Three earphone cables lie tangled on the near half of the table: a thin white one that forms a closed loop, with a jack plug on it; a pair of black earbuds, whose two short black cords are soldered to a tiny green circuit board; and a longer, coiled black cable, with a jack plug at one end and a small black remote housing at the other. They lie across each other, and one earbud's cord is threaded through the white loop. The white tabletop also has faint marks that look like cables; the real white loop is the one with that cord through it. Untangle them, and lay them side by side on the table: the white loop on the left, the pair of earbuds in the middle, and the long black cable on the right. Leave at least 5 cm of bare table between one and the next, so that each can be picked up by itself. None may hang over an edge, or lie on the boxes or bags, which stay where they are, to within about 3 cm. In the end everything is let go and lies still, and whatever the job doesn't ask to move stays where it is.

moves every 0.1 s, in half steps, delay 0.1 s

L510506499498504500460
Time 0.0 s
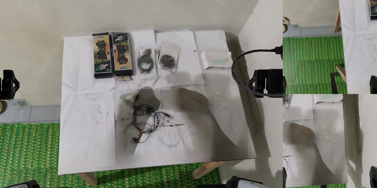C566 R591640323499590544600500503098 L413640318500590544600500502098

L520510498496508502460
L544524495494516504460
L566536493491524507460
L575540490491528507469
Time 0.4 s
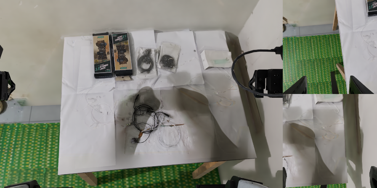C566 R591640323499590544600500503098 L418643318502591540600500495040

L574532494495526508488
L566528495497522508500
L566528497499522508500
L566530499499524508500
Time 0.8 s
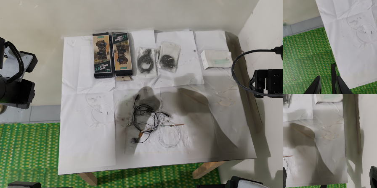C566 R591640323499590544600500503098 L431650315506594532597502477019

L564530499499522508500
L568530501497522508500
L570534502495524508500
L569538505493522509500
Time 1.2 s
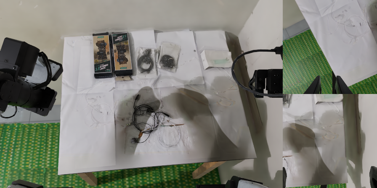C566 R591640323499590544600500503098 L443655314507596528592504461019

L568544503493522509500
L570542502493524509500
L570540500494524506500
L572540500492524507500
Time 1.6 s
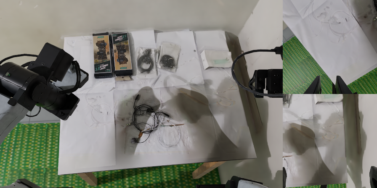C566 R591640323499590544600500503098 L455661313507598521585505447019

L572542500492524507500
L572542500493524509500
L574540502494526506500
L578536502494528506500
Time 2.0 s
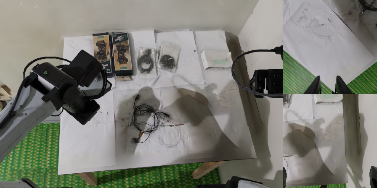C566 R591640323499590544600500503098 L468670311505599512574504433019

L577528504496526504500
L581526504496530504500
L582530502494532504500
L578530500492532503500
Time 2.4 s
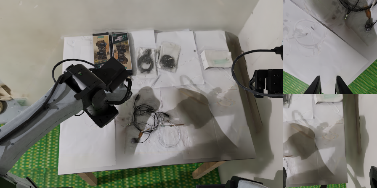C566 R591640323499590544600500503098 L479675310503600507566504425019

L580534498492530503500
L580536496492530503500
L580534494492528503500
L582538492492526503500
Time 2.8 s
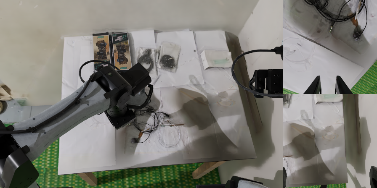C566 R591640323499590544600500503098 L490681310500600503554503416019

L576540492492520501500
L568538493494516500500
L548526492494512498500
L540522495496508498500
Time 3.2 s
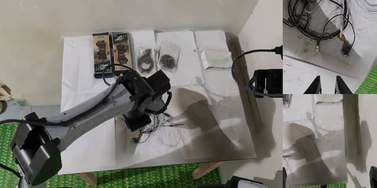C566 R591640323499590544600500503098 L501688309498600500545501411019

L538518495498506498500
L538520495
L536522493
L530520494
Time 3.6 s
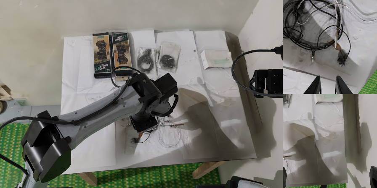C566 R591640323499590544600500503098 L506691309498600500543501410019

L524514498
L524512498
L524512496
L526514496
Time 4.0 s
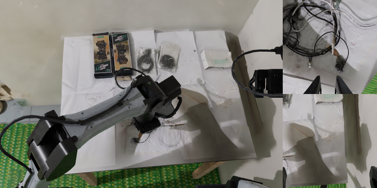C566 R591640323499590544600500503098 L508693309498600500542501409019

L524514494
L518510495
L512506495
L510504497
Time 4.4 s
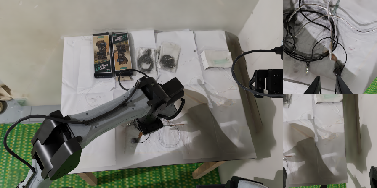C566 R591640323499590544600500503098 L510695309498600500542501409019

L510504497
L508504495
L506504496
L502502496
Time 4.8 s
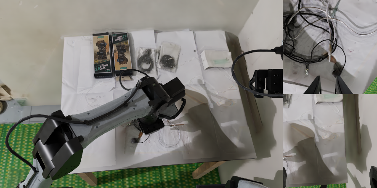C566 R591640323499590544600500503098 L511695309498600499542500409019

hold
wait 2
L500512500
L502522500500502500500
L504548502
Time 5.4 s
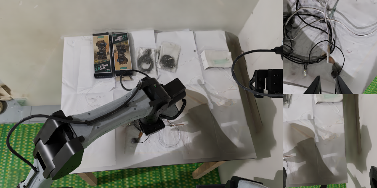C566 R591640323499590544600500503098 L512695309499600499542500409019

L502572500498504502500
L500580498498504502500
L502574500
L504550502
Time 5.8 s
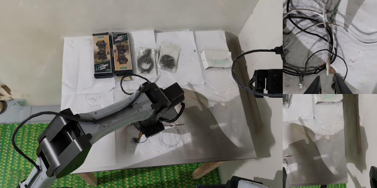C566 R591640323499590544600500503098 L512704309498600498542499409019

L506534502
L502520500
L498516498
L496512496498504502495
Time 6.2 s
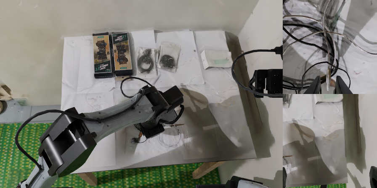C566 R591640323499590544600500503098 L513708309500600499542500409019

L494512494498504502495
L494512494498504504493
L494510494498504502494
L494510494498504502495
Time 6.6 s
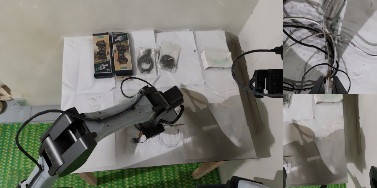C566 R591640323499590544600500503098 L513709309500600499542499409010

L494508496498504502495
L496502498500502502495
hold
hold
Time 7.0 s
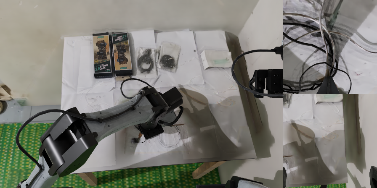C566 R591640323499590544600500503098 L512710309499600499541499409000

hold
L498488500500500500506
L498478500
L504452502
L510428503
L515418507
L510426503
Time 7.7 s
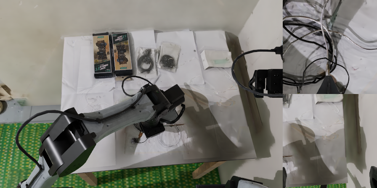C566 R591640323499590544600500503098 L514705310500600499540499409000

L498452496
L491474493496500506500
L489490493496498506500
L494492494
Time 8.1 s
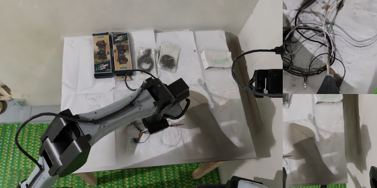C566 R591640323499590544600500503098 L515698310500600499540499408000

L498490498
L500488500
L502490502
L500494502
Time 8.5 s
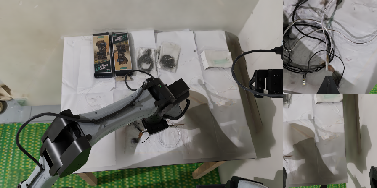C566 R591640323499590544600500503098 L515697310499600499540499408000

hold
hold
hold
hold
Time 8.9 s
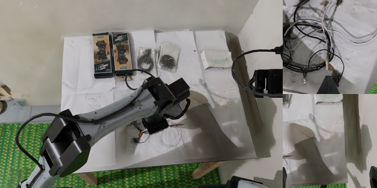C566 R591640323499590544600500503098 L515697310499600499540499408000

L498512500500500500515
L496524500500500500515
L494542498500500500510
L492550499
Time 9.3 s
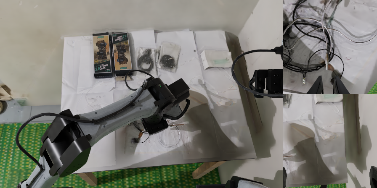C566 R591640323499590544600500503098 L514698309498600498541499409015

L496548502
L503532508504498496500
L505526510504498494500
L505524508504500496500
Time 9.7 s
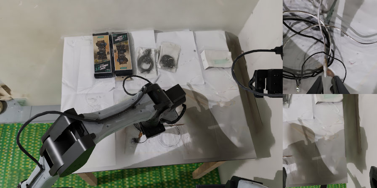C566 R591640323499590544600500503098 L513705308497600497541499409015

L500528506
L500526506
L500526506
L498526504
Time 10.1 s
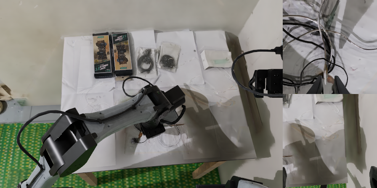C566 R591640323499590544600500503098 L513707309498600498541499409015

L498526504
L498520502
L498516504
L496512502
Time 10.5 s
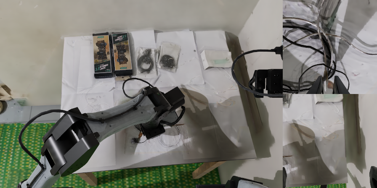C566 R591640323499590544600500503098 L513709309498600498541499409015

L496510502
L496510502500500500495
L496508502500500500495
L496508502500500500495
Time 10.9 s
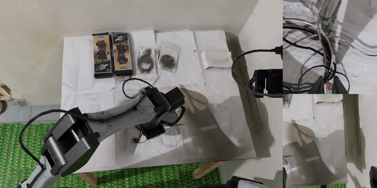C566 R591640323499590544600500503098 L513710309498600498541499409011

L496506502500500500495
L498502502500500498495
hold
hold
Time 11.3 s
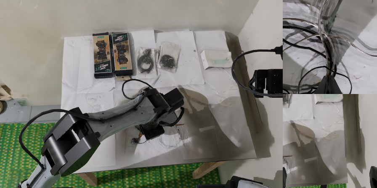C566 R591640323499590544600500503098 L513711308498600498541499409003

hold
L502496500500500500506
L500496500
L500496500
L500496500
L500496500
L500496500
L500496500
hold
L502496502
L502496502
L504496502
L504496502
L502498502
hold
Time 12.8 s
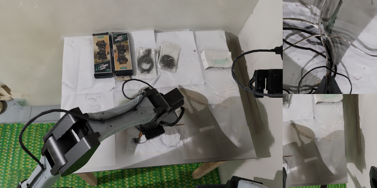C566 R591640323499590544600500503098 L513711309499600499541499409003

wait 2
L500494500
L500486500
L502468500
L502454502
L508436501
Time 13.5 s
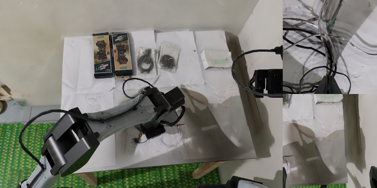C566 R591640323499590544600500503098 L514708309499600499541499409003

L510424499
L514418497
L512422495
L503448492495498508500
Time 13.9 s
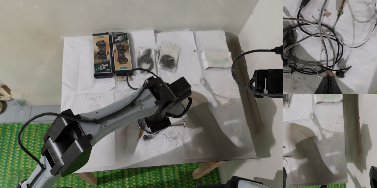C566 R591640323499590544600500503098 L518695312503600501541500409003

L495476484493500513500
L486504479491500515500
L486514479493500513500
L491516485495498508500
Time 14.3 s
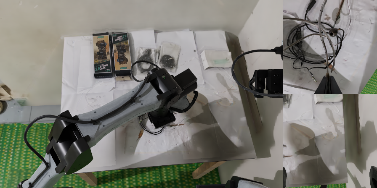C566 R591640323499590544600500503098 L519688312501600500540500409003

L495514488496498506500
L497514490496498506500
L497514490
L499512492
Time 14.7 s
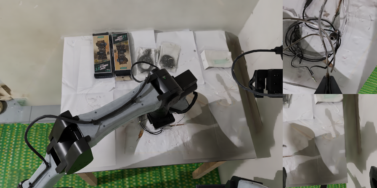C566 R591640323499590544600500503098 L518688311500600500541500409003

L500508496
hold
hold
hold
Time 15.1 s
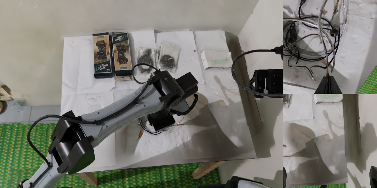C566 R591640323499590544600500503098 L518690310499600499541499409003

hold
R496506500500496500460 L500494498
R490510501502492502460 L498490496
R478524500504484504460 L487482487
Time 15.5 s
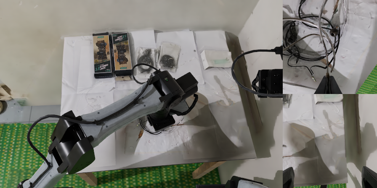C566 R591641323498590544600500503069 L518690310498600498541499409003

R468530501508474505469 L476474482
R452534502513462507478 L456468471
R442536507519454507493 L443454468504500494500
R437540509521448508500 L434450475507500489500
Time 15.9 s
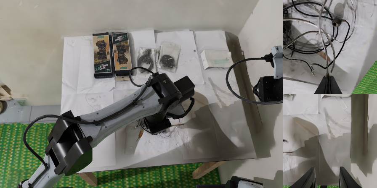C566 R586650322490590543599503516029 L512691306493600495541498409003

R435542511521446508500 L430454483509500487500
R435540513523446510500 L427472494509502487500
R433538513523444510500 L426486504507502487500
R433538513525444510500 L433494511507502489500
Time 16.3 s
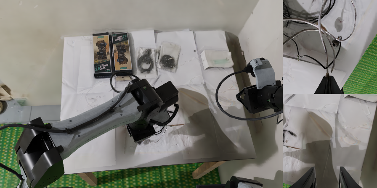C566 R578660321476587542592507538029 L499687300494600495542498409003

R431538513525444512500 L445494512507504489500
R431538511525444512500 L463492513507506489500
R433538509525444512500 L473490510507506489500
R433538509525444512500 L487488511507504489500
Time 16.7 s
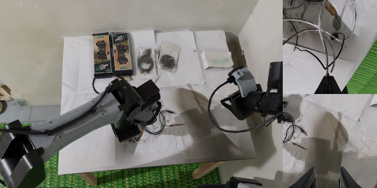C566 R570669322463584540581508557029 L491688301495600495542498409003

R433540509523444512500 L493486509507504491500
R431544509521444514500 L497484508507504491500
R430546507519444515500 L496484506507504491500
R430548505519446515500 L494484506506502494500
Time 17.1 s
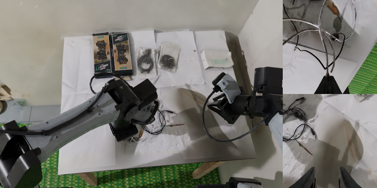C566 R562677322450579535564507576029 L491688301496600496542498409003

R430546505521446514500 L494484506506502494500
R426546506519452515500 L496486506506502494500
R420546508517456513500 L496492504
R440526507515470511500
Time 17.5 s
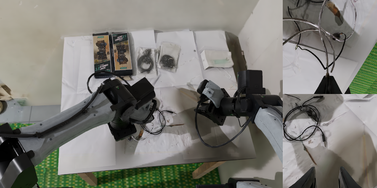C566 R553687322439575526544505589029 L490686302499600498541499409003

R439522511511480509500
R441520511509488509500
R435526509505490508500
R456520503501494508500
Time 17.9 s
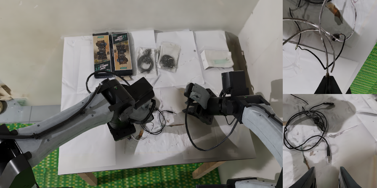C566 R543692324435572522533501594029 L490686302499600499540499409003

R467514509
R469512510
R466518505
R470520502
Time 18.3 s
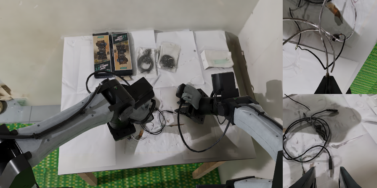C566 R537695325432570522531500595029 L490686302499600499540499409003

R478516502
R482512501
R484512501
R484516499
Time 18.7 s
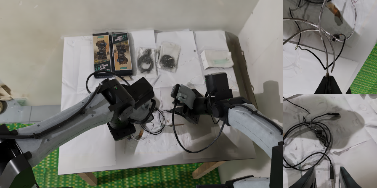C566 R534696326432570523531500595029 L490686302499600499540499409003

R482518499
R486516497
R490510497
R496508496
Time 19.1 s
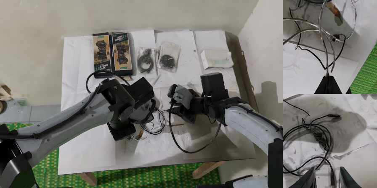C566 R532698326432570523531500595029 L490686302499600499540499409003

R496508494
R498508494
R497508492
R498506494
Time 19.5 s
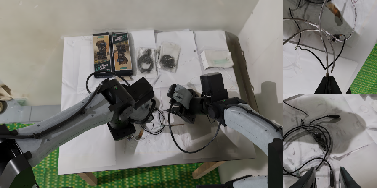C566 R532698326432570523532500595029 L490686302499600499540499409003

R498504494
R500502496
R500502498
hold
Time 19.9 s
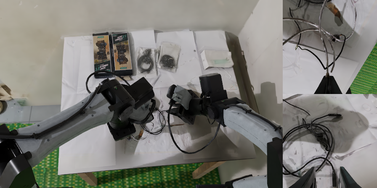C566 R532699326432570522532501595029 L490686302499600499540499409003

hold
R494506502500502500500
R488514503
R475530508500504498500
R465542517502506498500
R460546523504508500500
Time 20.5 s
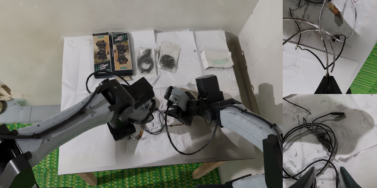C566 R528704325433572520532503595029 L490686302499600499540499409003

R462542529506510502500
R468528531508508501500
R472518532508508503500
R480508528508506503500
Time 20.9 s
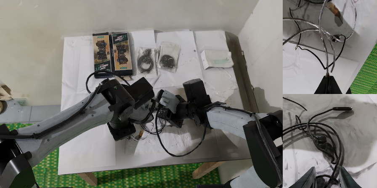C566 R524711326434573520534504594029 L490686302499600499540499409003

R486502525508504503500
R493502517
R497502512
R499502508
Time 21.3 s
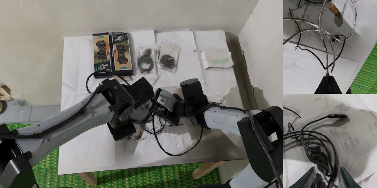C566 R521712328433570524535502594029 L490686302499600499540499409003

R499502508
R498502506500502498495
R498502506500502498495
R500502506500502498493
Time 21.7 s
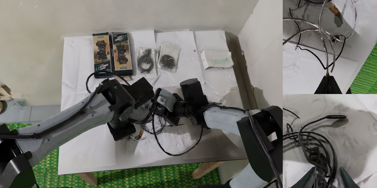C566 R521712329433570524535501593025 L490686302499600499540499409003

R500502502500500498493
R500502502500500498493
R500502498498500498493
R500502498498500498493
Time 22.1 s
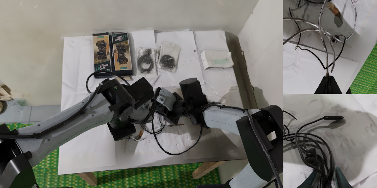C566 R521712330434571525536501593015 L490686302499600499540499409003

R502502496498500500494
R502502498498500500495
R504502498500500500495
R504502500500500500495
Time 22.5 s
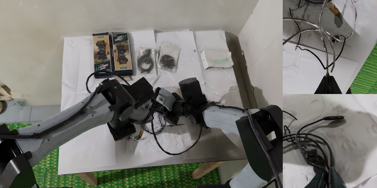C566 R521712329434571524536501593006 L490686302499600499540499409003

hold
R504502500
hold
hold
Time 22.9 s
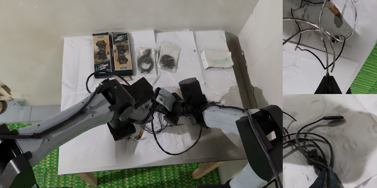C566 R521712329433571524535502594001 L490686302499600499540499409003

R502494498
R502488498
R502470494
R503450492
R505428488
R501408492
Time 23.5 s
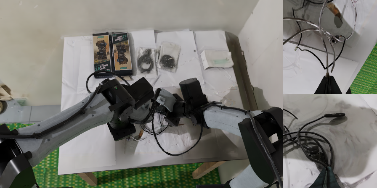C566 R522710327435573522536504593001 L490686302499600499540499409003

R498410498506500506500
R496422502506500506500
R496448502506500504500
R494462504506498504500
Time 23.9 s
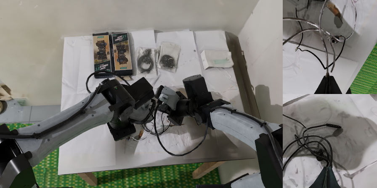C566 R523702325436573522536503593001 L490686302499600499540499409003

R493466509508498505500
R489462513509498507500
R489462515511498507500
R487460515511498507500
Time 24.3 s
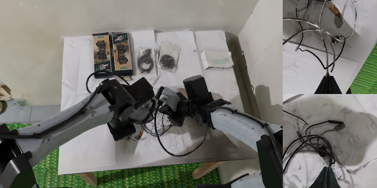C566 R524702324437574521536505593001 L490686302499600499540499409003

R487462515511498507500
R491472511509498507500
R494486502
R496496498
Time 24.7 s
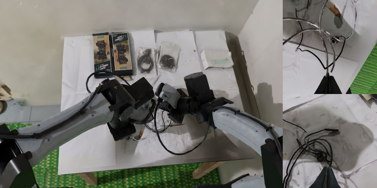C566 R523698326435572524536501593001 L490686302499600499540499409003

R496498498
hold
L500500500500500500506
hold
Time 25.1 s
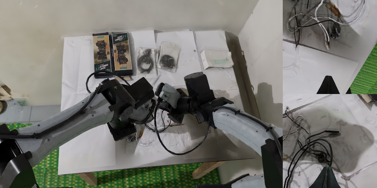C566 R522697326434571524536501593001 L490686302499600499540499409000

hold
R502504498
R502504498
R502504498
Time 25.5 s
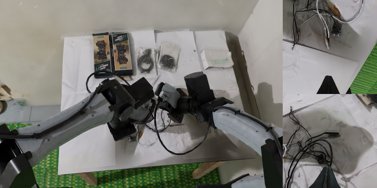C566 R522697327433570525535501593001 L490686302499600499540499409000

R502506498
R502504498
R502504498
R502504496
R502504496
R502504498
hold
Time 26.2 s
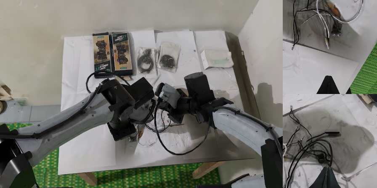C566 R522697326433571524535501593001 L490686302499600499540499409000

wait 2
L502516500500496500518
L504530502500492500518
L508558505500486500512
L515576511500480498500
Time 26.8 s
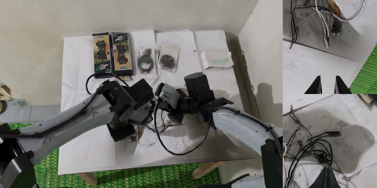C566 R522697326433571524535501593001 L489690301497600497543499410018

L519574515502480496500
L524568518506480494500
L526556520507482491500
L524548518507482491500
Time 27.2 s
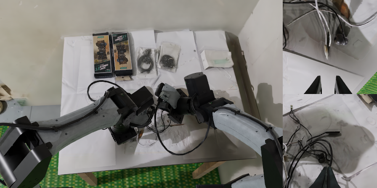C566 R522697326433571524535501593001 L489701302495600496549498413018

L521542516506486494500
L517534513506490494500
L515528511506492494500
L513524507504494496500
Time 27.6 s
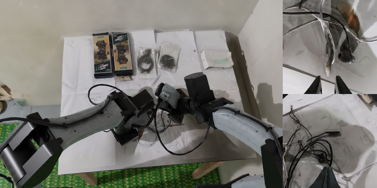C566 R522697326433571524535501593001 L491708303497600497554499416018

L513520507504496496500
L511520507504496496500
L508514505
L508514505
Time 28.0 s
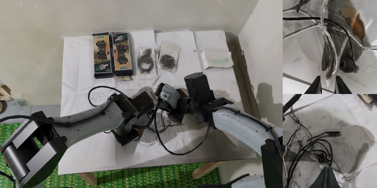C566 R522697326433571524535501593001 L491711303497600497556499417018

L510516505
L508514503
L506510502
L506504504502500498495
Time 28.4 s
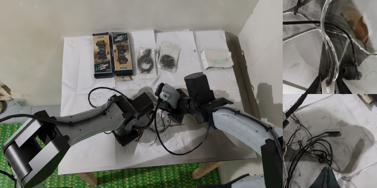C566 R522697326433571524535501593001 L491713303498600498556499417018

L508502503502500498495
L508500503502500498493
L508500503502500498495
L506500502502500498495
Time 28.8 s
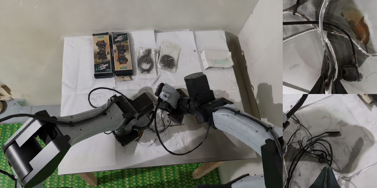C566 R522697326433571524535501593001 L491713303498600498556499417008

L506498502502500498495
L504500502500500498495
L504498502500500498495
L502498500500500498495
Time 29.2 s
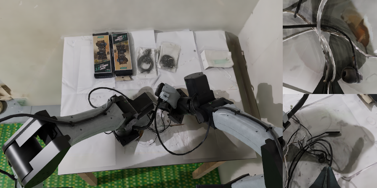C566 R522697326433571524535501594001 L492713304498600498556499417006

L502500500500500500506
L502500500
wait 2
R500490500500502500500
R500482498500504498500
R500456496500508500500
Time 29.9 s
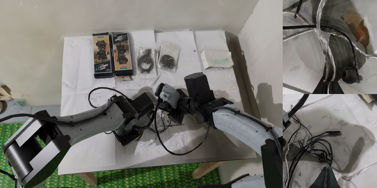C566 R522698326434571524535502593001 L492713304498600498556499417006

R500430496502512500500
R498406496504516502500 L500496502
R502398494502520500500 L500492500
R505422492498520498500 L500492500
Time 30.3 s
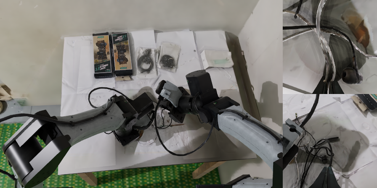C566 R522688325434570527538500592001 L492713304499600498556499417006

R509428489494522498500 L496486498
R513430487494524496500 L492480497
R513426487494524496500 L490476497
R513414489498526498500 L484470495502506498500
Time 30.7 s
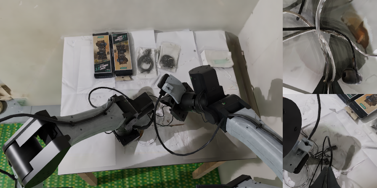C566 R522674323437571533546500589001 L492713304498600498556499417006

R517410489498528498500 L478464496502512498500
R519412486496530498500 L472460496502516498500
R521410486496532498500 L457464493502522498500
R525412486496534498500 L447472490500528500500
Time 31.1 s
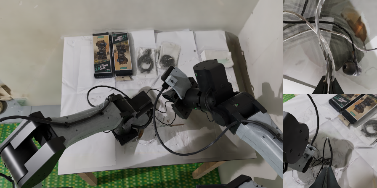C566 R523662322440570539554499584001 L491710304500600499554499416006

R527414486496534498500 L443478488500532502500
R533416485496536500500 L443478492500536500500
R539416485498538500500 L441480493500540500500
R541420485498538500500 L441482493500540500500
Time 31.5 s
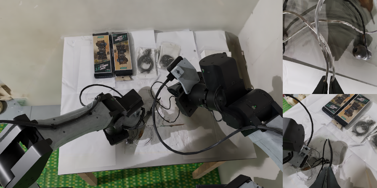C566 R525648320446570546564500576001 L483709304499600499543499410006

R549420484500540500500 L444482496502542500500
R555422484500542500500 L446484498502542498500
R557428483502542502500 L448486500502542498500
R563428483502544502500 L446486506502544498500
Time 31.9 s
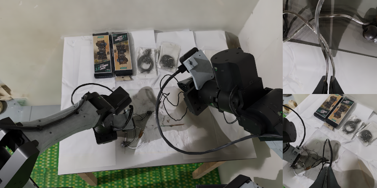C566 R530635318453570554575500566001 L475708304499600498528498404006

R567428485502546502500 L448488508502546500500
R567432487502544502500 L450488508502544500500
R575442488504546502500 L448490508502546500500
R583456489502548500500 L447488510502548500500
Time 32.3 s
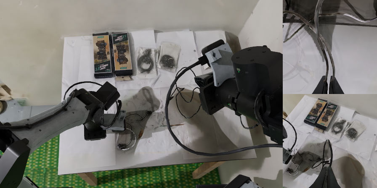C566 R538622316462567563586500551001 L468707306499600498511498401006

R578468492500544498500 L453488510502544498500
R588470491502546500500 L455490514502544498500
R598476492504548500500 L457490515502546498500
R596484492504544500500 L461492515502542500500
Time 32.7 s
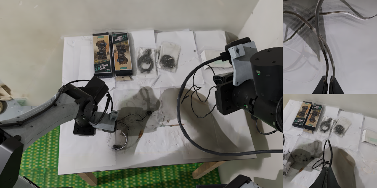C566 R550617314476568569594499533001 L460707310499600498491498400006

R600480490506544500500 L466492521502542500500
R600478490506544502500 L468494527502544498500
R594478491506542502500 L472494530502540498500
R584482491506538502500 L475494538500540498500
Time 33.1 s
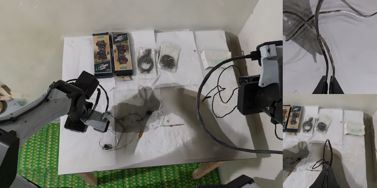C566 R564616312491568573599499513001 L455707314499600498475498403006

R572484492506532500500 L481496538500538500500
R562484493506528500500 L485496535500536500500
R548484494506520500500 L486496525500530500500
R536484497506516500500 L487496519500528500500
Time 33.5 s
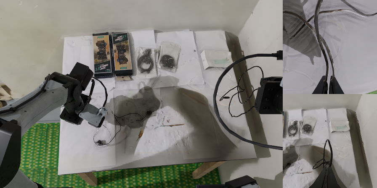C566 R574615311501568573600499499001 L453707321500600499462499408006

R526486496506512500500 L485496517500524500500
R520486498506508500500 L487498517498522500500
R518488499506508500500 L487498515498520500500
R518486499506508500500 L489496513498518500500
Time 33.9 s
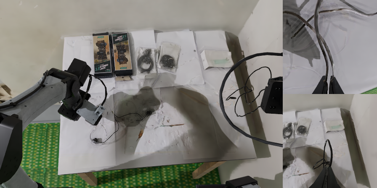C566 R576615311505568573600499495001 L452708324500600500455500411006

R512486499506504500500 L489496509498516500500
R510486499506504500500 L489496509498516500500
R506488500506502500500 L488496505498514500500
R506488500506502500500 L490496499498510500500
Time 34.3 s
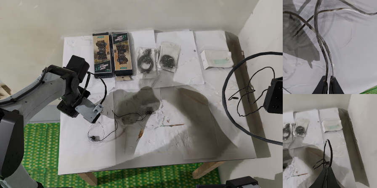C566 R578615311506568573600499493001 L451708327500600500449500414006

R506488500508502499500 L494496496498508500500
R506488500508504499500 L496496494498506500500
R504488500506502500500 L496496494
R504492504 L496496494
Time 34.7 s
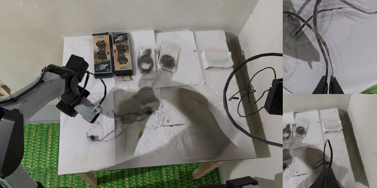C566 R578614310505567574600499493001 L450708327500600500448500415006

R505494508 L496496494
R503496508 L496496494
R503496508 L498496494
R502498506 L500496496
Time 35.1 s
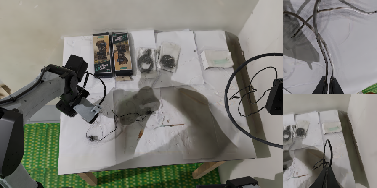C566 R578613310506566575600500493001 L450708327500600499446499416006

L500496498
L500496500
L502496500
L502496502
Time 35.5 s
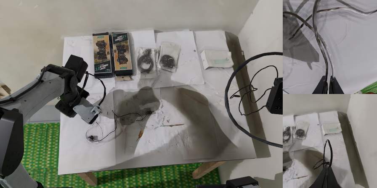C566 R578613311506565575600499492001 L449708326499600499446498416006

L502496502
L502496502
L502496502
L502496502
L500496502
L502496502
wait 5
L500492500498500498500
L500486502496500496500
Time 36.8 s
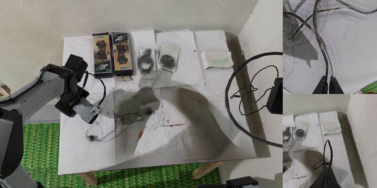C566 R579613311506565575600499492001 L450707326499600499446499416006

L500466504493500491500
L498452502489500485500
L496438502484500481500
L498430500482500479500
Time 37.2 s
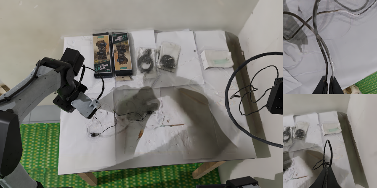C566 R579613311506565575600499492001 L449699330505600498448501415006

L500432498480500477500
L502442494476500478500
L503464488475502482500
L505486484475502486500
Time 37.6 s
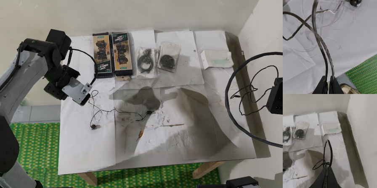C566 R579613311506565575600499492001 L448685334515599498450506414006

L506508477477504492500
L504518480479504494500
L503520486484502495500
L503520492488502497500
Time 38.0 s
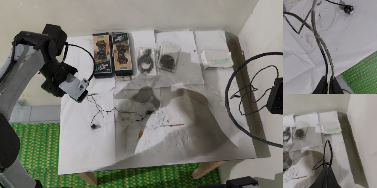C566 R579613311506565575600499492001 L449683332518598492450502414006

L504520494490502497500
L504520496492502499500
L502518498492502499500
L502512498
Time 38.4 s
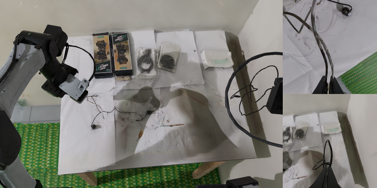C566 R579613311506565575600499492001 L449685332518598489449500414006

L500504498
L500500500
hold
hold
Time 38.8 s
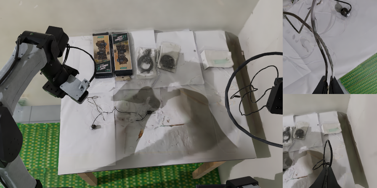C566 R579613311506565575600499492001 L449686331519597487449498414006

R500508500500506500500
R502516500500510500500
R506536502498520502500
R506554504498528502500
R510566501500540504500
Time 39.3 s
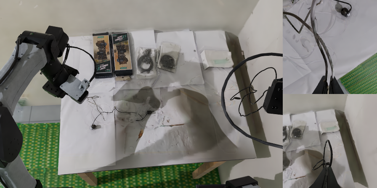C566 R579618311511568573599498487001 L449686331519597487449498414006

R516572503502548504500
R522576504504556506500
R527578506504562506500
R525578506506562506500
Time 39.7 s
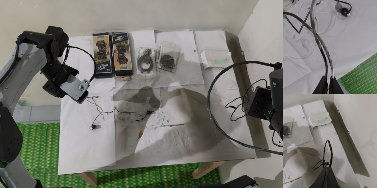C566 R579629311523570568596497471001 L449686331519597487449498414006

R526576504508562503500
R524580502506562504500
R522582502506562502500
R522584502506560502500
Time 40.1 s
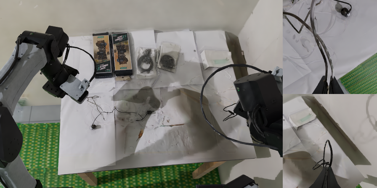C566 R582644312542571557582498443001 L449686331519597487449498414006

R522584500506560500500
R521582510506558500500
R518580523506556500500
R515556517506540500500
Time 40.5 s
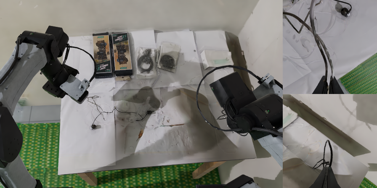C566 R583656313553572545567497425001 L449686331519597487449498414006

R516550527506536498500
R517548535506536498500
R517550537502534496500
R514554547500532496500
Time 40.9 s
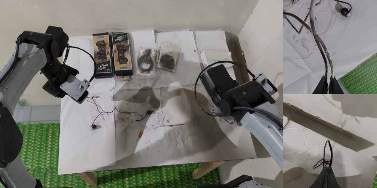C566 R584667321560573533550498413001 L449686331519597487449498414006

R510546553504530496500
R508542554504528498500
R506548554504526498500
R508550552502522498500
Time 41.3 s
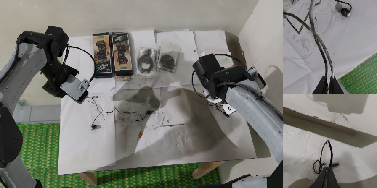C566 R584676330564573525538499407001 L449686331519597487449498414006

R508548550502520498500
R506554550500516498500
R504558550500512498500
R503556544498508498500
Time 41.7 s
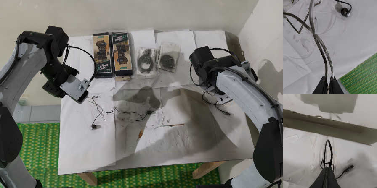C566 R585683339565573521531500405001 L449686331519597487449498414006

R503562544498506498500
R501564544498506498500
R501558536
R499564534
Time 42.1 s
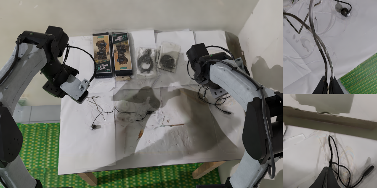C566 R585694349566573520528501404001 L449686331519597487449498414006

R498570530
R500554522
R499554514494502498500
R499550512494502498500
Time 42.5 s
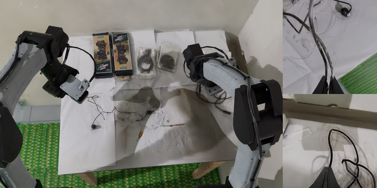C566 R584703353566573520527502404001 L449686331519597487449498414006

R499546510494500498500
R500544502492500499500
R503530492492500497500
R503518488492500497500
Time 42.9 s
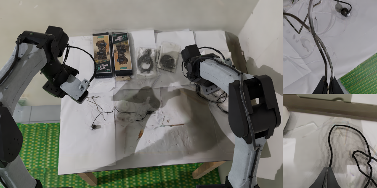C566 R583708357565573521527503404001 L449686331519597487449498414006

R505512486490500497529
R505512484490500497529
R498502480488500497518
R490492479488500497500
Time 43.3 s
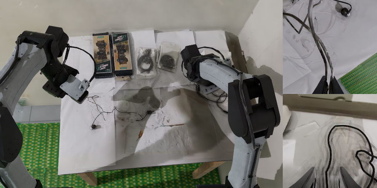C566 R583708357565573521527504404029 L449686331519597487449498414006

R472468474488500497500
R455448469490500499500
R429436459488498505500
R412432449485498513500
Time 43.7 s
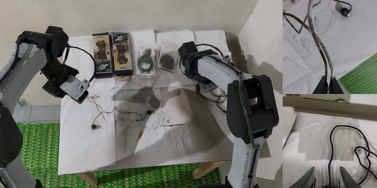C566 R579704357565573521527503404029 L449686331519597487449498414006

R409442445484498521500
R413452441482500525500
R425464442482500525500
R423472442480500528500
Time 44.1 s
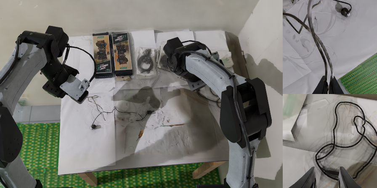C566 R563697354555581519531502405029 L449686331519597487449498414006

R417476444480500532500
R418476446480498532500
R414478447481498534500
R413482445479498534500
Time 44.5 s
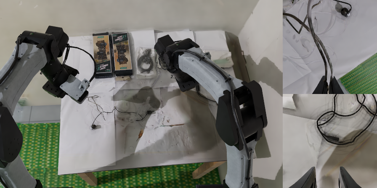C566 R550695350541590515533501406029 L449686331519597487449498414006

R416482446480498532500
R413484445478496532500
R411488443478496532500
R415490444478496530500
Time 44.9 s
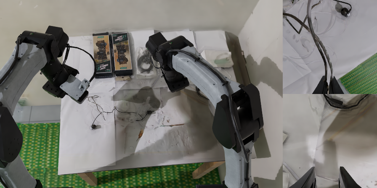C566 R538693347526596512535502406029 L449686331519597487449498414006

R413494445476496530500
R411498445476496530500
R416502446476496528500
R414512447474496526500
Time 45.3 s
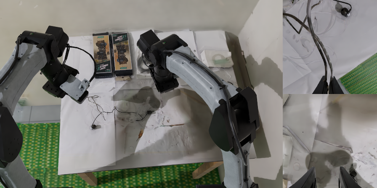C566 R524690344509599509538505408029 L449686331519597487449498414006

R412516449474496526500
R412518451476496524500
R410522453478496522500
R406522457479496520500
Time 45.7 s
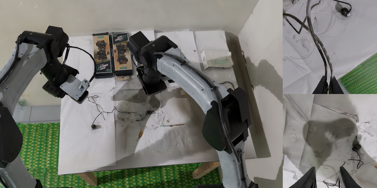C566 R510691339494600501541503409029 L449686331519597487449498414006

R409524461481498518500
R435522465483500513500
R447520466483500509500
R456516471485500507500
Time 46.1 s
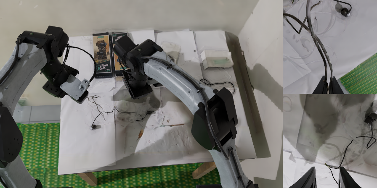C566 R499694337486599497543503410029 L449686331519597487449498414006

R456516473487500507500
R461518467486498505500
R467518466486500503500
R472514474488500503500
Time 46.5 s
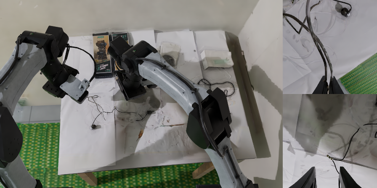C566 R492695335481598494544503410029 L449686331519597487449498414006

R476514476488500503500
R478514476488500501500
R478516476488500501500
R476516474488500501500
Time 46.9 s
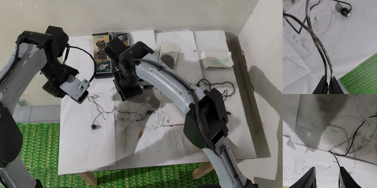C566 R489695336478597494544504410029 L449686331519597487449498414006

R484516471488500499500
R490514473490500499500
R494510476490500497500
R496510478492500497500
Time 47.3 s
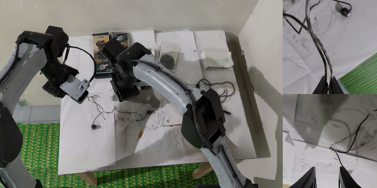C566 R487696335477597493544503410029 L449686331519597487449498414006

R498510476490500497500
R500512474490500497500
R500512476490500495500
R503512482492500495500
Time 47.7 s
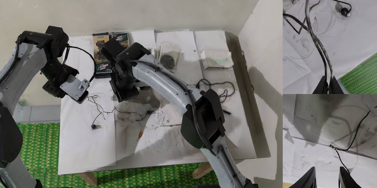C566 R486696334477597491544503410029 L449686331519597487449498414006

R505512488494500496500
R504504498
R502496500
R502496502
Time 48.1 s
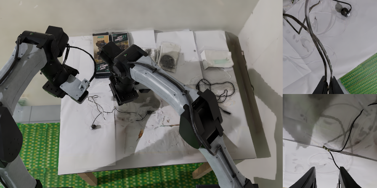C566 R487698332479597488544499410029 L449686331519597487449498414006

R502498502
R502498502
R502498502
R502496502
R500494502
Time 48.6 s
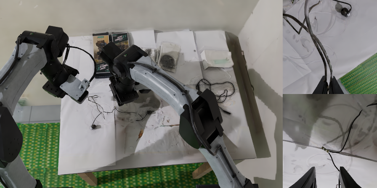C566 R487698332479597488544498410029 L449686331519597487449498414006

R500494502
R498492504
R496490504
R496490504
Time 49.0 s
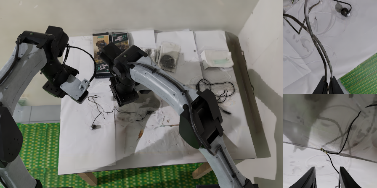C566 R487699332479597488544498410029 L449686331519597487449498414006

R496490504
R498490504
R496490502
R496490502
R498490502
R494502504
R490514503
R484538501
R482562499502500500500
R488560495
R485564491
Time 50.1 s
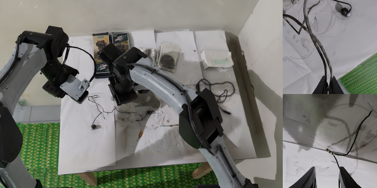C566 R485702333477597490544501410029 L449686331519597487449498414006

R485566491
R491562491496500494500
R497562488495500492500
R499560490493500492500
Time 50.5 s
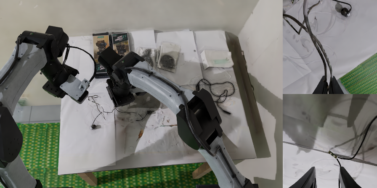C566 R483704333475596492544504410029 L449686331519597487449498414006

R503562488493500492500
R505560486491500491500
R507558485491500491500
R505552486491500491500
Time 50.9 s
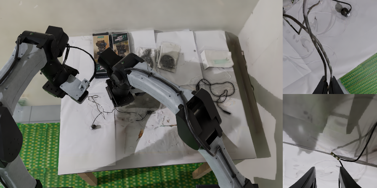C566 R482705333474596492544505410029 L449686331519597487449498414006

R505552486491500491495
R507552485491500491495
R507546485493500491493
R505532490495500492493
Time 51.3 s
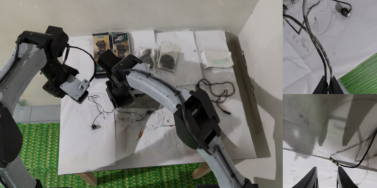C566 R482708332476597491544502410024 L449686331519597487449498414006

R504512496498500496493
R500500502500500500493
R502496504502500500493
R502496504502500500494
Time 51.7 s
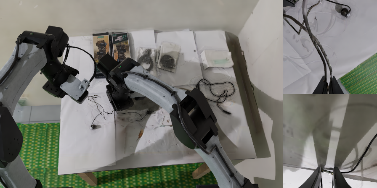C566 R483712331478597488545499411014 L449686331519597487449498414006

R502496504502500500495
R502496504502500500495
R502496504502500500495
R502496502
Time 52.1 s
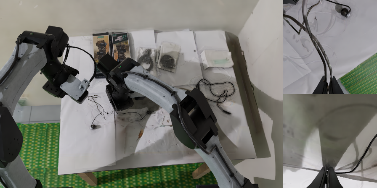C566 R483712331478597489545500411002 L449686331519597487449498414006

R500496502
R500496502
R500496502
R500490502
R502484500
R504470500
R506458500
R506452500
R502448502
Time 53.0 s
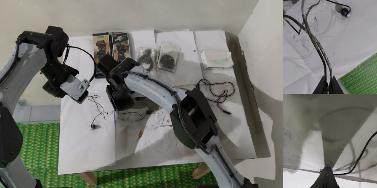C566 R484712330480597488545498411000 L449686331519597487449498414006

R498452502
R496456504
R496458504504500506500
R494460504504500506500
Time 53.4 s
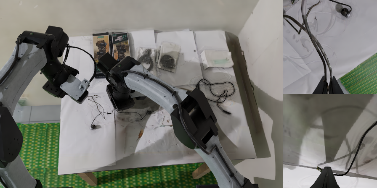C566 R484710330481597487545497411000 L449686331519597487449498414006

R496462504504500506500
R496462504504500506500
R494464504504500506500
R496474504
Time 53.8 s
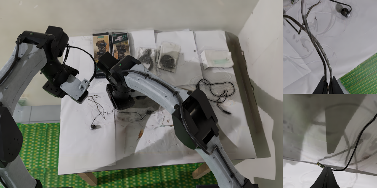C566 R484707330479597489545499410000 L449686331519597487449498414006

R498488502
hold
R502508500
R500508500
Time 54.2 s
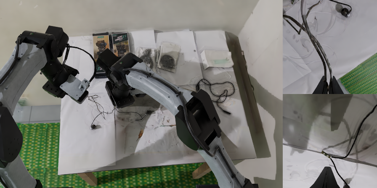C566 R483704331478597490545501410000 L449686331519597487449498414006

R500508500
R500508500
R500508500
R500508500
R500508500
R500508500
R500508500
R500508500
R500508500
R500508500
R500508500
R500508500
R500506500
R504508496498500498532
R509508491498502498532
R521508484496504498519
R532508475496506496500
R532498477498508500500
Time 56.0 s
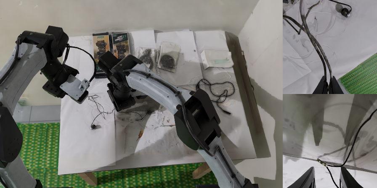C566 R487710328482597486544495410031 L449686331519597487449498414006

R521476484504508506500
R508466493507508508500
R500476498507506508500
R496484500507506508500
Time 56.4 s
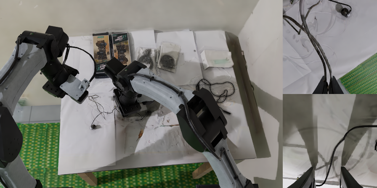C566 R490711326482597486542495410031 L449686331519597487449498414006

R500488498504504506500
R500488498504504504500
R500490498
R500496496
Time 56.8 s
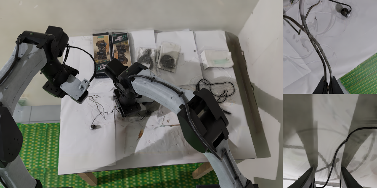C566 R490712326480597487542497409031 L449686331519597487449498414006

R502500494
R502500494
R504500494
R504500494500504500495
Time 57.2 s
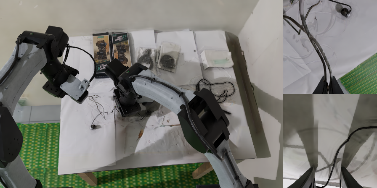C566 R490712326479597488542497409031 L449686331519597487449498414006

R503500492500504500495
R503500492500502500493
R505500490500502498493
R507500489498502498493
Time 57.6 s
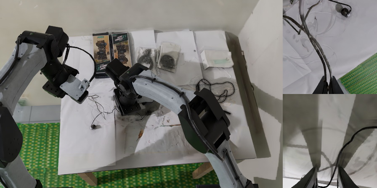C566 R489712327478597489541499409024 L449686331519597487449498414006

R509500489498502496493
R511498489496502496493
R509498489496502496493
R509498491496500496494
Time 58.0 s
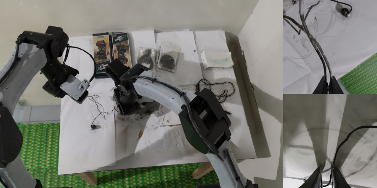C566 R489712327477597490540500408014 L449686331519597487449498414006

R507500491498500496495
R506498494498500496495
R506500496498500498495
R504498498500500498495
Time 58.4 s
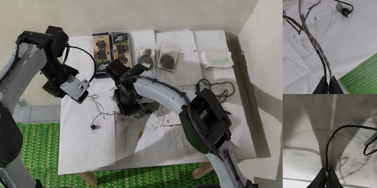C566 R490712326478597489540498408003 L449686331519597487449498414006

hold
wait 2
R500498502500500500506
hold
hold
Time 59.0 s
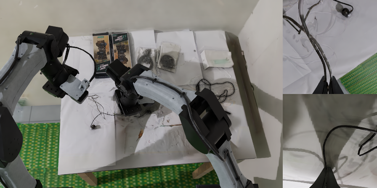C566 R490712326479597488540497408000 L449686331519597487449498414006

hold
R496498504
R496500504
R496498504
R496498504
R496500504
R496500504
R496498502
R496498502
R496498502
R496498504
R496498504
R496500504
R496498502
R496500502
R496500504
R496500504
R496500504
R498500502
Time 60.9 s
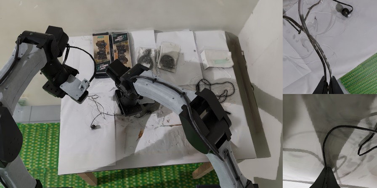C566 R490712326479597488540497408000 L449686331519597487449498414006

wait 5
R504498500 L500504500
R506494502 L500510500500502500500
R514488505 L498522500500506500500
R523480508 L498536500502510500500
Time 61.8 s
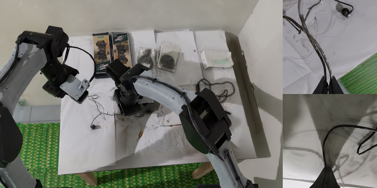C566 R490712326478597488540498408000 L449686332519597487449498414006

R539472515502498498500 L498552498500516500500
R552466520502496496500 L498562500502518500500
R564462525504494496500 L498560506502518500500
R572462526506492494500 L498560506502518500500
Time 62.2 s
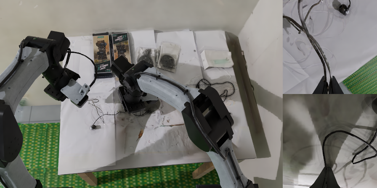C566 R495711329480597488539497408000 L449692330518597486444498417006

R578464528508490493500 L501550508502516500500
R584470525505488492500 L500540504502514500500
R588476523505486490500 L500528504502510500500
R588478523505486488500 L500522500500508500500
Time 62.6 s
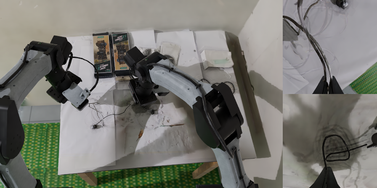C566 R505708336482598491541499409000 L449697331517597486440499420006

R584478519505486488500 L500518498
R574476516503486490500 L500518496
R563476511503486492500 L500518494
R542478503502490494500 L500518494
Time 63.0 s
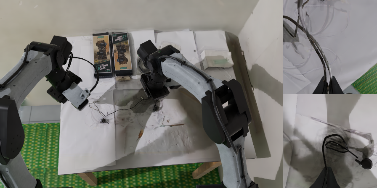C566 R516708341487599492544499410000 L448698332517598487439500421006

R536478501504490496500 L500514496
R530478500504492496500 L500508498
R532476501504494496500
R534478501502494496500
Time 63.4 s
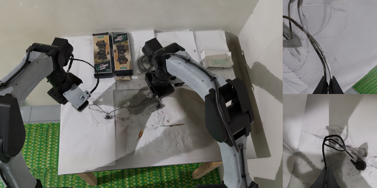C566 R520707343490599493547499412000 L448700331517597485438499421006

R532480501502496496500
R526480498
R524478498
R524478498502494498500
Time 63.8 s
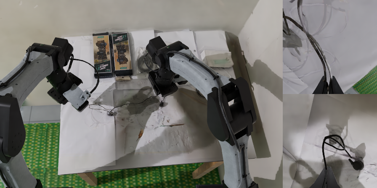C566 R523707344491599494548499412000 L448700331517598485438499422006

R524478498
R520478496
R516478495
R511478493
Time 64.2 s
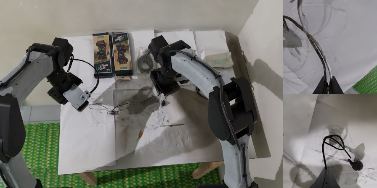C566 R525707345492599494549499413000 L448700331517597485438499422006

R511478493
R511478493
R509482493
R508490493
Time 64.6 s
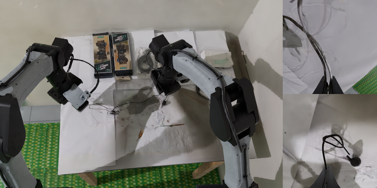C566 R526705345491599495549500413000 L448700331517597485438499422006

R506500496
R504506496
R502506498
R500506500
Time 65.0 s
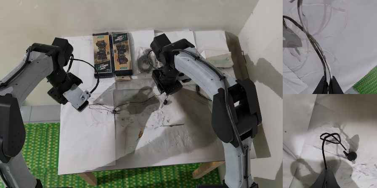C566 R527704344492600494550499413000 L448700331517597485438499422006

R498504500
R498504502
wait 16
R496492498502500498500 L502504502500500498500
R492484497504500498500 L506508504500498498500
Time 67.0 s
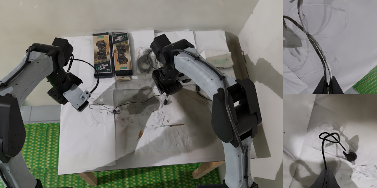C566 R527704344492600494550499413000 L448700331517597485438499422006

R483462493510500495500 L512518505500494498500
R475440492515500493500 L519526511500488498500
R465416487521498490500 L527536516502482498500
R459396483527498490500 L536544521500476498500
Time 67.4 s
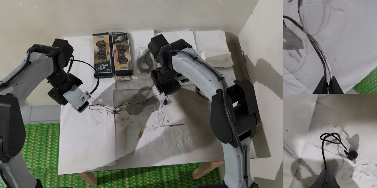C566 R525703344495600497550500414000 L448701331517598485438499422006

R471402486524500494500 L532540520500474498500
R477402486524502494500 L530536522500472498500
R481412485522502494500 L526530520500472498500
R481420483521502492500 L527528518500472498500
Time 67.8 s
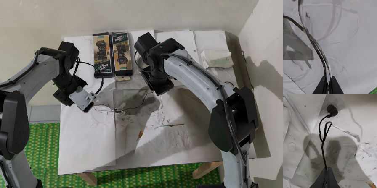C566 R518693342499600507553507415000 L451706333517598487441499420006

R485434483518502497500 L523524514498474498500
R487436485518502499500 L521520510498476496500
R491440489516502499500 L519518511498478496500
R489440491516502499500 L517516509498480496500
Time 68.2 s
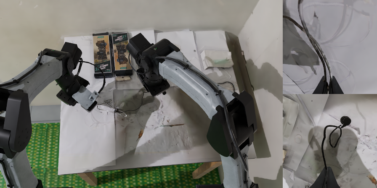C566 R515688341502599513553510416000 L453708334517598488444500417006

R485440489516500501500 L517516509496480496500
R487444489516500501500 L519516507496480496500
R493450491512502501500 L519516507496482496500
R493448492514502503500 L519512507498482496500
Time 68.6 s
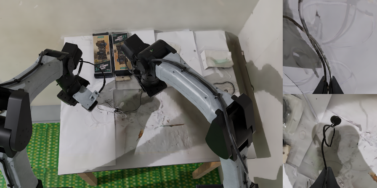C566 R513685340504599516554512417000 L453709334517598488445499416006

R493446492514502503500 L517512507498482496500
R491448491514500503500 L517512507498482496500
R493450491512500503500 L515510507498484496500
R495452492510500503500 L512510505498486496500
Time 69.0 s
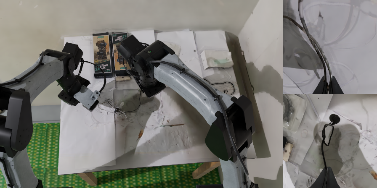C566 R512684339505598519554514417000 L454709335518598488447500415006

R500454496510502505500 L508506503498488498500
R500456496510502505500 L504502502498490500500
R500458494508500505500
R500458494508500505500
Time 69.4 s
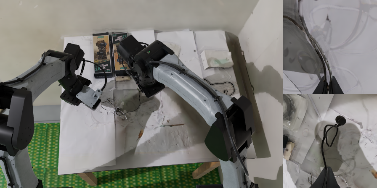C566 R511683339504598520554515417000 L455710335519597488452499412006

R500464494508500503500
R500476496
R500494498
R500504502
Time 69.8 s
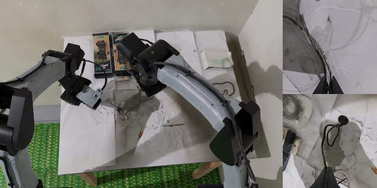C566 R511677339502597524554519418000 L455710335519597488453499412006

R500506502
R500506502
R500506502
R500506502
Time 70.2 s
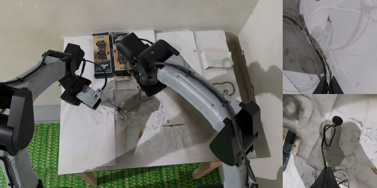C566 R511677338502597524554519418000 L455710335519597488453499412006

R500506502
R500506502
R500506502
R500506502
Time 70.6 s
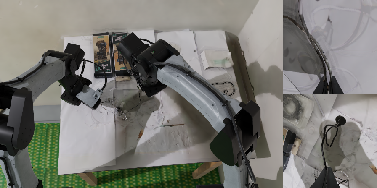C566 R511677338502597524554519418000 L455710335519597488453499412006

R500506502
R500506502
R500506502
R498506500
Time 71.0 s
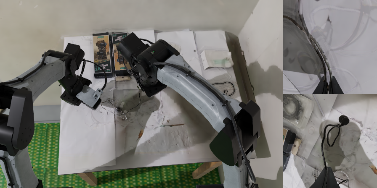C566 R511677338502597524554519418000 L455710335519597488453499412006

R498506500
R498506500
R500504500
hold
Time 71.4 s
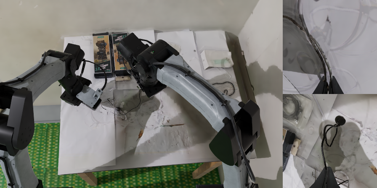C566 R511678338503597524554518418000 L455710335519597488452498412006

hold
hold
hold
hold
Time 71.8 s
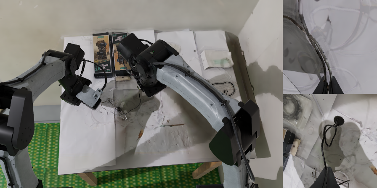C566 R511678338503597524554518418000 L455710335519597488452499412006

hold
hold
hold
hold
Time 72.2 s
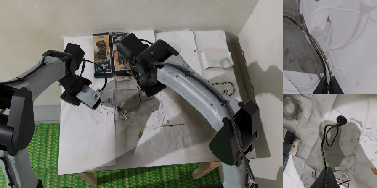C566 R511678338503597524554518418000 L455710335519597488452499412006

hold
hold
hold
hold
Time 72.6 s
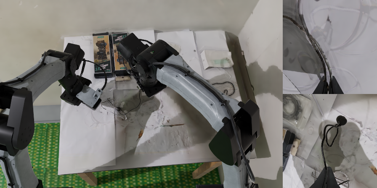C566 R511678339503597524554519418000 L455710335519597488452499412006

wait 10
R496494498
R494490498502500502500
R486476495506498502500
R477464492510498503500
R469444488516496505500
R467432487521496506500
R477420488523498508500
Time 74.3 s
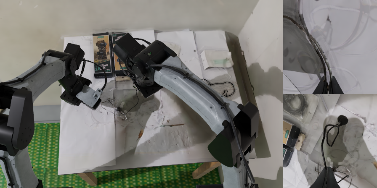C566 R507674337501596528556523420000 L455710335519597488452499412006

R489410491527498510500
R503406492527500514500
R510404495527500516500
R514422495523500514500
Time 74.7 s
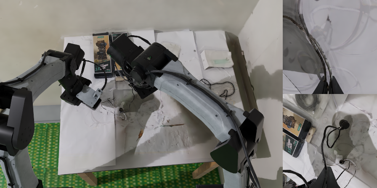C566 R506664336496593537555533424000 L455710335519597488452499412006

R510446497517500511500
R504470500510500505500
R498480500508500503500
R498482500506498504500
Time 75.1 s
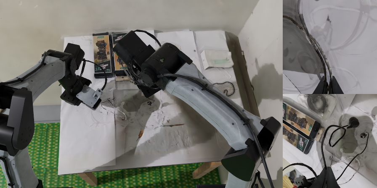C566 R507659335494591542554538425000 L455710335519597488452499412006

R498484500506498504500
R498484500506498504500
R498484500506498504500
R500484498506498504500
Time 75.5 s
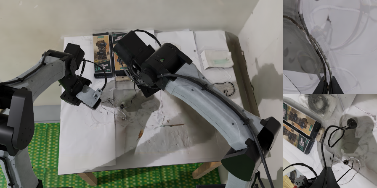C566 R507659336493590542554539425000 L455710335519597488452499412006

R500484498
R500488498
R500494500
hold
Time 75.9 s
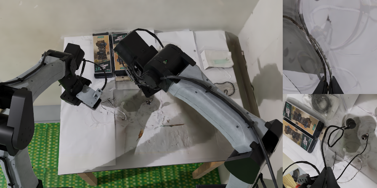C566 R507656335491589545553542427000 L455710335519597488452499412006

hold
hold
hold
hold
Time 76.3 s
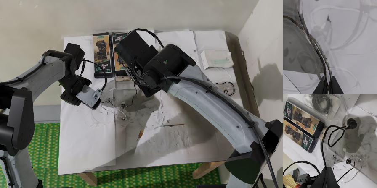C566 R507657335491589545554542427001 L455710335519597488452499412006

hold
hold
hold
hold
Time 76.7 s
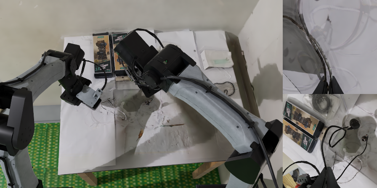C566 R507657335492589545554542427001 L455710335519597488452499412006

hold
hold
hold
hold
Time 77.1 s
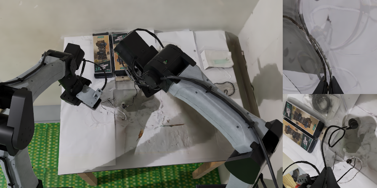C566 R507657335492589545554542427001 L455710335519597488452499412006

hold
hold
hold
hold
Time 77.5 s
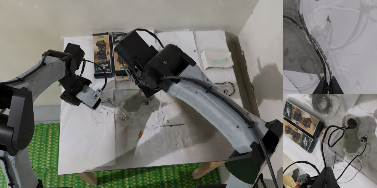C566 R507657335492589545554542427001 L455710335519597488452499412006

hold
hold
hold
hold
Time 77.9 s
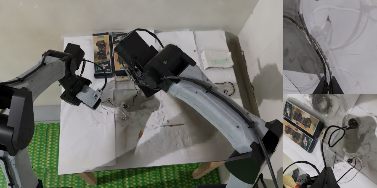C566 R507657335492589545554542427001 L455710335519597488452499412006

hold
hold
hold
hold
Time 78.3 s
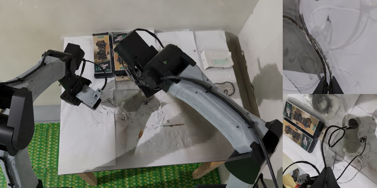C566 R507657335492589545554542427001 L455710335519597488452499412006

hold
hold
hold
hold
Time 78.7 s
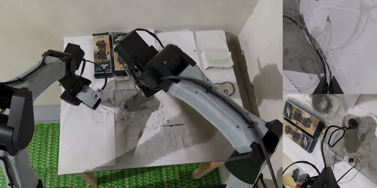C566 R507657335492589545554542427001 L455710335519597488452499412006

hold
hold
hold
hold
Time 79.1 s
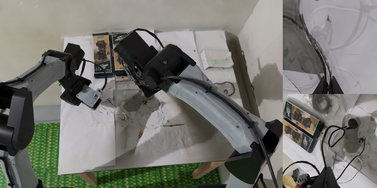C566 R507657335492589544554542427001 L455710335519597488452499412006

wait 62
R506506496498498496500 L498496502500502500500
R511510489498496494500 L494494502
R522524474495488486500 L486484505502506500500
R533530463495480482500 L478478506502510502500
R543526455494472480500 L472470506502514502500
R547518454497468482500 L465466509502514504500
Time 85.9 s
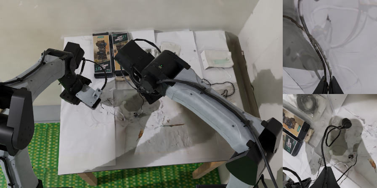C566 R511665331499593538561530427001 L455709335519598488449499414006

R532500469501474490500 L468472507500512502500
R525516480497472492500 L468478505500512504500
R523534490491470493500 L468486505500512504500
R520530494492474495500 L472490502500510504500
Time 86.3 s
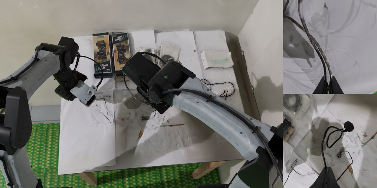C566 R517671325503594533572521434001 L451705338518598489445500416006

R515536507488476497500 L472500504500508504500
R512542521486476501500 L472508506498508504500
R512548521484478501500 L474510506498506504500
R512568523478476500500 L477518508498506502500
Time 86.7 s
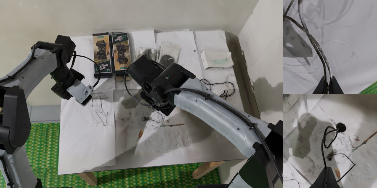C566 R521679325504597525580512442001 L448706339516598489442500419006

R508578523476476498500 L478522506
R506570522478478500500 L481520508
R506572524478480502500 L485524509502504502500
R506570526480480504500 L487528509
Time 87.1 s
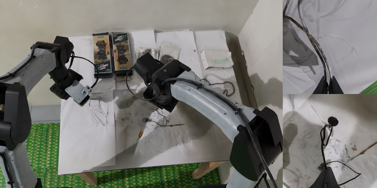C566 R523690328505599515585504447001 L446708339515598487441499419006

R504554522484484503500 L489524507
R506554520486486505500 L488524501
R503546518488490505500 L488520499
R503546518491492507500 L488520497
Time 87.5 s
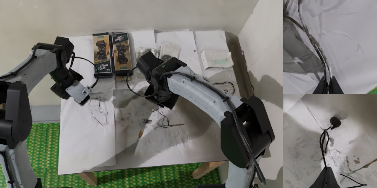C566 R524700331504600507588500453001 L446710341515598489441500419006

R503536514492494505500 L488518497
R503530512492494505500 L488516495
R503526512492494505500 L488514497
R503526512492496505500 L488512495
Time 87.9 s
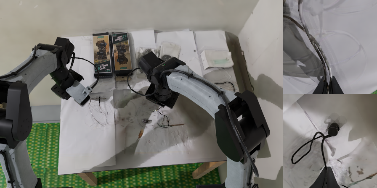C566 R525704333503600503589499454001 L446711341515598489441500420006

R503524512494496504500 L488510495
R501520512496496504500 L488510495
R501512512 L490510495
R503514512496498502500 L494506496
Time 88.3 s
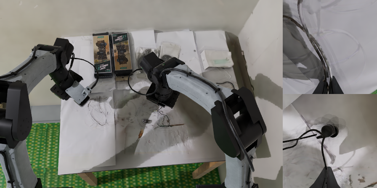C566 R525708333503600501590498456001 L445712340514598489441499419006

R503518512494498502500 L498504498
R503516510494498502500
R501508512
R497500512
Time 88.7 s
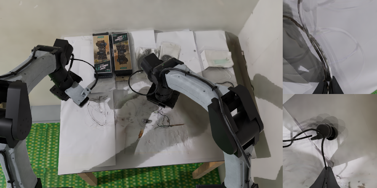C566 R526711333504600499590496457001 L444712340514598488441499419006

R497498512
R499498512
R499498512
R499498508
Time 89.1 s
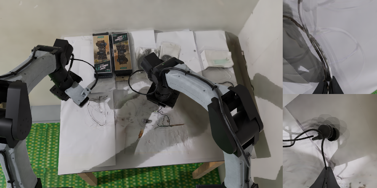C566 R526711334502600499590497457001 L444712340514598488441499419006

R498498504
hold
hold
hold
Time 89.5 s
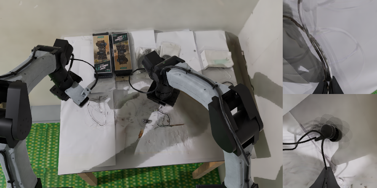C566 R526710335501600499590498457001 L444712340514598488441499419006

hold
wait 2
R500500500500500500526 L500498500500502500523
R500500500500500500526 L500498500500500500523
R500496500500500500516 L500494500500500500514
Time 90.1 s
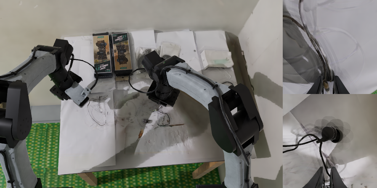C566 R526710335501600499590498457018 L444712340514598488441499419021

R500492500 L500492500
R502474498 L500470500500498500500
R504456498 L500450500500494500500
R509426493506498498500 L494416500500486498500
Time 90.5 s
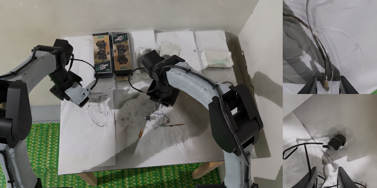C566 R526709335501600498590498457025 L444712339514598487441498419028

R515400491512494497500 L488388505502478498500
R527376484522490494500 L478366504502466498500
R535358483531486492500 L470356498502454496500
R541366483537484489500 L469368490500450496500
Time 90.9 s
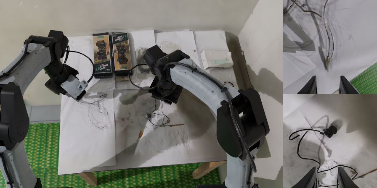C566 R527698334502600502591499459025 L442700342514598489446499416028

R540388479535482485500 L473384484496450494500
R536426477527486484500 L483410483496458494500
R533454481519490484500 L491428485496466494500
R525476488513494489500 L499448486498474494500
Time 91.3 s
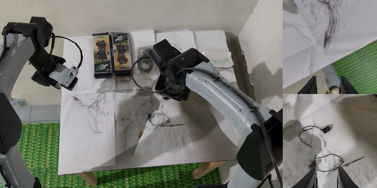C566 R532681332505598518594502466025 L437687342516598491462498407028

R517484493509496491500 L501456490500480494500
R511484493508496495500 L504462496504484496500
R510484495508498497500 L504462500506486496500
R508484495508498497500 L504464502506488496500
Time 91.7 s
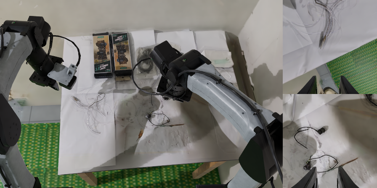C566 R533681332507598519594500467025 L437686340517598489465495406028

R508484495508498497500 L504462502508488495500
R506484496508498497500 L502466502506490496500
R504490498 L502478500504492498500
R502496500 L502492500
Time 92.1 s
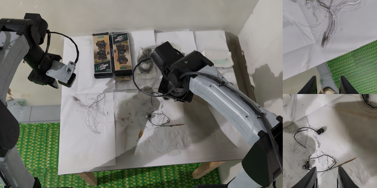C566 R534679331508597522595500468025 L437681341518598492469499405028

L502504500
R500504500 L500506500
R500504498 L500506500
R500504498 L500506500
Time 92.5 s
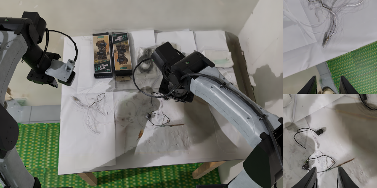C566 R534679331509597522595499468025 L437680340519598493471499404028

R500504498 L500506500
L500506500
L500506500
L500506500
L500506500
L500506500
L500506500
L500506500
L500506500
L500506500
L500506500
L500504500
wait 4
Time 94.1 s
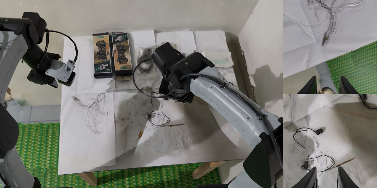C566 R534679331509597522595499468025 L437681340519598493471498404028

hold
hold
hold
hold
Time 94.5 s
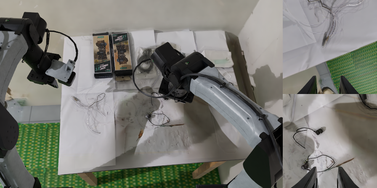C566 R534679331509597522595499468025 L437681340519598493471498404028

hold
hold
hold
hold
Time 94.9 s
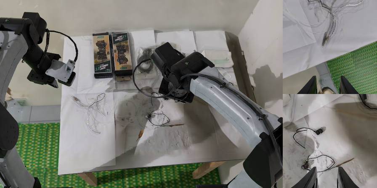C566 R534679331509597522595499468025 L437681340519598493471498404028

done
